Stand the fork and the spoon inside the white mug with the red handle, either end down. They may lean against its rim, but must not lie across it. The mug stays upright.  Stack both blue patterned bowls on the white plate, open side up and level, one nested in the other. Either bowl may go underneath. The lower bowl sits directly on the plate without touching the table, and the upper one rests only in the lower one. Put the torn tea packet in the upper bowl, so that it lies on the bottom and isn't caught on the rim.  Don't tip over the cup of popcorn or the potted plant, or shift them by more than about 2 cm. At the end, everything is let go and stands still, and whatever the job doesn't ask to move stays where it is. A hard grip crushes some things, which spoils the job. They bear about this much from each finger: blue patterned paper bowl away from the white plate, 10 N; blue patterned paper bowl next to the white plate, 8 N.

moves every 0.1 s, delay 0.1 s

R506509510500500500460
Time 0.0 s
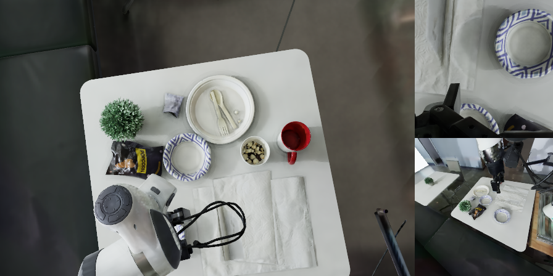C582 R473769233516597483404512475089e517668144

R511519521500500500460
R513522525500500500460
R517527531501499502462
R518529535502498503472
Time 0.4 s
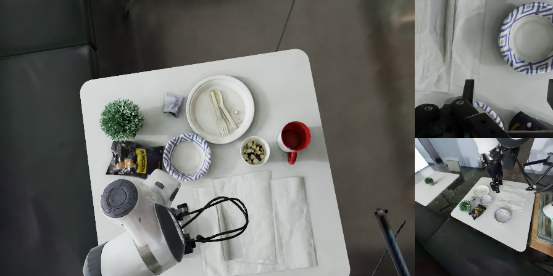C582 R475774237516597484403512477056e517668148

R520529538503497504482
R516523530503497503492
R516523529503497502500
R516524531503497502500
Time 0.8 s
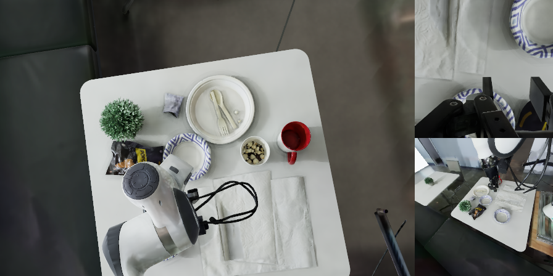C582 R480782247512598486403509476038e517669155

R518527534503497502500
R516522529502498502500
R516523531501498501500
R516524534502497501500
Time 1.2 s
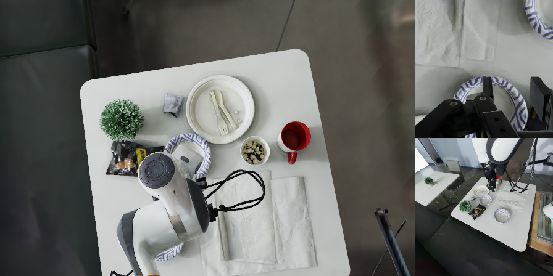C582 R485790254510599489403507476038e516671161

R517526539502497502500
R514521533502497502500
R515523535501498502500
R515524537502497501500
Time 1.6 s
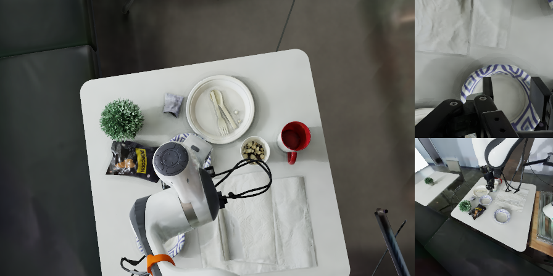C582 R489797262508599491403506476038e517673169

R517526541502497501500
R514522535501497501500
R515524536501498501500
R516525538502498501500
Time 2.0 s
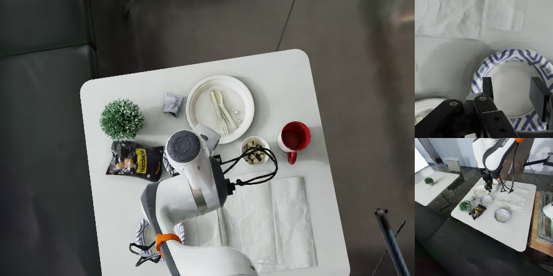C582 R494804270507599492403505475038e517677177

R517527541502497501500
R515522534502497501500
R515524536502497501500
R516525538502497501500
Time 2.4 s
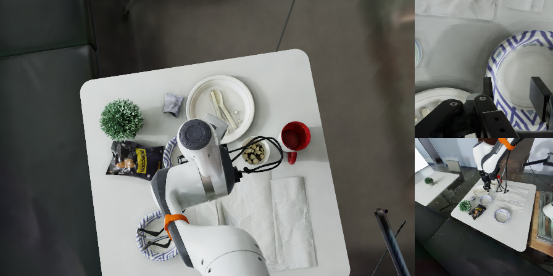C582 R498811278505600494403504475038e518682185

R518528542502497502500
R515523535502498501500
R516526537502498501500
R515527538502497501500
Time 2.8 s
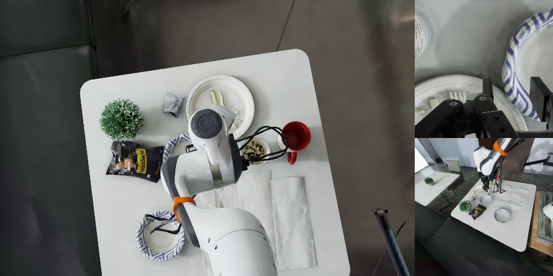C582 R502818287504600495403503475038e519687192

R516528540502497502500
R514524535502497501500
R513523533502498502500
R511520530502498502500
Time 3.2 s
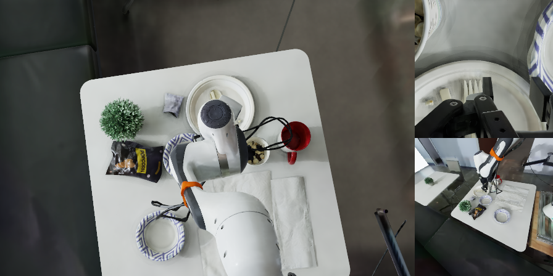C582 R506825294503600497403502474038e520693198

R509517527502498502500
R508514525502498502500
R506512522502498502500
R505510519502498502500
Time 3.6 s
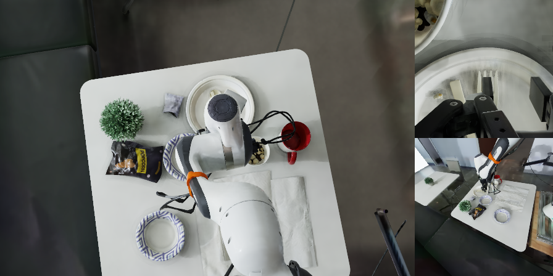C582 R509830299502600498404501473038e521698203

R504508517
R503508516
R503507515
R503507515
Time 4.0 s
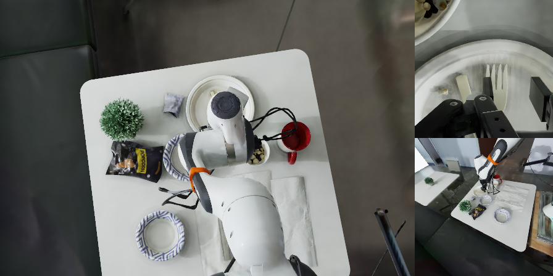C582 R510832302501600499404501473038e522701205

R503506513
R502504511
R501502510
R501501509
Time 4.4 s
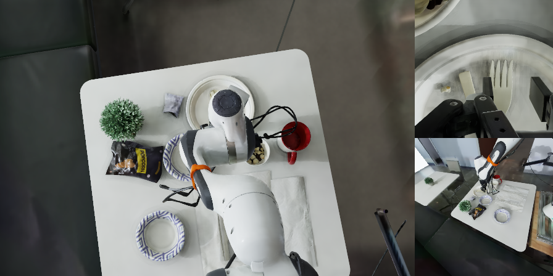C582 R511834303501600499404501473038e522702206

R501501508
R501501506
R501501504
hold
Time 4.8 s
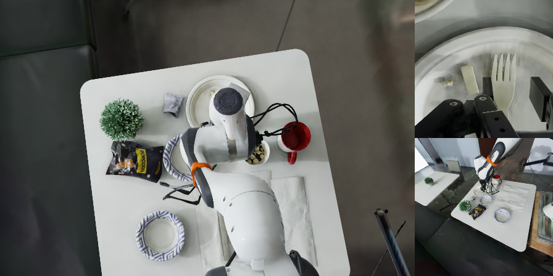C582 R511834305500600500404500472038e522703207

hold
hold
hold
R500499498
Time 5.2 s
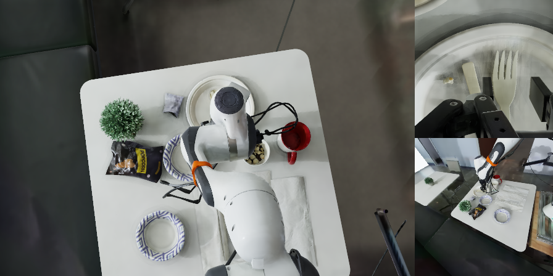C582 R511834306500600499404500472038e522704207

R500499498
R500499498
R500499498
R500499498
R500499498
R500499498
R500499498
R500499498
R500499498
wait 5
R500502499
R500505499
R501506499
R501509499
R500512500
R500512501
R499514502
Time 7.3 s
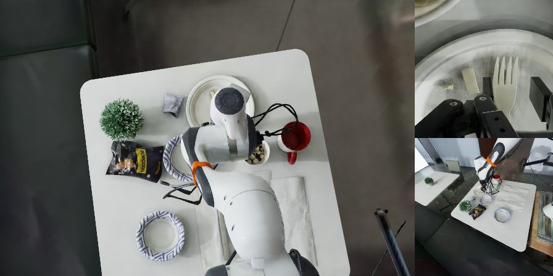C582 R511835305500600498404500472038e522704207

R499515503
R499514504
R499514506
R500514507
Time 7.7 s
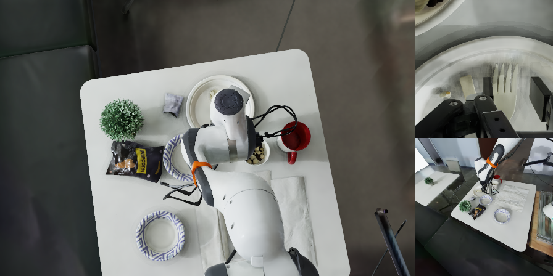C582 R511837303500600497404500472038e522705208

R500513508503500500500
R499513508503499500500
R499512508503499500500
R499512508503499500500
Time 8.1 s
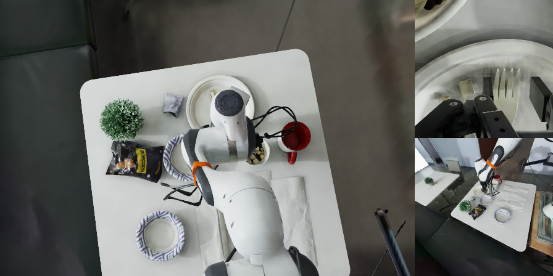C582 R511839303500600497404500472038e522706208

R499512508
R500512508
R500512508
R500512509
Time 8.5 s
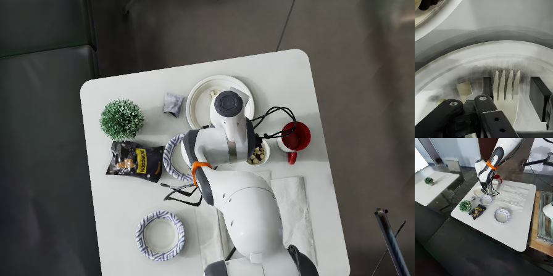C582 R511841303500600497404499472038e522706209

R500510509
R500510508
R499509508
R499509508
R499509508
R500509508
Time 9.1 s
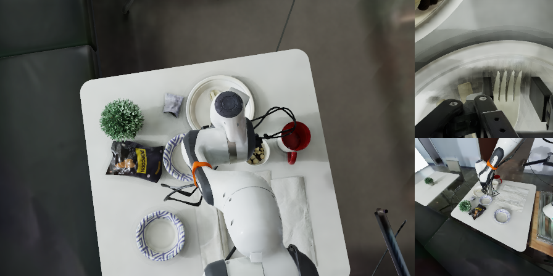C582 R511841304500600498404500472038e522707209

R500508507
R500500500500500500500
hold
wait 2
R500500500500500500463
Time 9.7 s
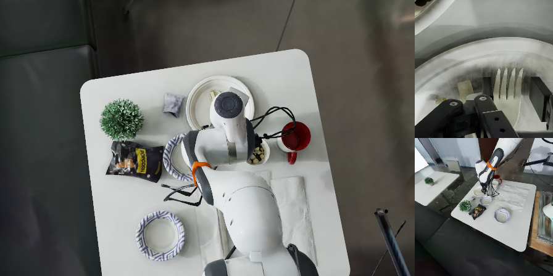C582 R511842304500600499404500472038e522707209

R500500500500500500463
R500500499500500500466
R498500498500500500476
R498500498500500500477
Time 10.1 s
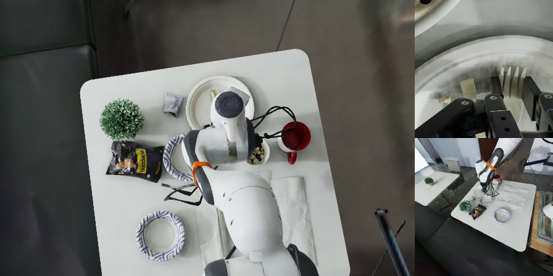C582 R512841304500600499404500472024e522707209

R498500498500500500477
R499485500496496497477
R501469502492493493490
R507451504487490489490
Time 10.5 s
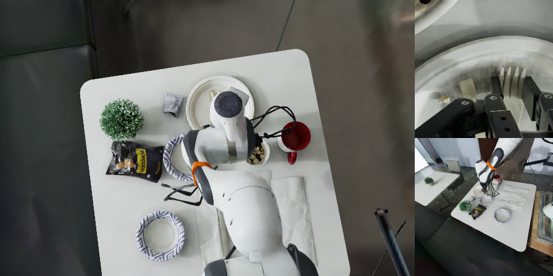C582 R511840304502600496405501469024e521707209

R513437508486488487490
R524432507485487485490
R531432505485486485490
R538437501484486484490
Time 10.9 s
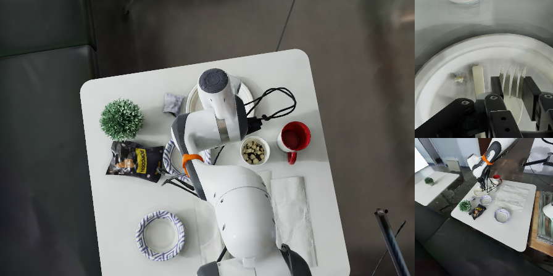C582 R515823305517597483410508456024e519707209

R542441499484486484490
R546446497484486484490
R548450497484486485490
R551454495484487485490
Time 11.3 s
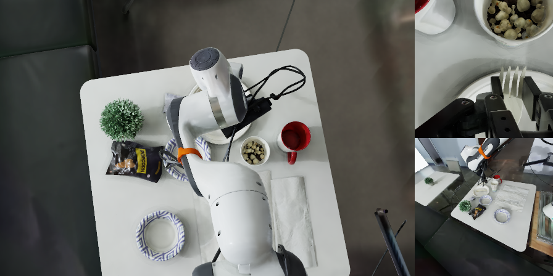C582 R527807302535589472420513441024e517707209

R554456494484487485490
R552461493485488486490
R549464492486489487490
R542469493488491488490
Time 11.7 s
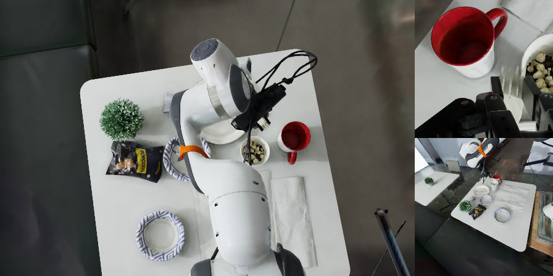C582 R542796300551579465431513429024e516708210

R541471492488491489490
R542471490488491488490
R539473490489491489490
R541475487488491489490
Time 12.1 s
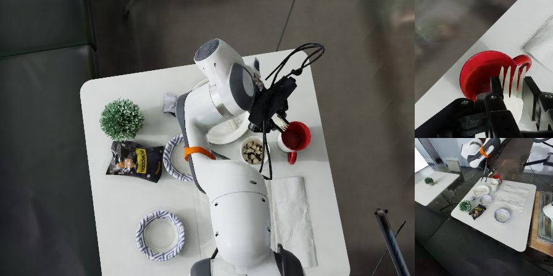C582 R553791298561570463439512422024e516708210

R541476484487491489490
R538477483488492490490
R534478483489493490490
R528478483491493491490
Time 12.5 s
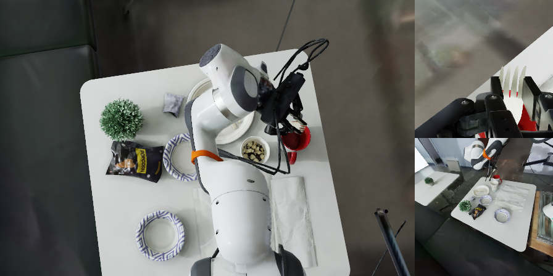C582 R565787296573557462449508415024e516708209

R523479484492494493490
R519481486493495494490
R517482488494495495490
R513484490496497497490
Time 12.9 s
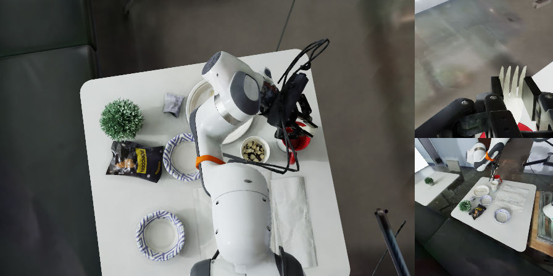C582 R571785293579549462454505411024e516707209

R512486491496496496490
R512487492495495495490
R513487492493493494490
R514488492493493494490
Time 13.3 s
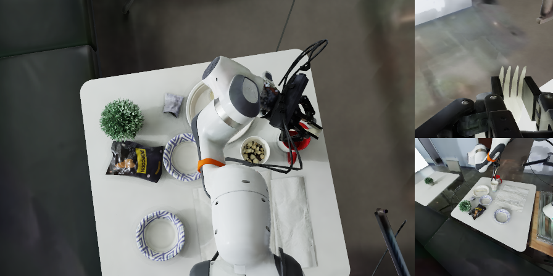C582 R573784292582543463458502409024e516706208

R512489493495494495490
R509489494497496497490
R506489495
R505488496
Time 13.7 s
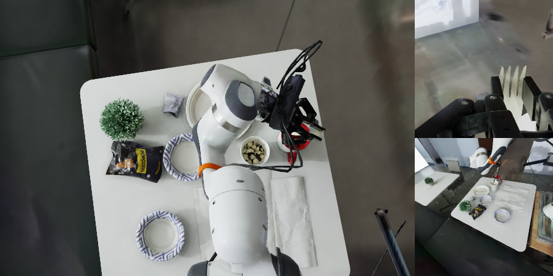C582 R575784291586537464462500408024e515706208

R505488497
R505488497
R504491497
R502494497
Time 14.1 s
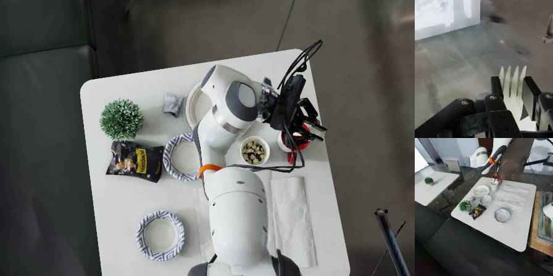C582 R576782291586537465462500407024e515705207

R501498498
hold
hold
R499502501
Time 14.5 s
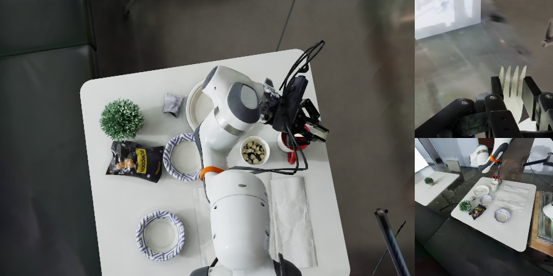C582 R576781290586537465463500407024e515703206

hold
hold
hold
hold
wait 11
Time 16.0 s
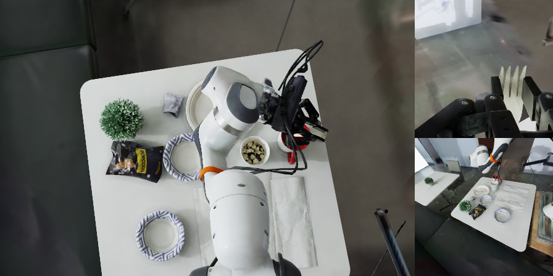C582 R576781290586537466463500407024e515703206

hold
hold
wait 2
R500514500
R499528501
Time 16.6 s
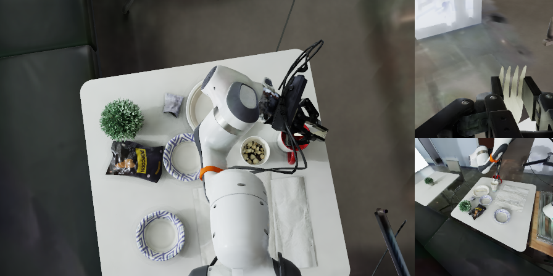C582 R576781290586537466463500407024e515705207

R495541505
R492549509
R491543511
R490540510
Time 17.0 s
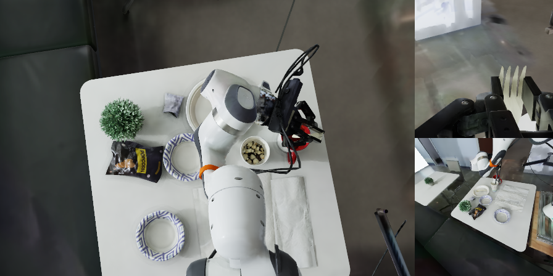C582 R575792291587535465463500407024e514710210

R491534509501501503490
R491530508502501503490
R492525507502501503490
R493522505502501503490
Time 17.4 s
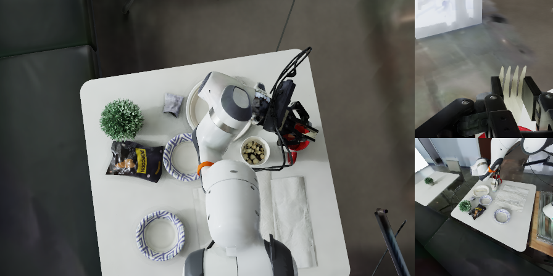C582 R574800293587534465463500407024e513716213

R494520503501501504490
R495518502501501504490
R495517502501501504490
R495516501501501504490
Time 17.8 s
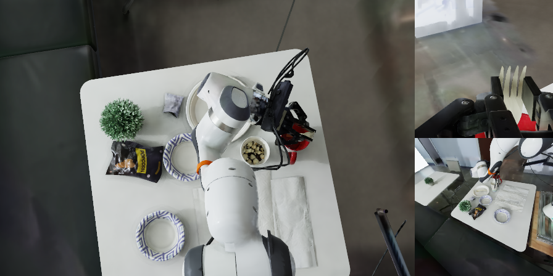C582 R574804293587534465463500407024e513720215

R496517501502501504490
R496516501502501504490
R496513501501501504490
R496510501501501504490
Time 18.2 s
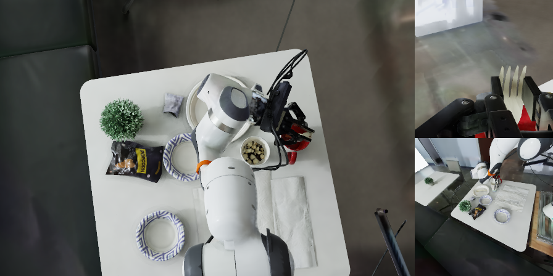C582 R573807294587534465463500407024e513721215

R496508501501501504490
R497507500501501504490
R497507500501501504490
R497507500501501504490
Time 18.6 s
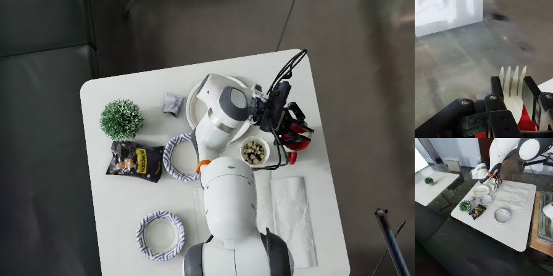C582 R573808294587534465463500407024e513722216

R497506500501501504490
R498504500
R499502500
hold
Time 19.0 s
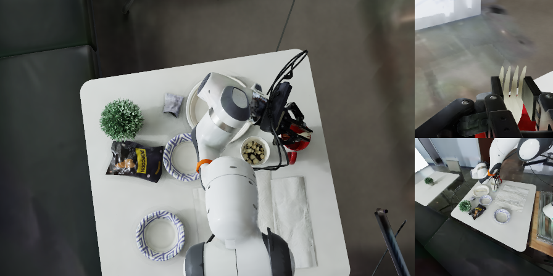C582 R573809294586537465462500407024e514722216

hold
hold
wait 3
R500498499500500500514
R500498499500500500507
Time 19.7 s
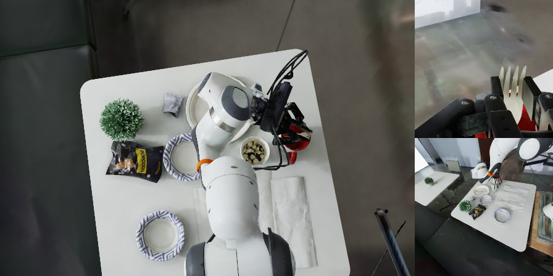C582 R573809294586538465462500407024e514722216

R500498499500500500507
hold
R494494502
R488490504
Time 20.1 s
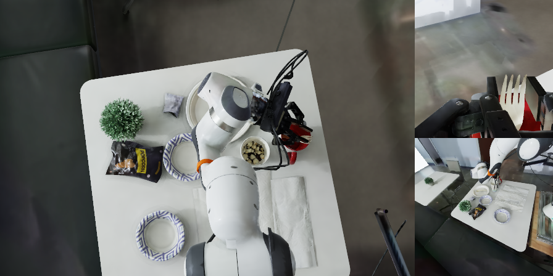C582 R573809294586538465462500407031e514722216

R482487506
R479484506
R474479506502503504500
R470476507506507509500
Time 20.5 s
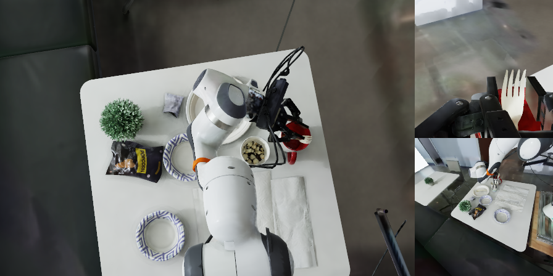C582 R567806297585540466462502407031e513721215

R465474508510509513500
R462473509512511515500
R460481508513512516500
R459490508513513516500
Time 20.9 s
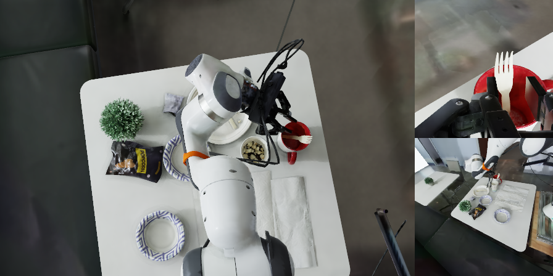C582 R556799301574557465454506411031e513717214

R461503507513513516500
R462512507513513516500
R465520507514513516500
R467524509515512516500
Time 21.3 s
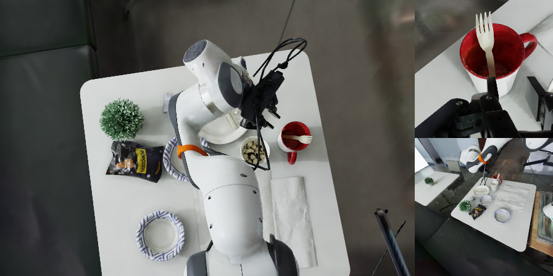C582 R543800304558575467442508419031e515715213

R469528508515512516500
R470531505514512516500
R472534501514513516500
R473536499514513516500
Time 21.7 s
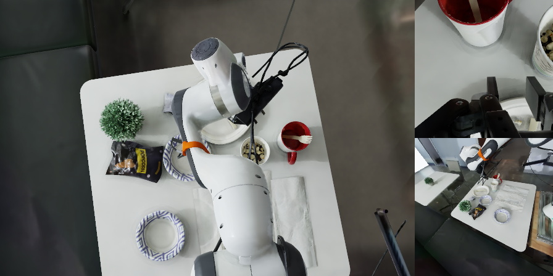C582 R534809309539589475432509427031e519713212

R474538497513512516500
R475538495513512516500
R483527492508509510500
R485525490507508509500
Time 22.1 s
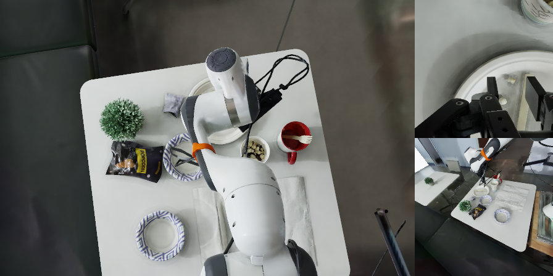C582 R526820312521597485423506437031e523710211

R485524491507508509500
R485524491507507509500
R491519490505506506500
R493517489504505505500
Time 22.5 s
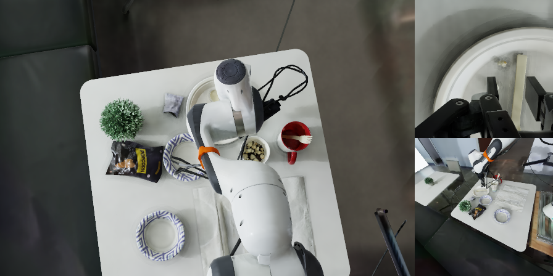C582 R522826313511599492419504442031e525709210

R494515490504505505500
R493514490503504505500
R494514489502504504500
R495513489502503504500
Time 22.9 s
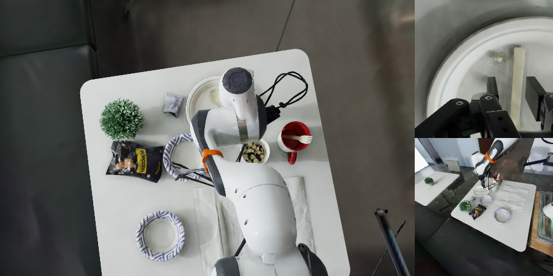C582 R521829313505600496416502445031e527708210

R495512490502503503500
R495512490502503503500
R496511490501503503500
R497509489
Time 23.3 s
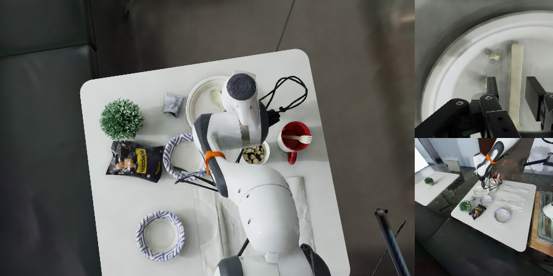C582 R519832313501600500415501448031e528708210

R498506489
R498505490
R498504490
R498504490
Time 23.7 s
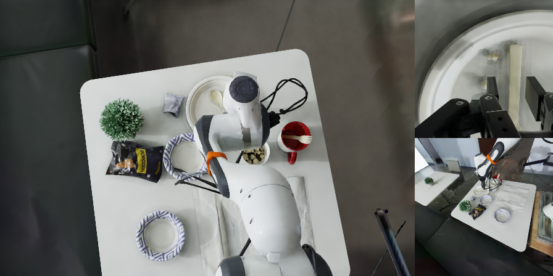C582 R519833313500600501414500448031e529708210

R498504490
R499503491
R500502494
R500500497
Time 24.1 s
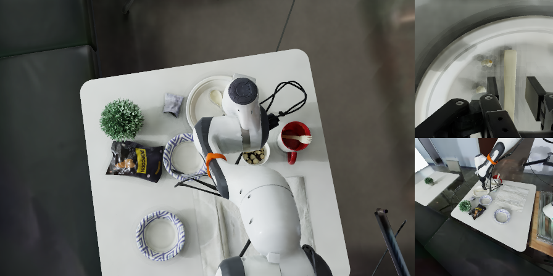C582 R519834311500600500414499449031e529707209

hold
hold
hold
hold
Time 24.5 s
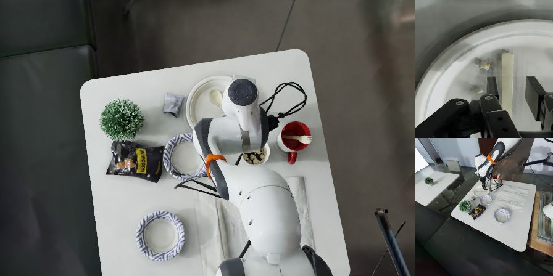C582 R519834310500600499414499449031e529707209

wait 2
R501504501
R501507500
R501508500
R501511501
R501512502
R502513503
R502514504
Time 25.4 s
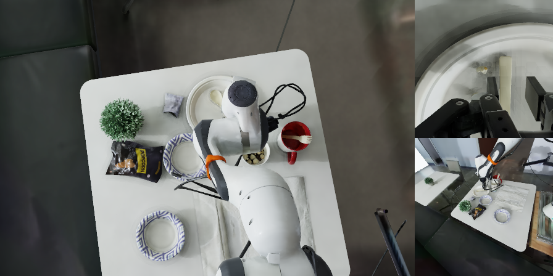C582 R518835310499600499414499449031e529707209

R502515504
R503514504
R503515505
R503515505
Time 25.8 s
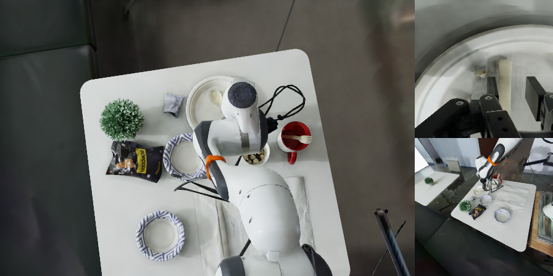C582 R518838309499600499414499449031e529708210

R503514505
R503513506
R503512506
R503511506
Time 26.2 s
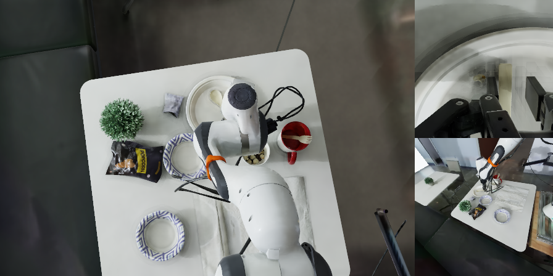C582 R518840309499600499414499449031e529709210

R503511507
R504511507
R504510507
R504509507
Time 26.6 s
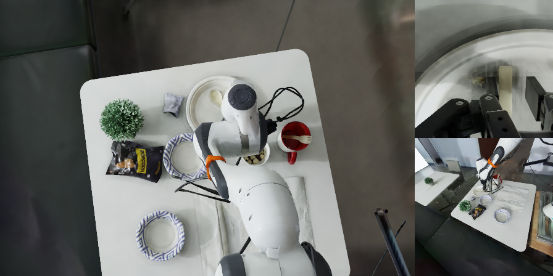C582 R518841309499600499414498449031e529710211

R503508507
R503507507
R503506507
R500500500500500500500
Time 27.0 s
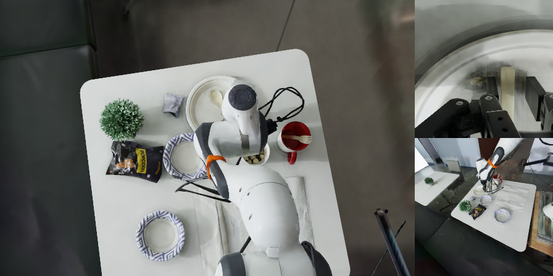C582 R519841309499600499414499449031e529710211

R500500500
hold
hold
R500500499500500500470
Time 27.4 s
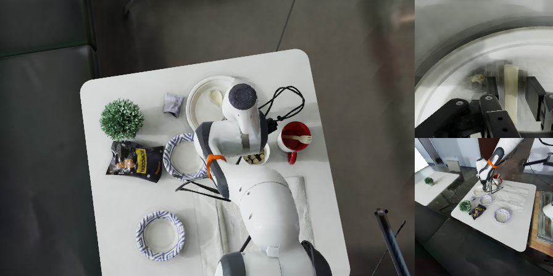C582 R519841310499600500414499449031e529711211

R500500499500500500470
R499500498500500500473
R498500498500500500483
R498500498499500500491
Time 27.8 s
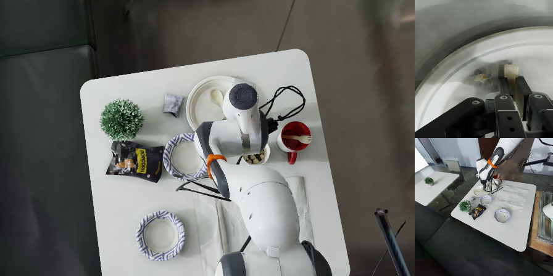C582 R519841310499600500414499449011e529711211

R498500498499500500491
R499483497496497496491
R501466497492494492490
R506446497488492487490
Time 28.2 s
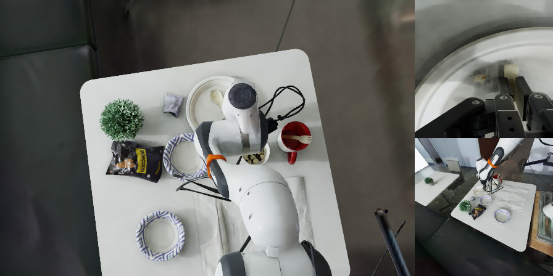C582 R519840309501600497415500447011e528710211

R512430498486490483490
R520422497486489481490
R525422495485489481490
R530428492485488482490
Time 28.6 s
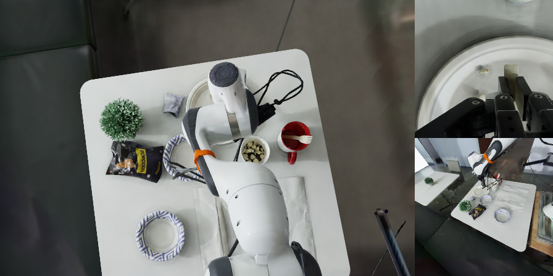C582 R522821308520597484421506439011e523708210

R535433491484487482490
R540439489484487482490
R543442488483487483490
R546446486483487483490
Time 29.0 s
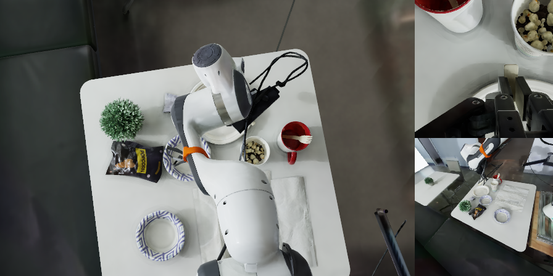C582 R533803305540587473430511429011e519708209

R549450485483487483490
R548458485484488485490
R546464484485489486490
R540469485486491489490
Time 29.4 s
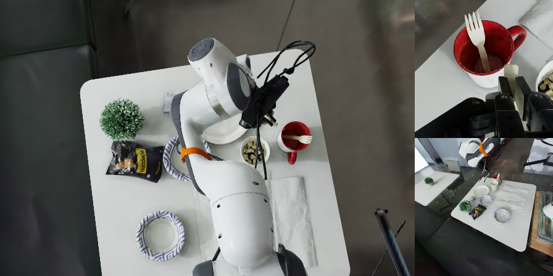C582 R547792301558574467440512421011e517708209

R541472483486491489490
R543475480486491489490
R540478479487491489490
R537482477487492490490
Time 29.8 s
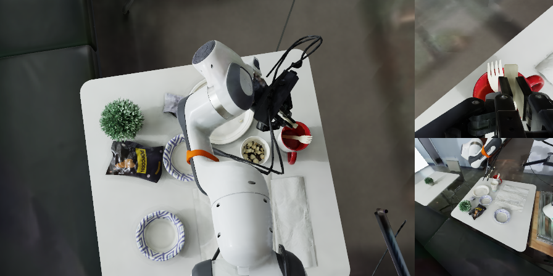C582 R559787298570562465448510415011e517707209

R533483478488493491490
R528484479489493493490
R524485481490494494490
R519486483491495496490
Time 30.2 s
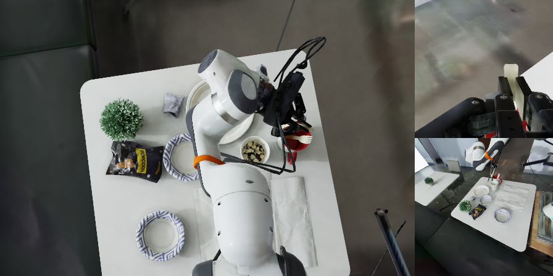C582 R568785295578551464454507412011e517706209

R516488485492495496490
R513489487492495496490
R512490488492495496490
R512491488492495496490
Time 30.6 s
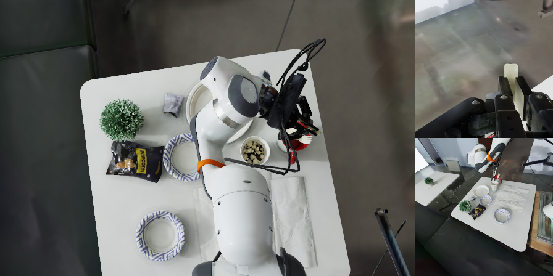C582 R571785293582545464457506410011e517706208

R512492489491495496490
R511492489492495496490
R509492491493496498490
R506492492495497499490
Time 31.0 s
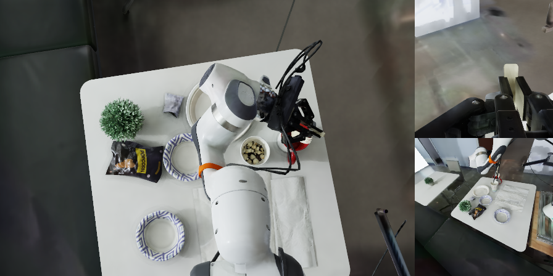C582 R574785291586538465461503408011e516706208

R504492494496498501490
R504492495497499501490
R504492495497499502490
R504492495497499502490
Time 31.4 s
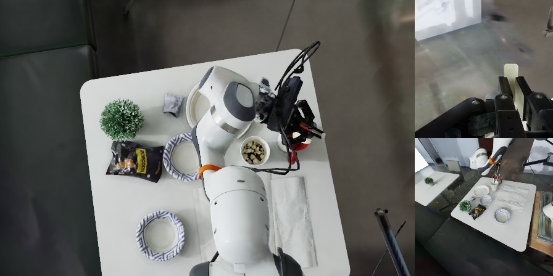C582 R574784291586537465462502408011e516706208

R503493495498499502490
R501494496
R500497497
hold
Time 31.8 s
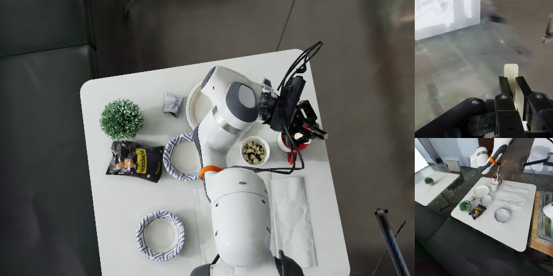C582 R575782290586537465463500407011e516704207

R499502499
R499503500
R499503501
hold
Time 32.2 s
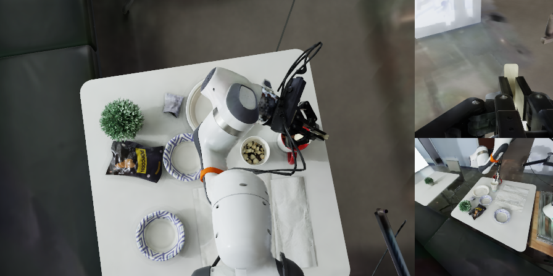C582 R575782289586538466463499407011e516703206

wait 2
R499515502
R498529502
R493542502
R489550502
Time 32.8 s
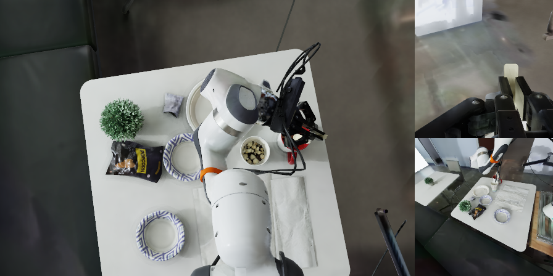C582 R575787290586538466464499407011e516705208

R489545502
R489540503501503499490
R491534504502503499490
R493530506502503499490
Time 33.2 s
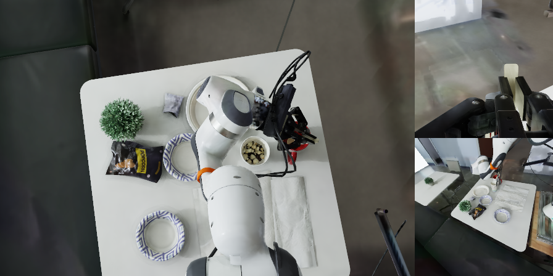C582 R572798289586537466464498407011e514710210

R494525506502503500490
R495522505502502500490
R496520505503502500490
R497518504503502500490
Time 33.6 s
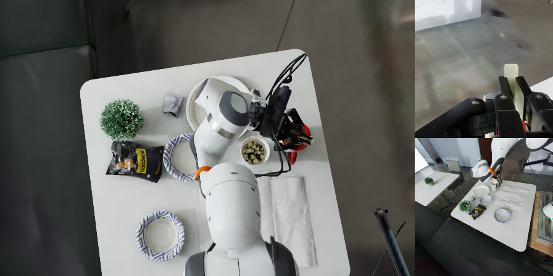C582 R571804289587537466464498407011e514714212

R497517504502503500490
R497517504502503500490
R497517504502503500490
R498516504502503500490
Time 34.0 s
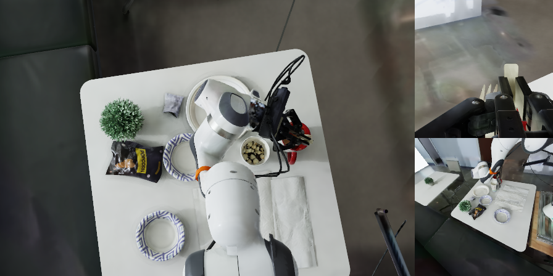C582 R571807289587537466464498407011e514716213

R498513503502503500490
R498511503503502500490
R498509503503502500490
R498507503502502500490
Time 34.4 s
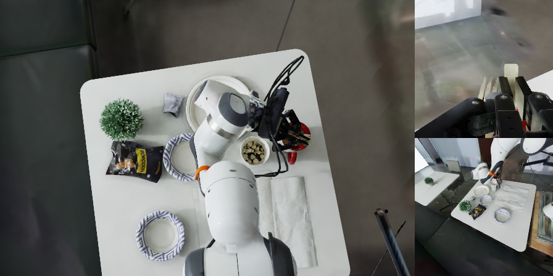C582 R571809290587537466464498407011e513717214

R498507503502503500490
R498507502502503500490
R498506502
R499505501
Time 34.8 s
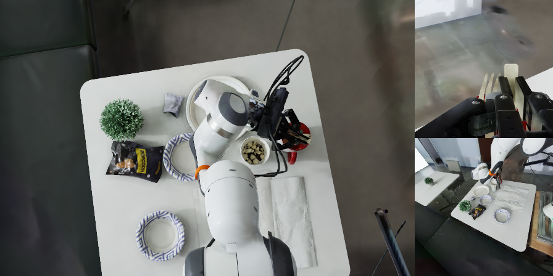C582 R571810290586537466464499407011e514718214

R500502499
hold
R501498498
R500498499
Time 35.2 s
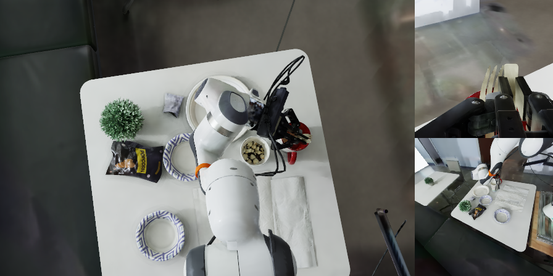C582 R571811291586537465462500408011e514720215

R499498499
hold
hold
hold
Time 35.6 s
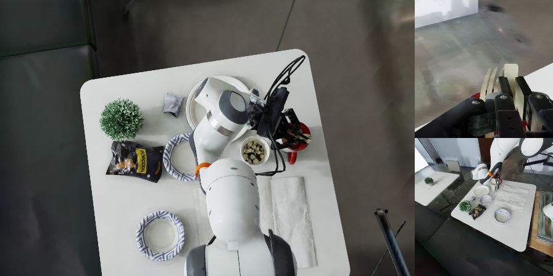C582 R571810290586537464462500408011e514720215

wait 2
R500499499500499500514
R500499500500499500512
R500499500500499500512
hold
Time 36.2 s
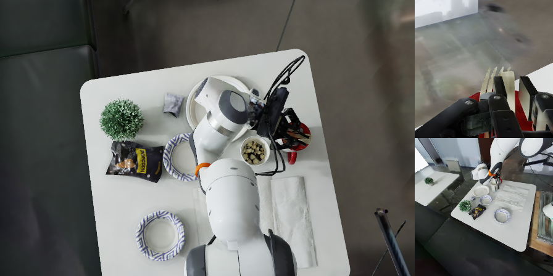C582 R571810290586537464462500408023e514720215

R494495502
R489491504
R483487507
R479483508
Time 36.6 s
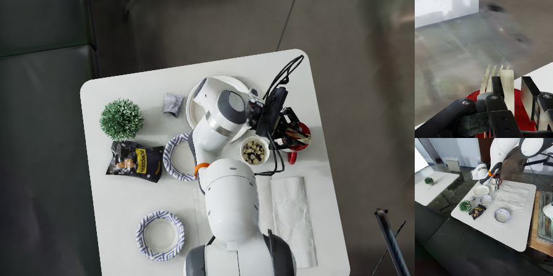C582 R569810291586537465462500407023e513719215

R469477503505499502500
R461472497510497505500
R456472489513497507500
R454475482515496508500
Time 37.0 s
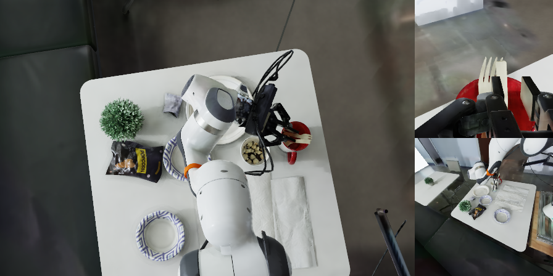C582 R558804293586542469464505407023e511714212

R455480477517495509500
R469487479513496507500
R470492477513496507500
R468495477514496507500
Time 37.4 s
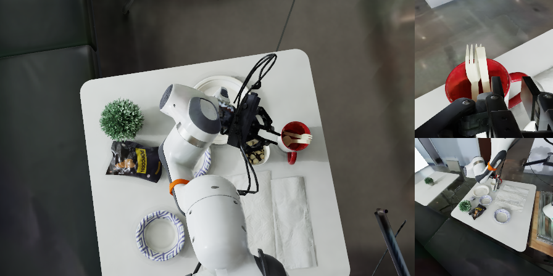C582 R546798289584551479467516407023e509702204

R462497476515496508500
R471497480512496506500
R469498479512496506500
R467500479514496507500
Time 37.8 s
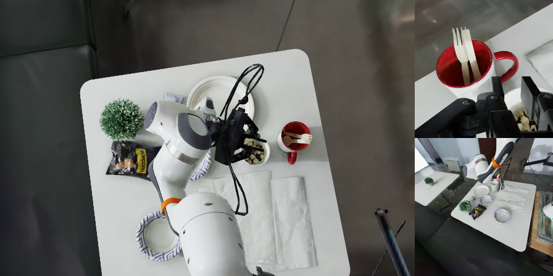C582 R535798285581557488469526409023e508693197

R461502478516496508500
R471500482512496506500
R470500482512496506500
R468503482514495506500
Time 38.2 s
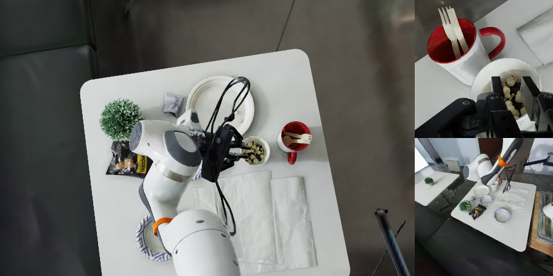C582 R525799281578563497469534411023e507688191

R463506482516495507500
R473503485513495504500
R472504485513495504500
R469506486514495505500
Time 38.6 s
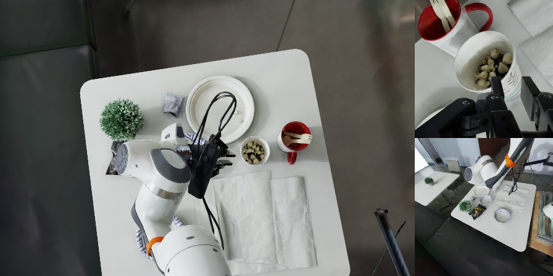C582 R515801277574567507469543415023e507684186

R464509485516494507500
R473506487513495505500
R472508486513495505500
R469510487514495506500
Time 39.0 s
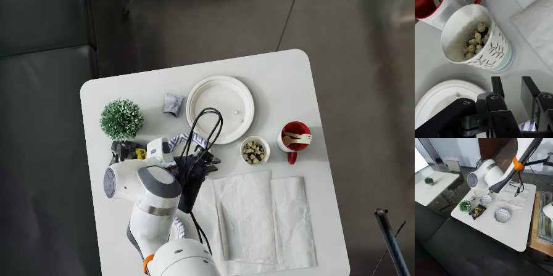C582 R504805273570569519469553421023e505682182

R464514486516494507500
R472510488512495505500
R472512487512495505500
R470515488514495506500
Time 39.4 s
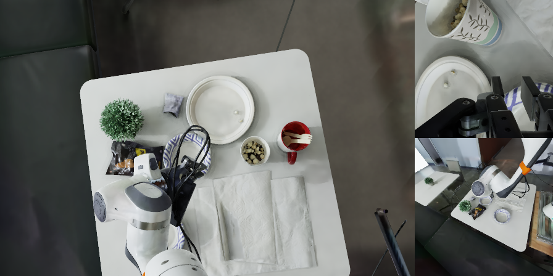C582 R494809269565569530469561427023e503681180

R465519488516494507500
R473515489512495505500
R472520490512495505500
R470525492513495506500
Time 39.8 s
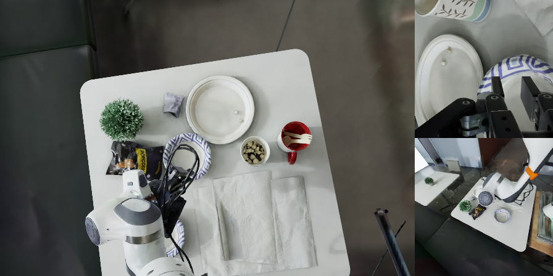C582 R485813266560568542468569435023e500682179

R468529493513494507500
R473527493510495506500
R478527495509496505500
R483525499508496504500
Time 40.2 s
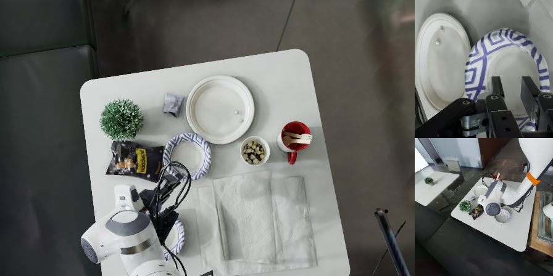C582 R477820264555565553466575443023e496684180

R486524501508496504500
R488522501506496504500
R490520502505497503500
R491517502504497503500
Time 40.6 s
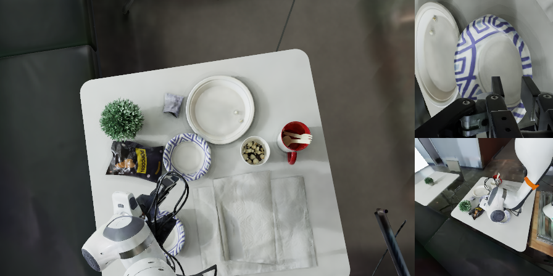C582 R474825263552562558465578448023e493687182

R491515503504497503500
R491514504504497502500
R491514504504497502500
R491513504503497502500
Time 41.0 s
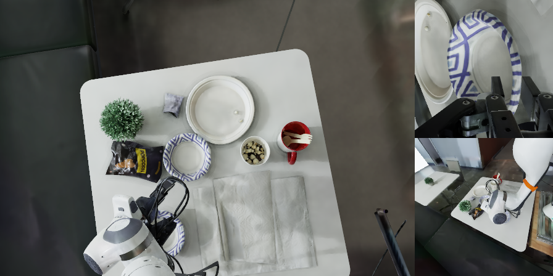C582 R473828263550561561463579451023e492688184

R493511504502497501500
R495508504502497501500
R496506505
R497505504
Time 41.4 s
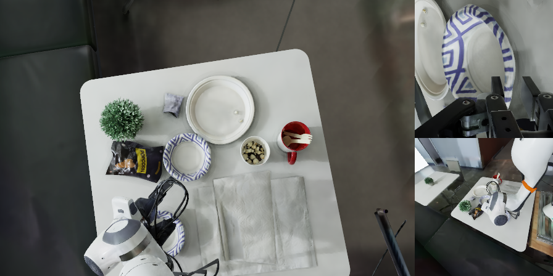C582 R472829263549561562463579452023e491689184

R497504504
R497505503
R497505502
R498504502
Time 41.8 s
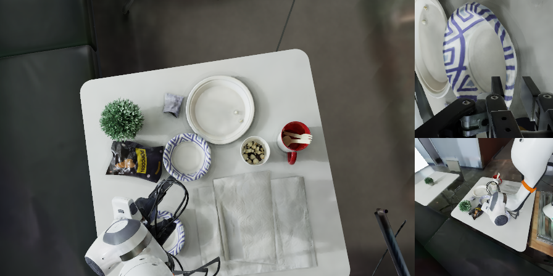C582 R471830264548560564464580452023e490690184

R499503501
hold
hold
hold
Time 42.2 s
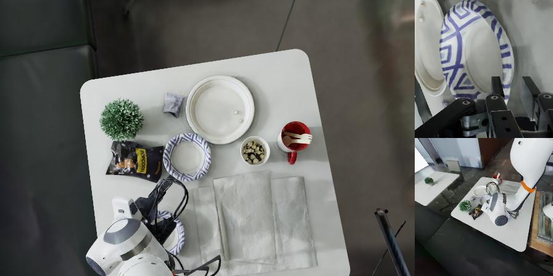C582 R471831264548560564464580452023e490690185

hold
R501501502
R503503504
R503503504
R504505505
R504506506
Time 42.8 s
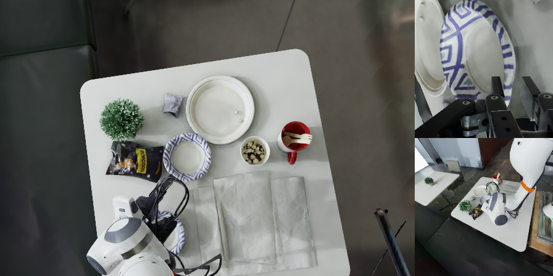C582 R471831265548560564464580452023e490691185

R504506505
R504506506
R505507506
R504506506
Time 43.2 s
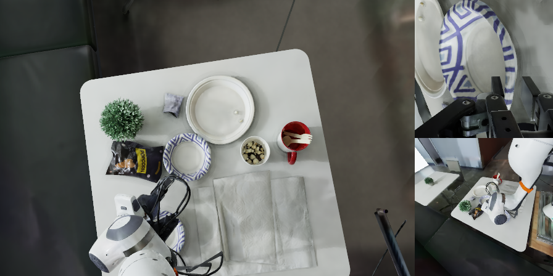C582 R472832267548560564464580452023e489692186

R505507506
R505507507
R505506506
R505507506
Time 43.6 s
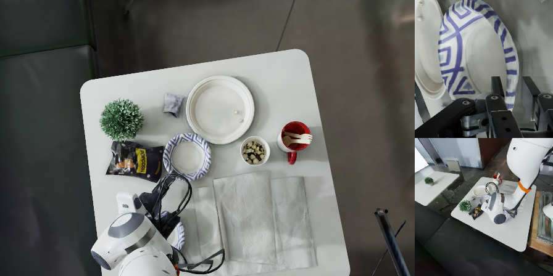C582 R473834268548560564464580452023e489693187

R506508506
R505507505
R504508505
R504508505
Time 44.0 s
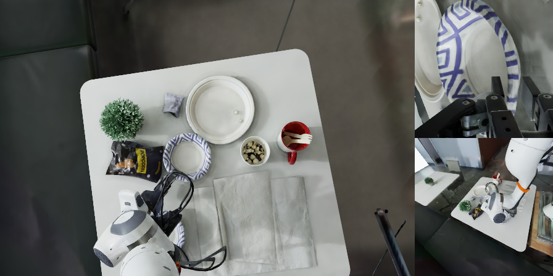C582 R475835270548560564464580452023e489694188

R504509505
R505509505
R505510505
R505510505
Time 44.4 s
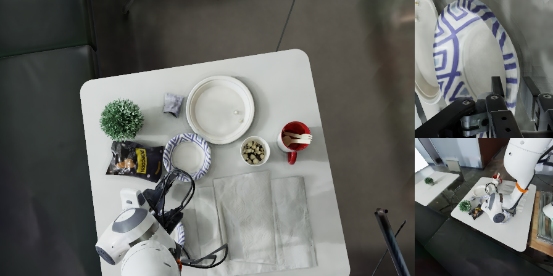C582 R475837271548560564464580452023e488696190

R503508504
R502505503
R501503502
R500500500500500500500
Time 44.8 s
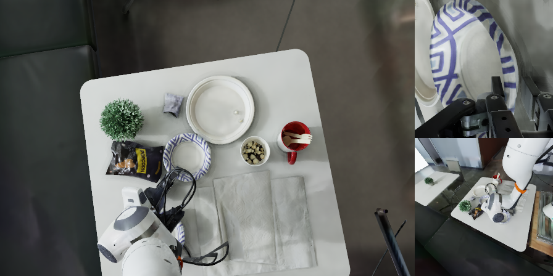C582 R476839272548560564464580452023e488697191

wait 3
R500500500500500500491
R500500500500500500491
R501500499500500500493
R501500499
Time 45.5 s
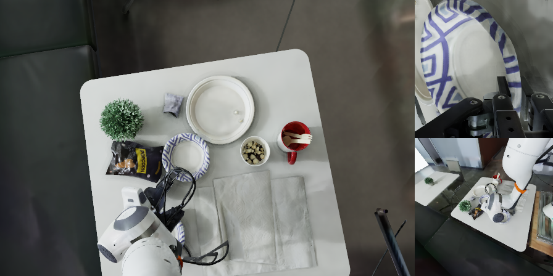C582 R476839272548559565465580452013e488697191

hold
hold
hold
hold
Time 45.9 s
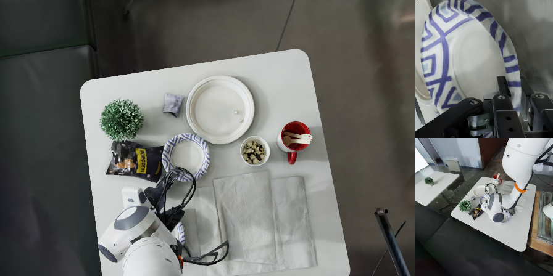C582 R476839272547560565464580452013e488697191

hold
hold
hold
hold
R502499502
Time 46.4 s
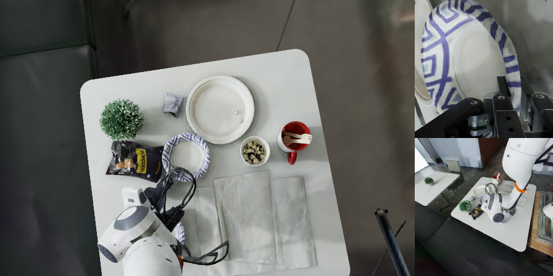C582 R476839272548560565465580452013e489697191

R504499504
R505495506
R505491507
R504484507
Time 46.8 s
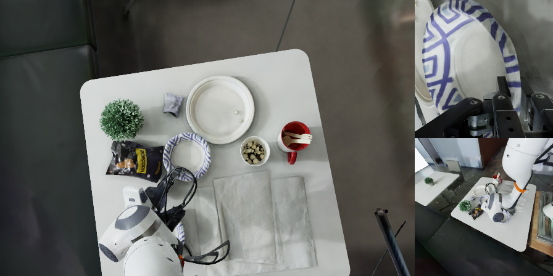C582 R477839272548559565465580452013e489696191

R502476506
R504465510499500501500
R507457513497499501500
R514458520495500501500
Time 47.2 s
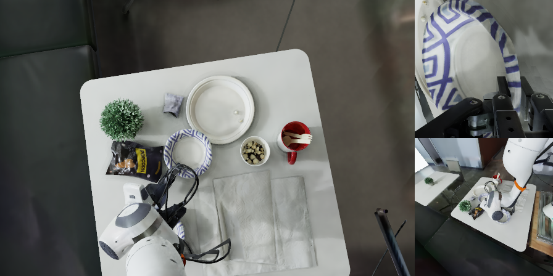C582 R478834275548558565464581454013e491694190

R519463526494500502500
R519470526493500503500
R520480531493499503500
R519487536493499503500
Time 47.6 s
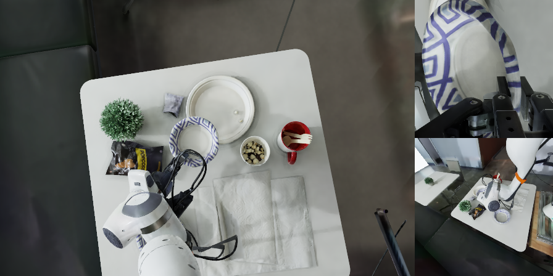C582 R484823284548561564462579452013e498690189

R517492536493499503500
R517498539494499503500
R515503540494499503500
R513508539494499503500
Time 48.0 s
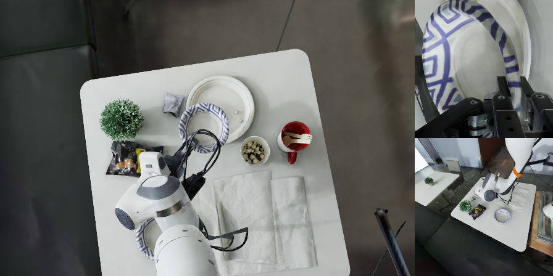C582 R491820295546564561461577450013e502690191

R507509531495499503500
R504511527495499503500
R502511524496499502500
R501510523496498502500
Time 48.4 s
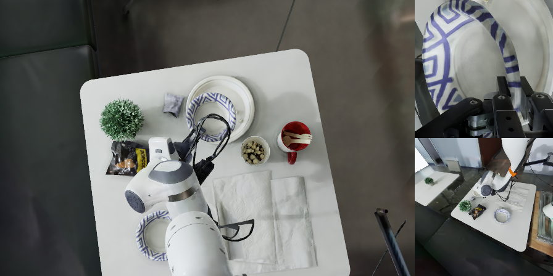C582 R495823302546566559459575448013e504693195

R501509521496498502500
R501508519496498502500
R501506518497498502500
R500505517497498502500
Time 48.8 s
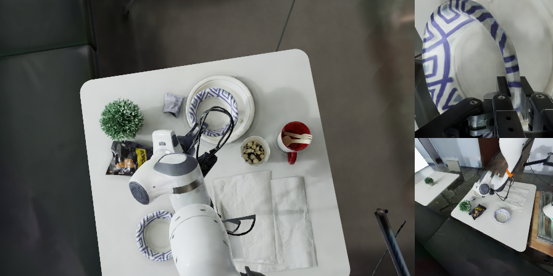C582 R497825306545567558459574447013e505696198

R499505516497498502500
R499505515497498502500
R499504514497499502500
R498503511498499501500
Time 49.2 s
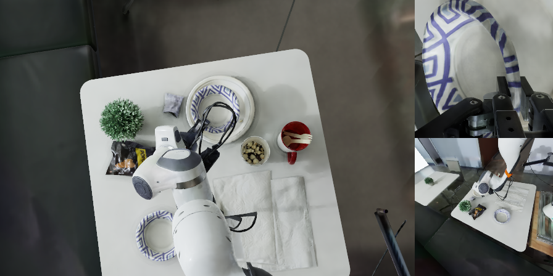C582 R498826308545568558458573446013e505697200

R496502509498498501500
R495501508498498501500
R495500507498498501500
R495500507498498501500
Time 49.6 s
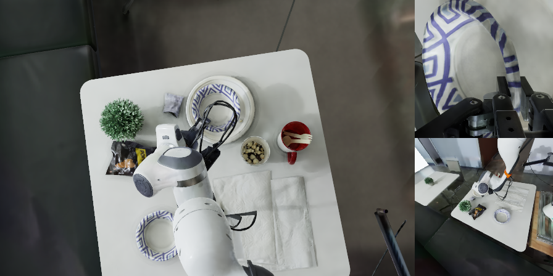C582 R498827309545568557458573446013e505698200

R497500506
R498500504
R498500502
R498500500
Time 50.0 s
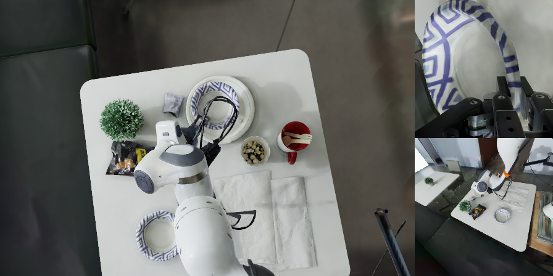C582 R498827310544570557458572445013e505698201

hold
hold
hold
hold
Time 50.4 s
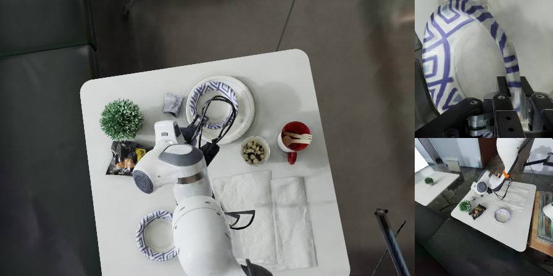C582 R497827310543570557458572444013e505699201

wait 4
R500508500
R500514500
R500519500
R499520502
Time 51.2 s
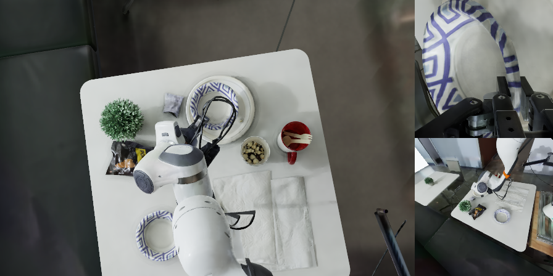C582 R498829310544570556459571443013e504700201

R499517504
R498511505
R498509506
R498508505503500501500
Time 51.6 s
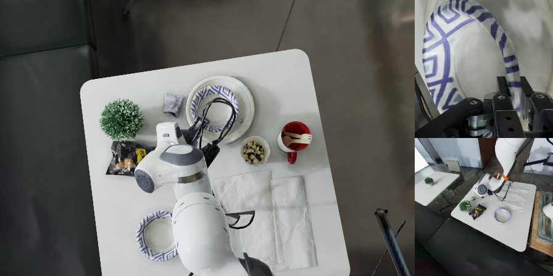C582 R498834309544571555458571443013e504702203

R498508505503499501500
R498510505503499501500
R498508505503499501500
R497505505503500501500
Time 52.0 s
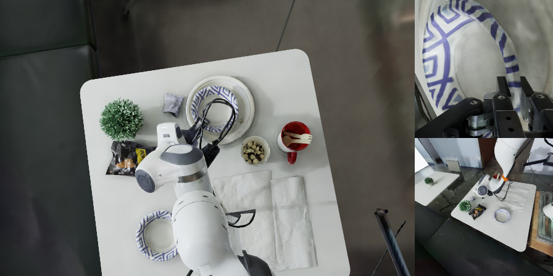C582 R498836309544571555459571443013e503704204

R497503504503500501500
R497501504503500501500
R498500504503500501500
R498500504
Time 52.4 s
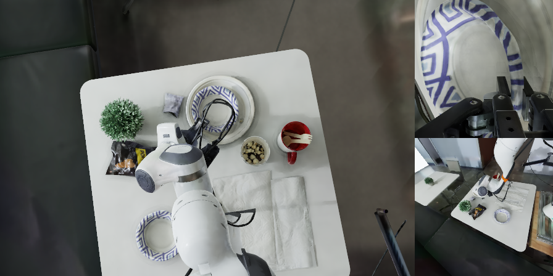C582 R498837310544570556458571443013e503705205

R499500503
R499501502
hold
hold
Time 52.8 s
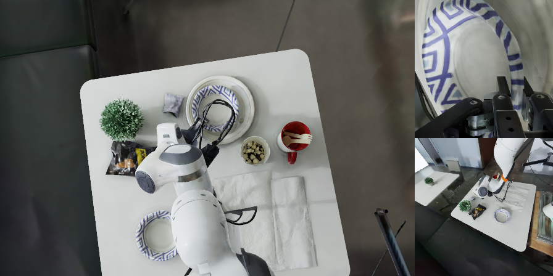C582 R497837310544569557458572445013e503705205

hold
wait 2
R500500500500500500509
R500500500500500500509
R500500499500500500508
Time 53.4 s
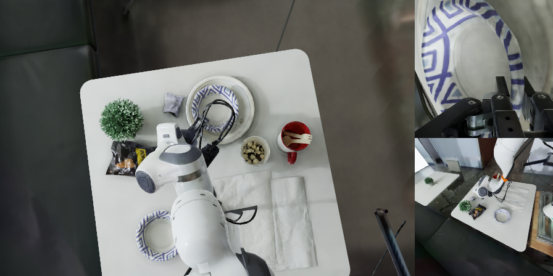C582 R497837311544569557458572445023e503705205

hold
R496493494
R492487489
R489481485
R488476480
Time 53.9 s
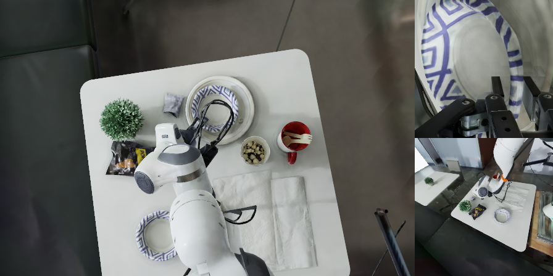C582 R495836311543569558458572445023e502704204

R485468467
R483463455
R483464446500504498500
R485467441501505497500
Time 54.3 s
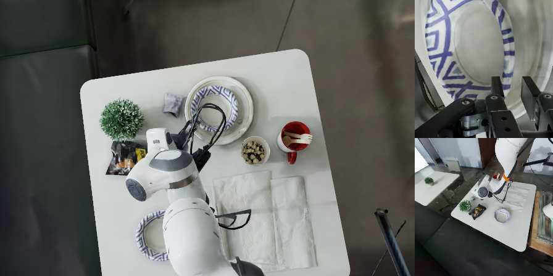C582 R488829305541569559458572445023e500699199

R487472439501505496500
R494478449500504497500
R495481450500504497500
R496482449500505497500
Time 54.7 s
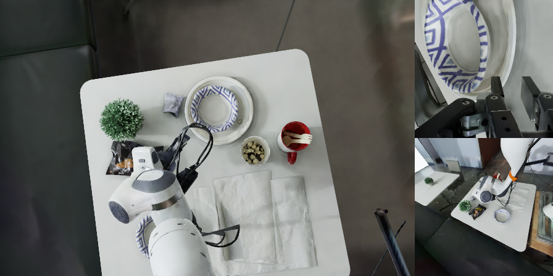C582 R482825293543568560459574447023e499692192

R493483445500505497500
R495484452500504497500
R494484451501504496500
R494484450501504496500
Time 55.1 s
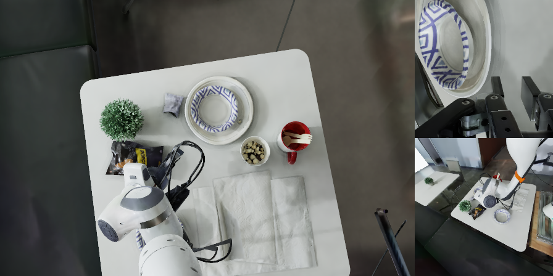C582 R477823282544567560458574448023e497688187

R492484446501504496500
R495485454500504497500
R495485453501504497500
R496485452501504496500
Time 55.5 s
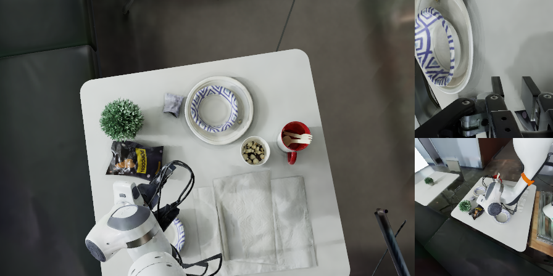C582 R471821270546566560458576450023e495685181

R494486447501504496500
R497487454501503496500
R496487453501503496500
R496488452501504496500
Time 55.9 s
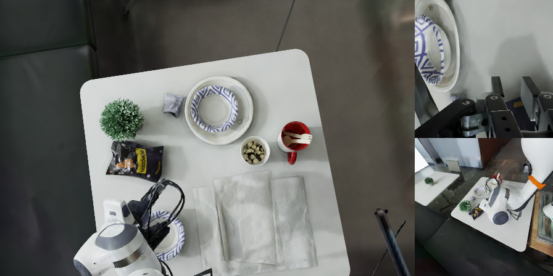C582 R466820258548564560458577451023e493683177

R495488449501504496500
R497488456501503496500
R497488455501503496500
R497489454501503496500
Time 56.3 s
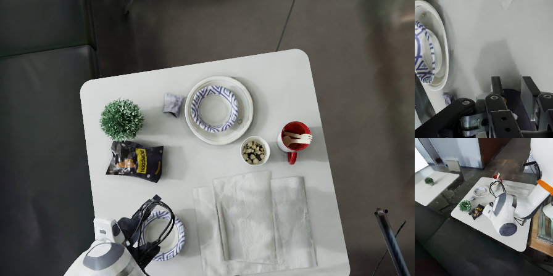C582 R460820247549563560458577452023e491683173

R496490450501504496500
R499490457501503496500
R498491456501503496500
R498492455501503496500
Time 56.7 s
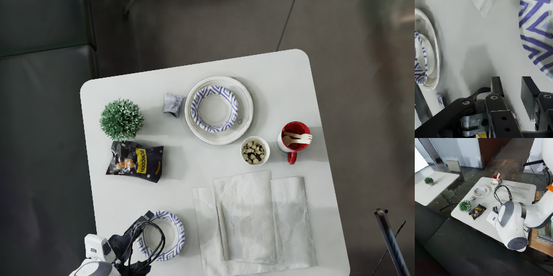C582 R455820235550562560458578454023e488682170

R496493451501504495500
R499493459501503495500
R498497458502503495500
R498502457502504495500
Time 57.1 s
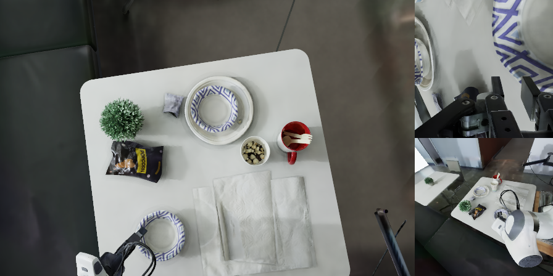C582 R451820224551561560458579455023e485683167

R498506455501504495500
R498505460501504494500
R500509469501504494500
R503511477501505494500
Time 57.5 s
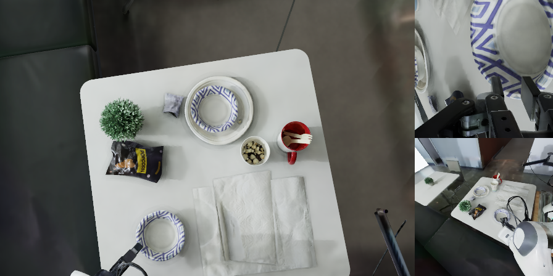C582 R448823213552560561459580457023e481685166

R506513483501505494500
R507512485501505495500
R506510487501504495500
R506506488501504495500
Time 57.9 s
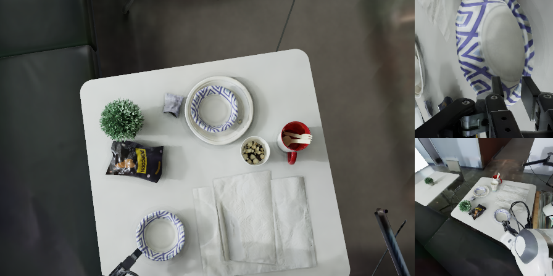C582 R448828210555558560459581459023e477688167

R506504488501503495500
R506502489501503495500
R506502489501503495500
R506501490501503495500
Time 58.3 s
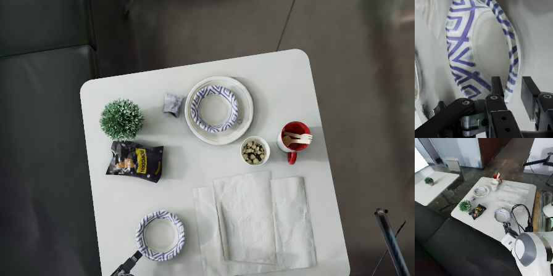C582 R447831208556557560459582460023e474691168

R506499491501503495500
R507497492501502496500
R507495493500502496500
R507493494500502496500
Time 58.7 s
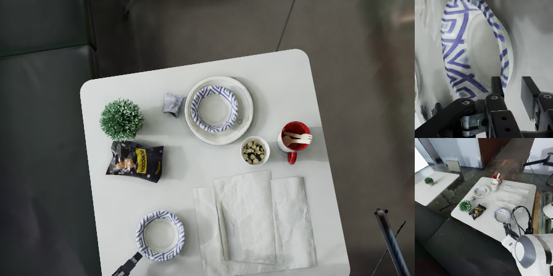C582 R447832207556557560459582461023e473692168

R507493495500502496500
R507493495500502496500
R506494494500502496500
R504495495499501497500
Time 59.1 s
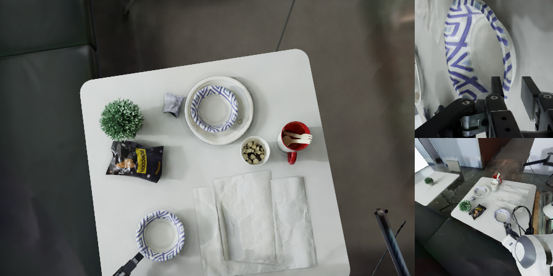C582 R448831207558555560460583462023e473692168

R501497497
hold
hold
hold
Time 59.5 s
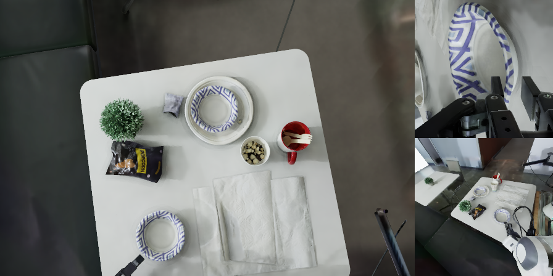C582 R449830206559555559461584462023e473692168

hold
hold
hold
R503502503
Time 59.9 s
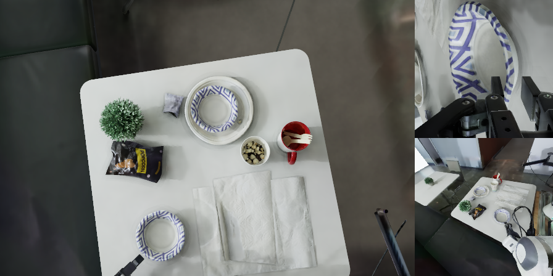C582 R449830206559555559462584461023e473692168

R504503505
R505504506
R505506507
R506507508
R505508508
R505509508
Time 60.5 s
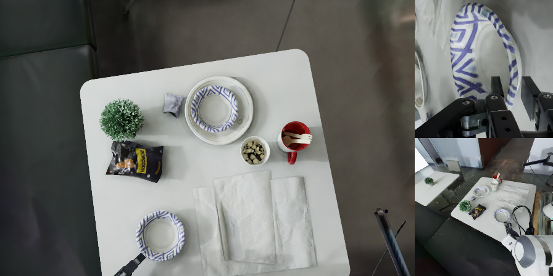C582 R450831207561554558462584462023e473692169

R505510509
R504510509
R504511510
R503511510500498502500
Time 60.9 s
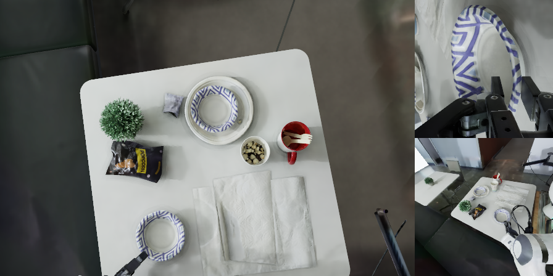C582 R452832208562553558462584462023e473693169

R503511510500498502500
R503512509500498502500
R502513509500498503500
R501512508500498503500
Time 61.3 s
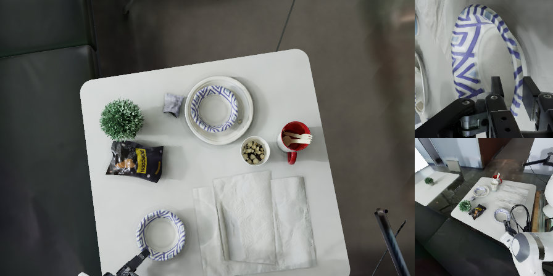C582 R453833210562553558463585462023e472694170

R501513508500498503500
R501514507500498503500
R502515507500498503500
R502516507500498503500
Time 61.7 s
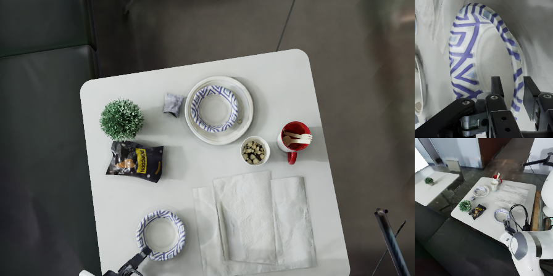C582 R454835211562553558463585461023e472695171

R502516507501498503500
R502516507501498504500
R500514506501499504500
R499512505501499504500
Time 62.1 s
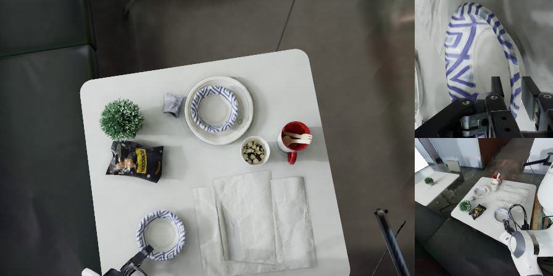C582 R455837212562553558464585461023e471696172

R498509504501499504500
R497509504501499504500
R497508504501499504500
R497508504501499504500
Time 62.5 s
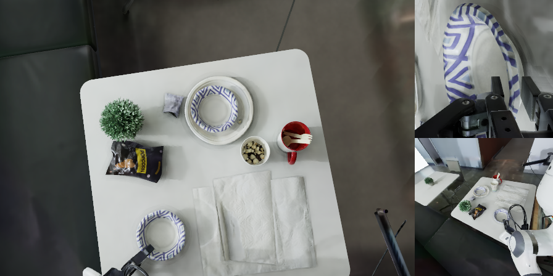C582 R455837212561553558464584461023e471696172

R499507503501499503500
R500505502
R500500500500500500500
R500500500
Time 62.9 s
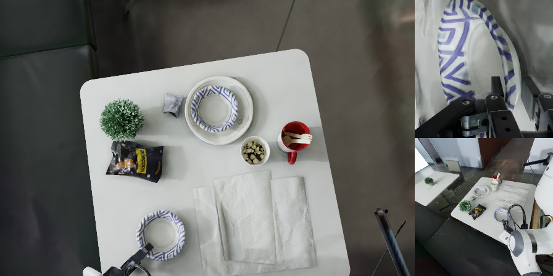C582 R454838213560554559462584461023e471696173

hold
hold
R500500500500500500490
R500500500500500500490
R500500500500500500492
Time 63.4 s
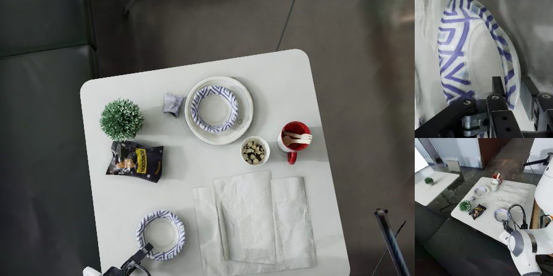C582 R454838213560554559462584461017e471696173

hold
hold
hold
hold
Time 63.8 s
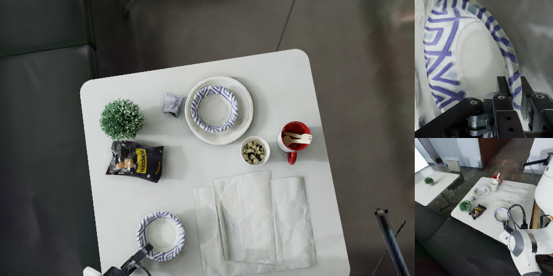C582 R454839213560554559462584461013e471696173

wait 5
R502499502
R504499504
R505495505
R506491506
R506483505
R505476504
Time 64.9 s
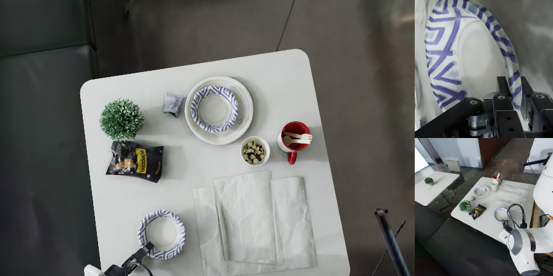C582 R455838215561554559462584462013e472696173

R510469514499499501500
R515464524497499501500
R521466534496499501500
R524469540495498502500
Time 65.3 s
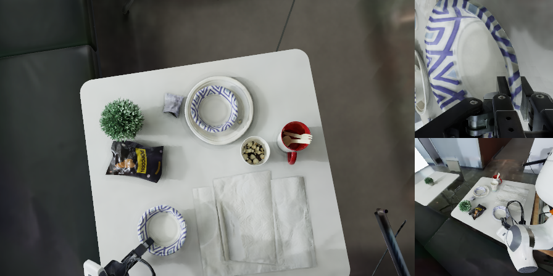C582 R457832221560555558460583462013e477692173

R525473541495498502500
R525477539495498502500
R523479538496498502500
R522481537496498502500
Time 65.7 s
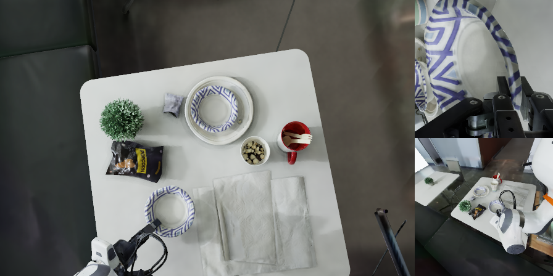C582 R463826236558559556457581460013e485687175

R521482537496498502500
R521483537496498502500
R520484538496498502500
R519485539496498501500
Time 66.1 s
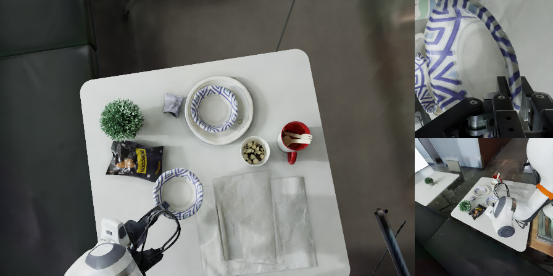C582 R469823248557562554454578458013e491684177

R518486541496498501500
R517488542496498502500
R517489543496498502500
R517490543496498502500
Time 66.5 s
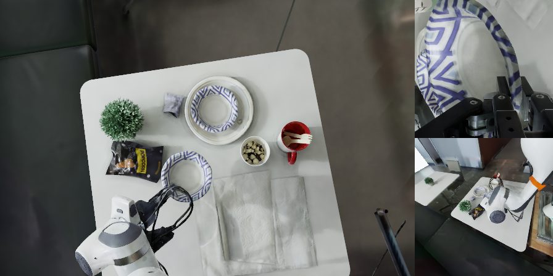C582 R475821261555565552451576456013e495684179

R516491543496498502500
R515493543496497502500
R514495544496497501500
R514498545496498501500
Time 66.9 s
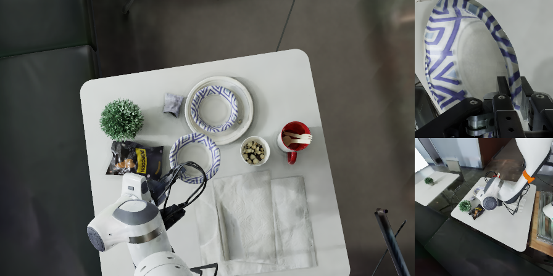C582 R482817274553568550449573454013e499684182

R514501546496498501500
R513503546495498502500
R513505546495498502500
R513506546495499502500
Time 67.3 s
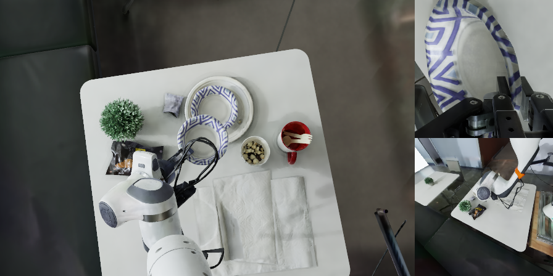C582 R487817288551571549448571452013e502687187

R513507546495500502500
R511507543495500502500
R506507532496499502500
R504508528496499502500
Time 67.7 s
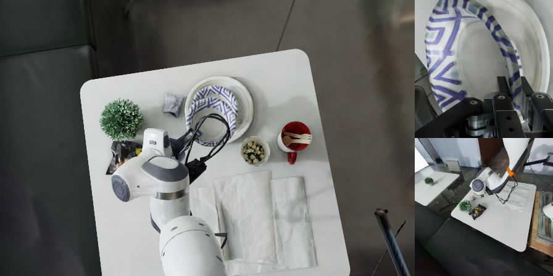C582 R493817300550573547446569451013e504691193

R502508523496499502500
R501507521496499501500
R501507519497499501500
R500507516497499501500
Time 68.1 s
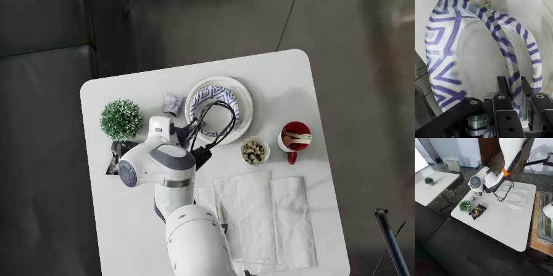C582 R495818306549574546445567450013e505694197

R500506514497499501500
R500505512497499501500
R499505511497499501500
R499505511497499501500
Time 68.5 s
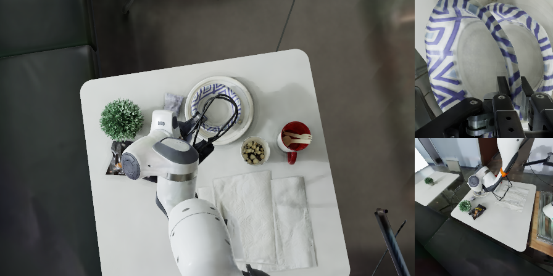C582 R496819310549575546445567450013e505696199

R499504510497499501500
R498504508497499501500
R497503505
R496503503
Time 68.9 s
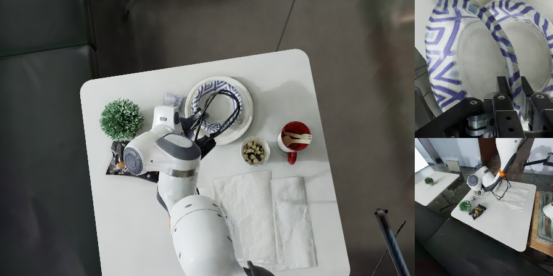C582 R497820312548575545445566449013e506697200

R496503501
R496502501
R496502500
R496502501
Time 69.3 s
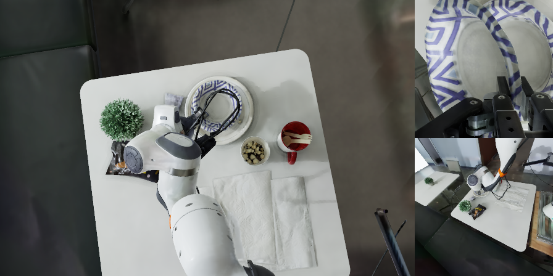C582 R497820312548576545445565449013e506698200

R497501500
R498501500
hold
hold
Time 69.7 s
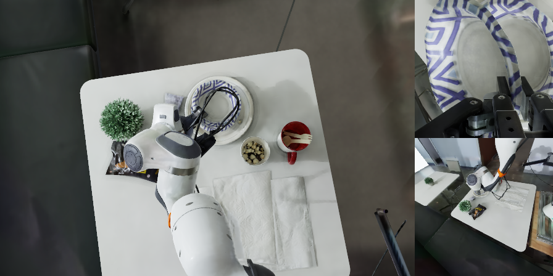C582 R496820312547576544445565448013e506698200

hold
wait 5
R500507500501501499500
R499514500
R498518501502501498500
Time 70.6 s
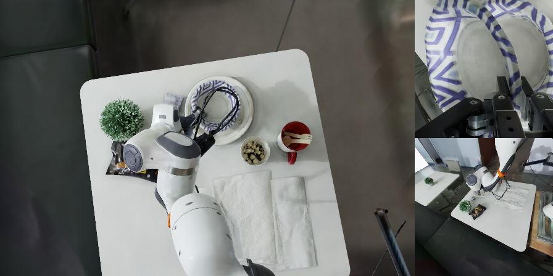C582 R496822312547577544445564447013e505699201

R497518502503501498500
R497515504504501498500
R499509505505500498500
R501506505505500498500
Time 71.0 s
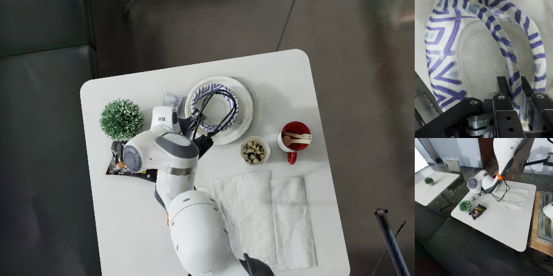C582 R495827311548577543445564447013e504702203

R502505505505500498500
R502506505504501498500
R501507505504501498500
R501506505504500498500
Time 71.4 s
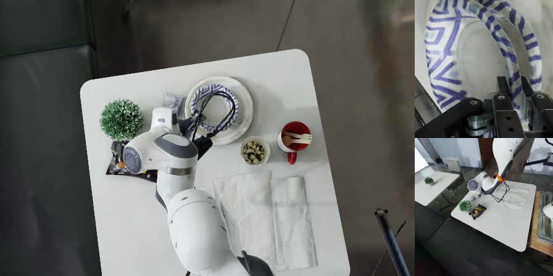C582 R495830311548576543445565447013e504703204

R501503505504500498500
R502500505504500499500
R502499504504501499500
R502499504504501499500
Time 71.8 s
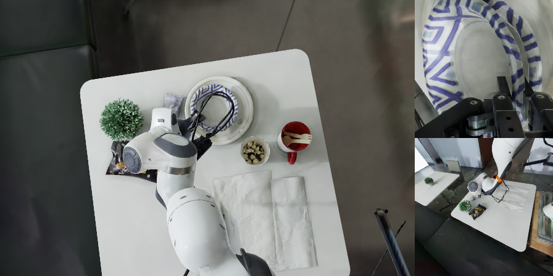C582 R495831312548576544446565447013e503704204

R502499503504500499500
R501500503503500499500
hold
hold
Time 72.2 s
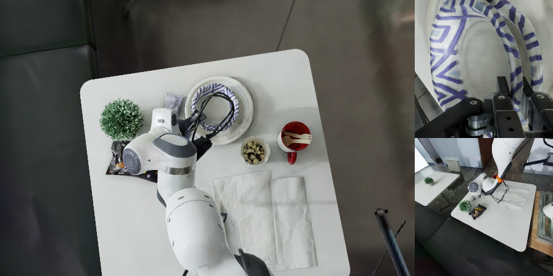C582 R495830313549574546446567449013e502704204

hold
hold
hold
R500500500500500500510
R500500500500500500510
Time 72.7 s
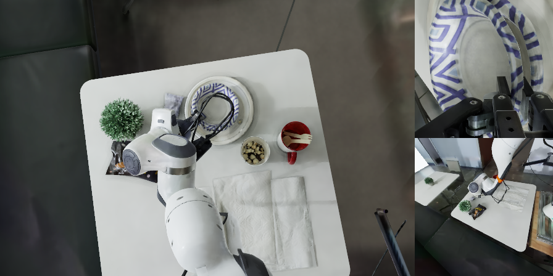C582 R495830313549574546446568450015e502704204

R500500500500500500508
hold
R497496496
R495492494
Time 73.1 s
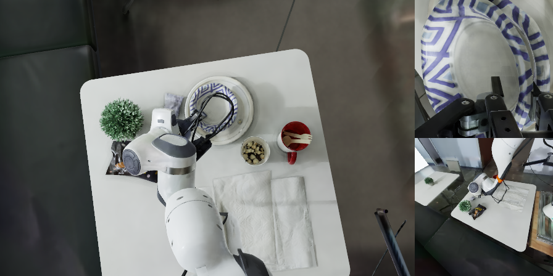C582 R495830313549574546446568450023e502704204

R489493489
R485493484
R487497484
R492501484
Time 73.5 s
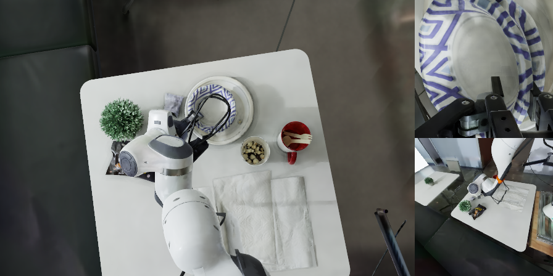C582 R491830312548574547446567450023e501704204

R498505486
R502508488
R503506491
R503503492
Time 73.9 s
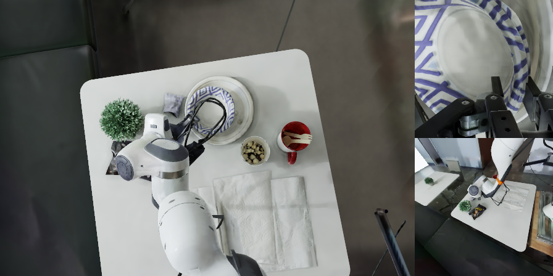C582 R490833310548574547446567449023e500705204

R503500494
R502497495
R501490493
R500484492
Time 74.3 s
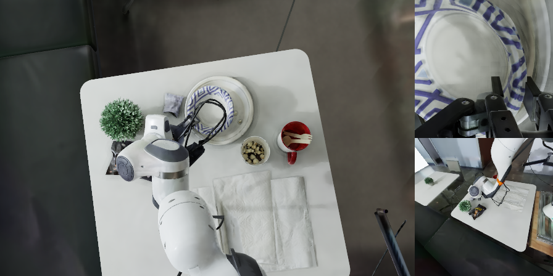C582 R490834309548574547446567449023e500705204

R499477491
R498471489
R497468490500507504500
R496467491500512509500
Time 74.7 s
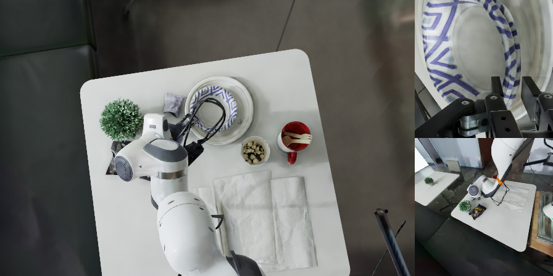C582 R488829310548574548445567451023e500703202

R496470494500517513500
R496473496500519516500
R496478500500520517500
R495481503500520517500
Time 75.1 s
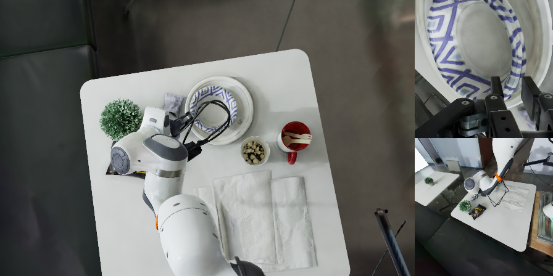C582 R486822311544580542428559463023e502700201

R493484505500520518500
R491486506501520518500
R489488507501519518500
R487491508501519518500
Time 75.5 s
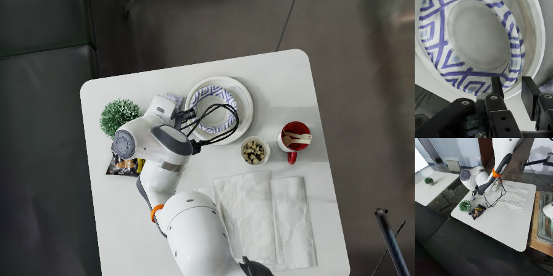C582 R484819314537586536413546480023e505699201

R485494509501519519500
R483498511501519520500
R482503513501519520500
R481506514501519520500
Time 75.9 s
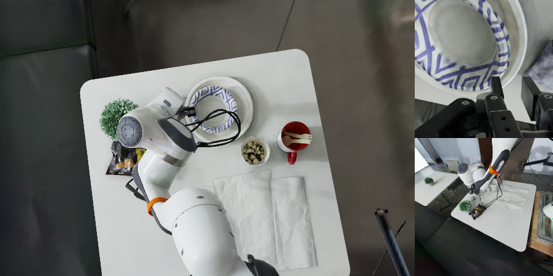C582 R481817316529590532405532496023e507700202

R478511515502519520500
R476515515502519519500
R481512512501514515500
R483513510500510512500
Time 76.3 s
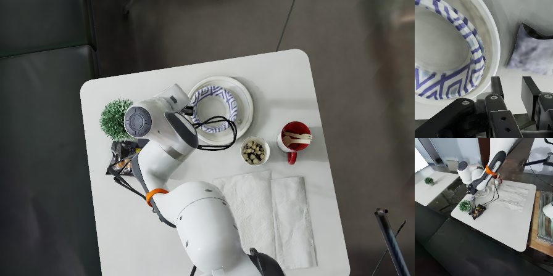C582 R476821320518593531402514517023e508704205

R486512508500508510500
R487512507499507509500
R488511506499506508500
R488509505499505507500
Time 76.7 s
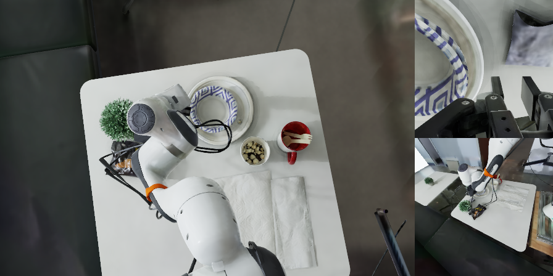C582 R473825322514594530403507523023e508708208

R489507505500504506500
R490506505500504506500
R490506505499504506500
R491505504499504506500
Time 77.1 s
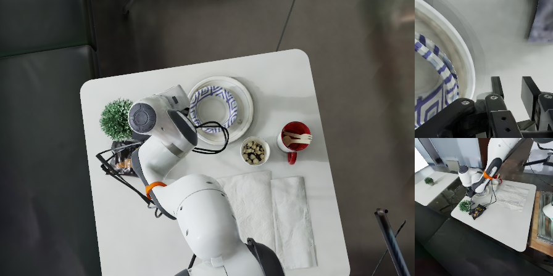C582 R472828323512594530404504527023e507710209

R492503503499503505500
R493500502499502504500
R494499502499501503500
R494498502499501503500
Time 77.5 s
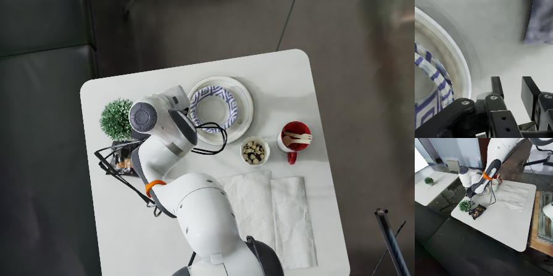C582 R471829323511595530404502529023e507711210

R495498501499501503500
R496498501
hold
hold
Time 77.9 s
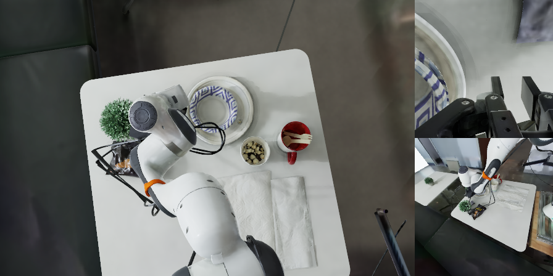C582 R470828324509595530405500530023e507711210

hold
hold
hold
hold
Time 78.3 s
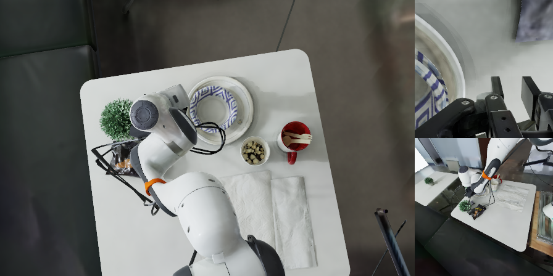C582 R470828324509595530405499530023e508712210

hold
R496500496494502502540
R492501492488505504540
R488500491484507506540
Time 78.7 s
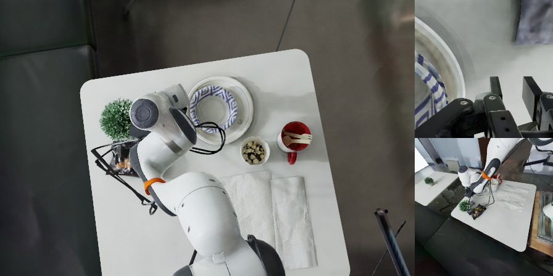C582 R469829322508597525405500531035e508713211

R486500493483508507540
R486502495484507507532
R487503497486507506523
R489505498488506505513
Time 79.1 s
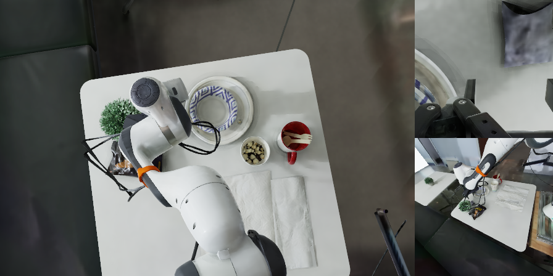C582 R465828319503600509407499538069e509716212

R490505499489506504500
R490504499490506504500
R491503499490506504500
R492502500491505503500
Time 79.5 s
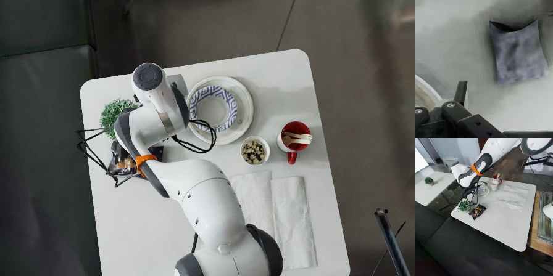C582 R462828317497600495410499544077e509723215

R495502502495503502500
R497502503498502500500
R499502503
hold
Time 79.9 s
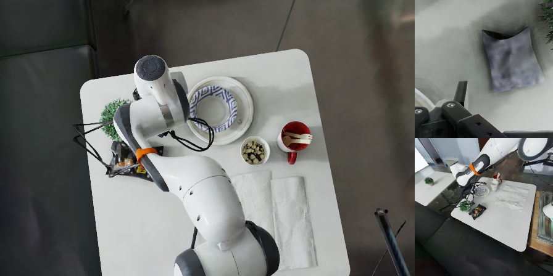C582 R461829317494599491411499545077e508727216

hold
hold
hold
hold
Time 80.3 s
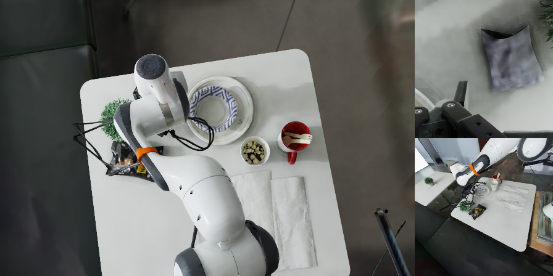C582 R461829317494599490411499546077e508728217

hold
hold
R502500500
R503500501
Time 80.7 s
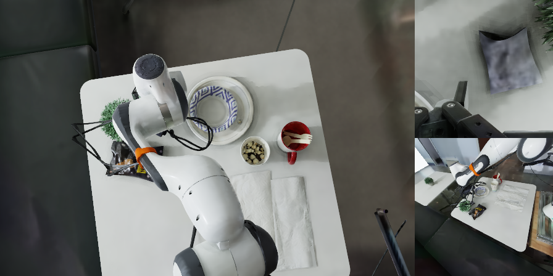C582 R460829317494599490411499545077e508728217

R503500501
R503500501
hold
hold
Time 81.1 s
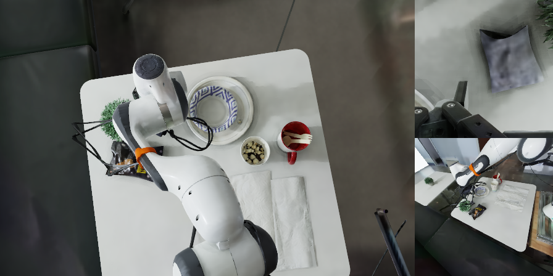C582 R460829317495599490411500546077e507728217

hold
hold
R497507499
R494516498500499500500
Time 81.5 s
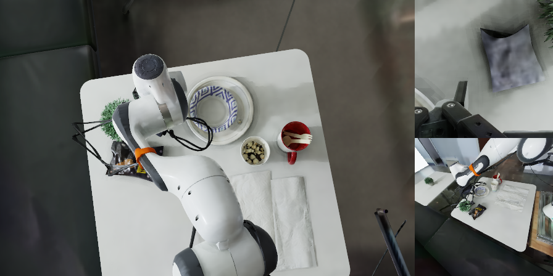C582 R461829317496599491411500546077e507729217

R491523498500498500500
R491526499
R492523502
R494519505
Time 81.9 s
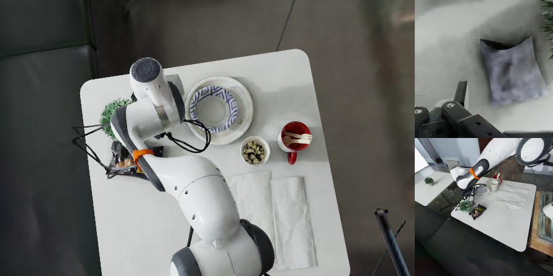C582 R459835315497599489411502545077e506731217

R496516507
R497514507
R497513507
R497512506
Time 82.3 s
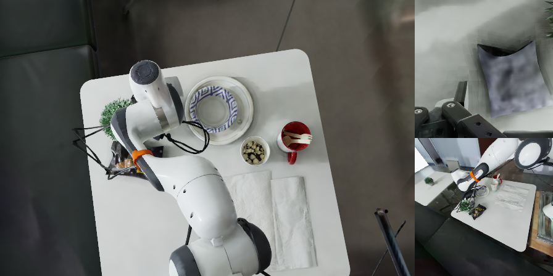C582 R458839315497599489411503545077e505734217

R497512506
R497512506
R497509506
R497506506
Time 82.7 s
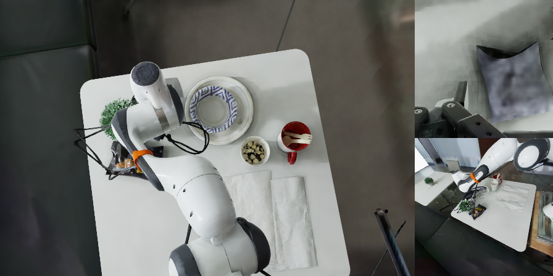C582 R458841315497599489411502545077e505736218

R497504506
R497503506
R498503505
R499502503
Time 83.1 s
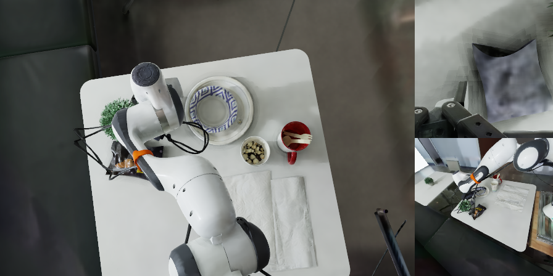C582 R458842316496599490411501545077e505737218

R500502502
R500501501
hold
hold
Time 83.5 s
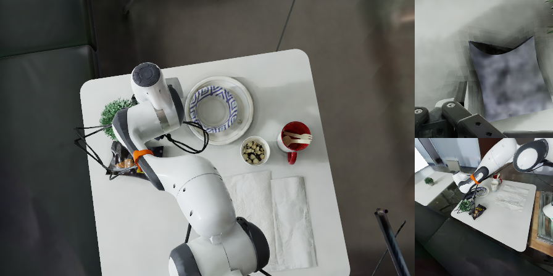C582 R458843317496599491411501545077e505737218

hold
hold
R500500499499499500460
R500500499499499500460
R500500499499499500460
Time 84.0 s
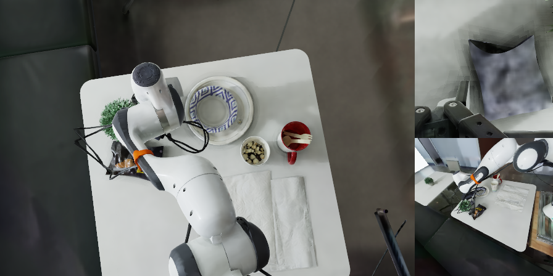C582 R458843317496599491411500545069e505737218

R500500498499500500460
R500500497499500500460
R500500497499500500460
R508485502499500500460
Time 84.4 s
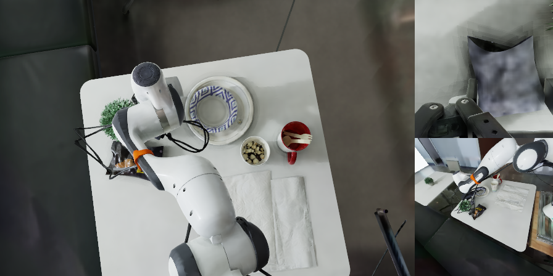C582 R457843317496600491410500544061e505738218

R515470507
R532456512
R546446515
R553451511
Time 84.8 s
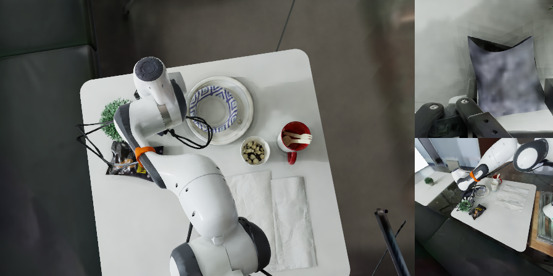C582 R462837320496600491410501544061e506736218

R552460505
R548470499
R532482493
R532488489
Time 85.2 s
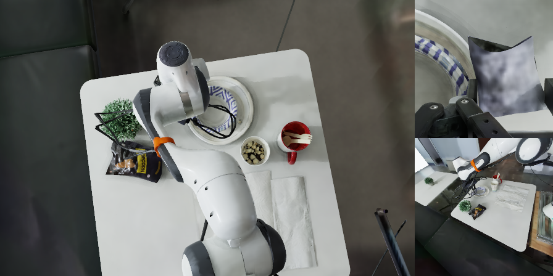C582 R479825326497600492410500544061e513730218

R535491486
R540492486
R535491487
R531495487
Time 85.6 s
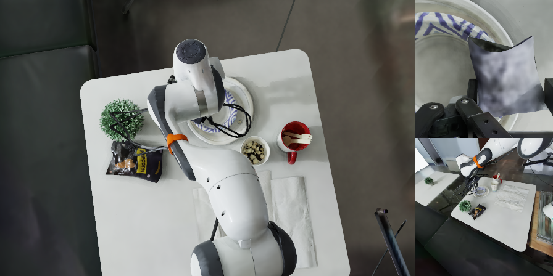C582 R490825324497599490410502544060e518727218

R525498487
R521500487
R518501487
R515500488
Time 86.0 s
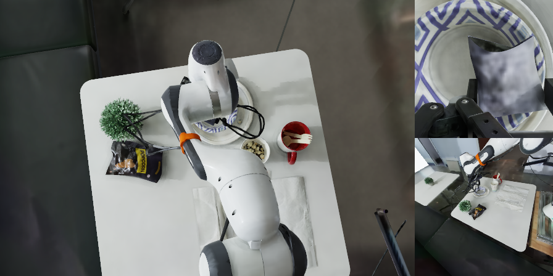C582 R497826323497599490410502544060e522724217

R512498489
R511497490
R510496490
R510496491
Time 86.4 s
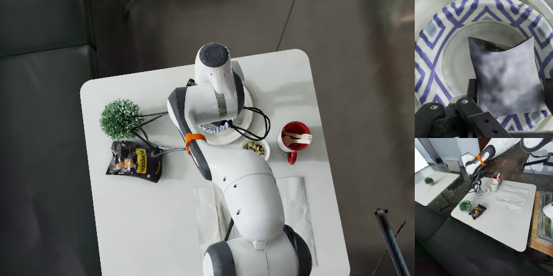C582 R500827322497599489410502544060e523723217

R510497491
R507496491
R504495492
R502495492
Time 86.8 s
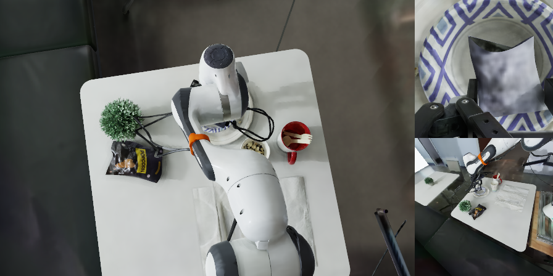C582 R503828322497599489410502544060e524723217

R501494493
R501494493
R501494493
R501496491
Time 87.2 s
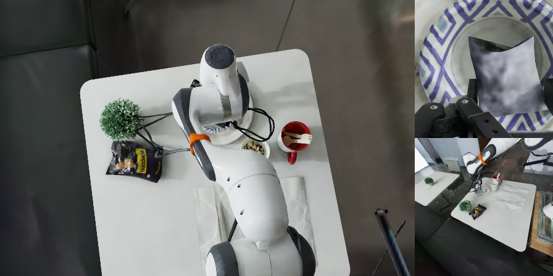C582 R503826323496600491410500544060e525721216

R500500489
R499506488
R498508491
R498508495
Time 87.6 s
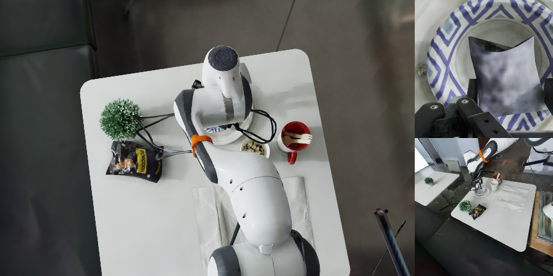C582 R503825320496599491410500544060e526718215

R499504499
hold
R500499503
R500499503
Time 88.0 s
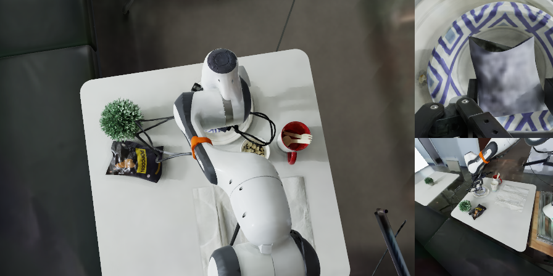C582 R503826319496599490410500544060e526718215

R500499503
R500499503
R500499503
R500500502
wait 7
R501509502
R503517504
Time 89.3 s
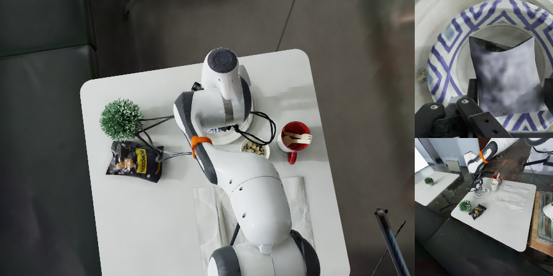C582 R503826320496599491410500544060e526719215

R503516504
R502519505
R501518505
R500517505
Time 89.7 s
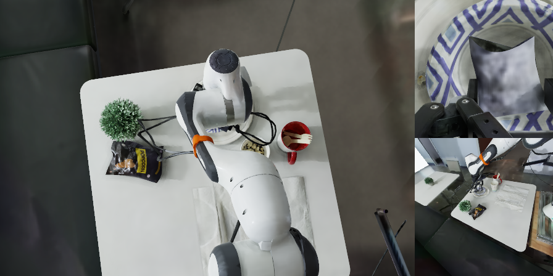C582 R504831319495599489411501545060e526721216

R500512505
R499511505
R499509505
R499510505
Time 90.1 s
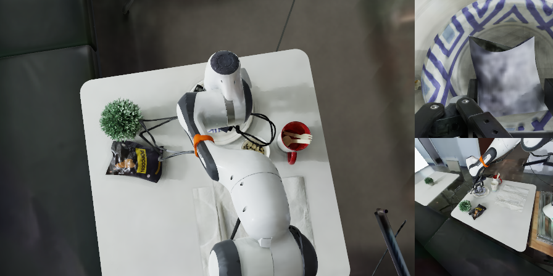C582 R504835320495599489411500545060e526724217

R499511505
R500512505
R500510505
R500507505
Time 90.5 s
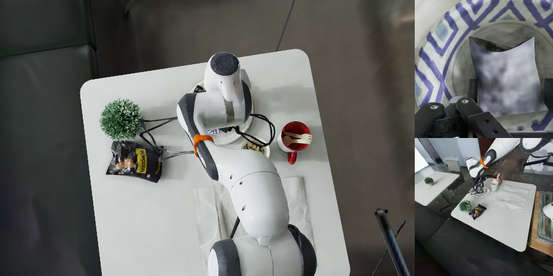C582 R504837320495599489411500545060e526725217

R500504505
R499503505
R499502504
R499502503
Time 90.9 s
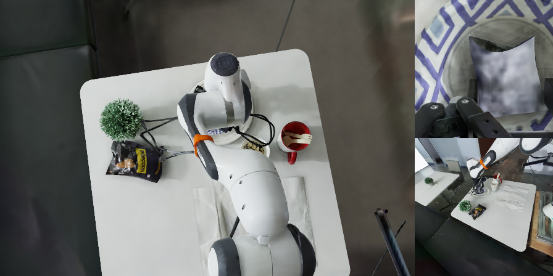C582 R504838320495599489411500545060e526726218

R500501502
R501501501
R502500501
hold
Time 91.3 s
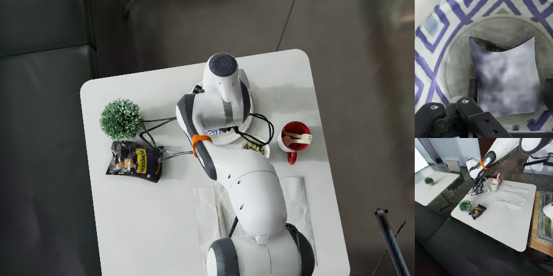C582 R504838321495599490410500544060e525726218

hold
hold
hold
hold
R500500500500500500514
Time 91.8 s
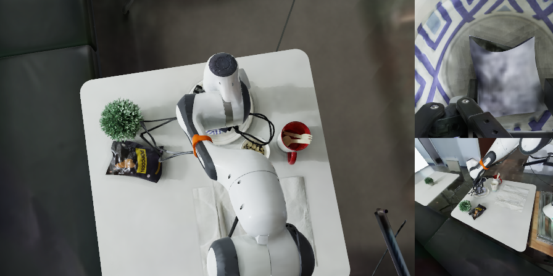C582 R504838321496599490410500544060e525726218

R500500500500500500508
R500500500500500500508
hold
R500489500
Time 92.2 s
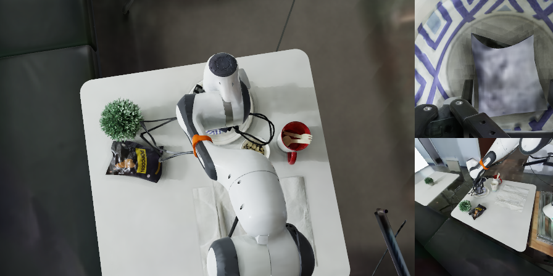C582 R504838321496599490410501544067e525726218

R499478500
R499462499
R499448496
R495438484
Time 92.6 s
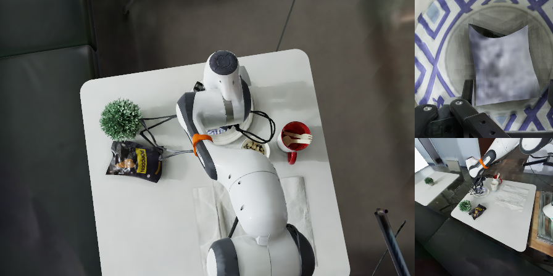C582 R505832324496600493410500544067e525723217

R491433474
R485438458497500501500
R482444444496501502500
R480450433495502501500
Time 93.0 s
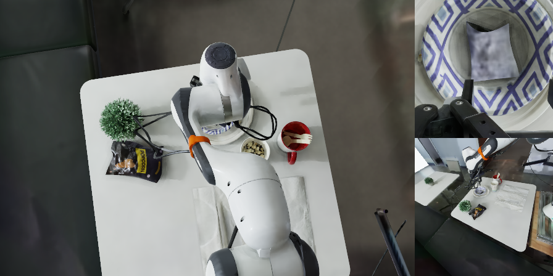C582 R502817322497600494409499542067e524714213

R481454428496503501500
R488467440496503501500
R495480455497503501500
R500491469498504501500
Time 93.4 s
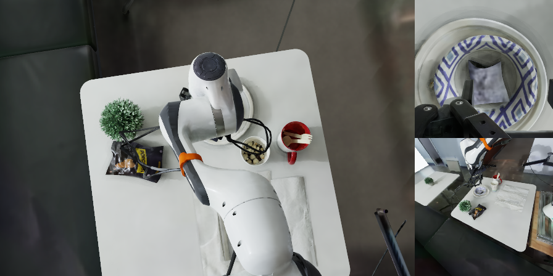C582 R496804309497600492409501541067e524700204

R501498478498504501500
R500500482499504502500
R498499485499504502500
R498498486499503501500
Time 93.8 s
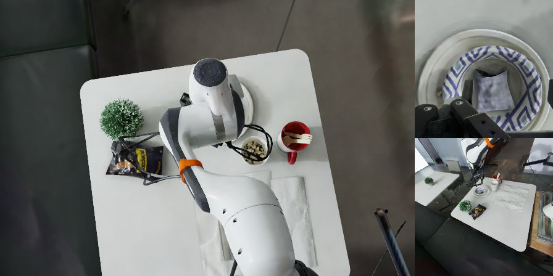C582 R497804306496600491410500543067e524696201

R498498488
R498499492
R499501496
R500502499
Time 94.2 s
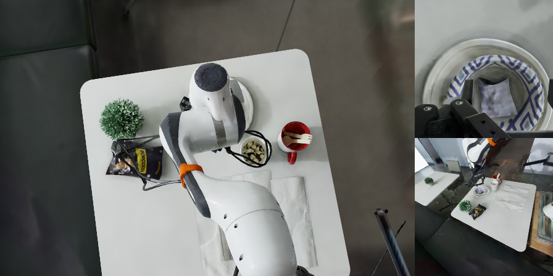C582 R496803303496599491410500544067e525694200

R500502501
R500502502
R500501503
R500501503
R500501503
R500501503
R500501503
R500501503
R500501503
R500501503
R500501502
R500501502
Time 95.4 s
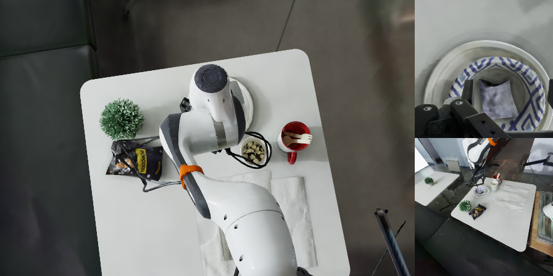C582 R496803303496599491411500545067e525694199

hold
hold
hold
hold
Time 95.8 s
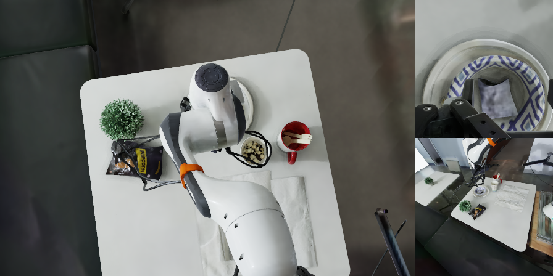C582 R496803303495599491411500545067e525694200

hold
hold
hold
hold
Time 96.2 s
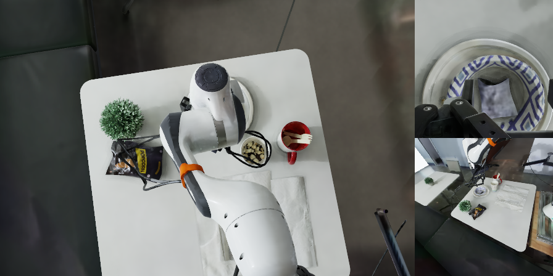C582 R496803303495599491411500545067e525694200

hold
hold
hold
hold
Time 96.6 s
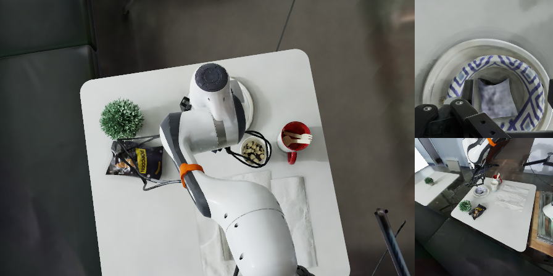C582 R496803303495599491411500545067e525694200

hold
hold
hold
hold
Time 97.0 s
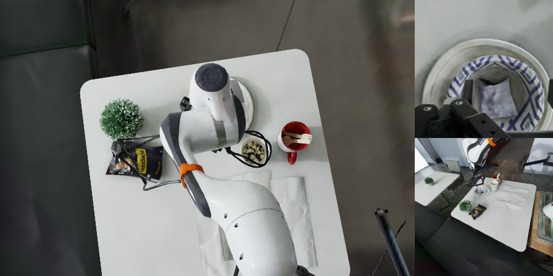C582 R496803303495599491410500545067e525694200

done
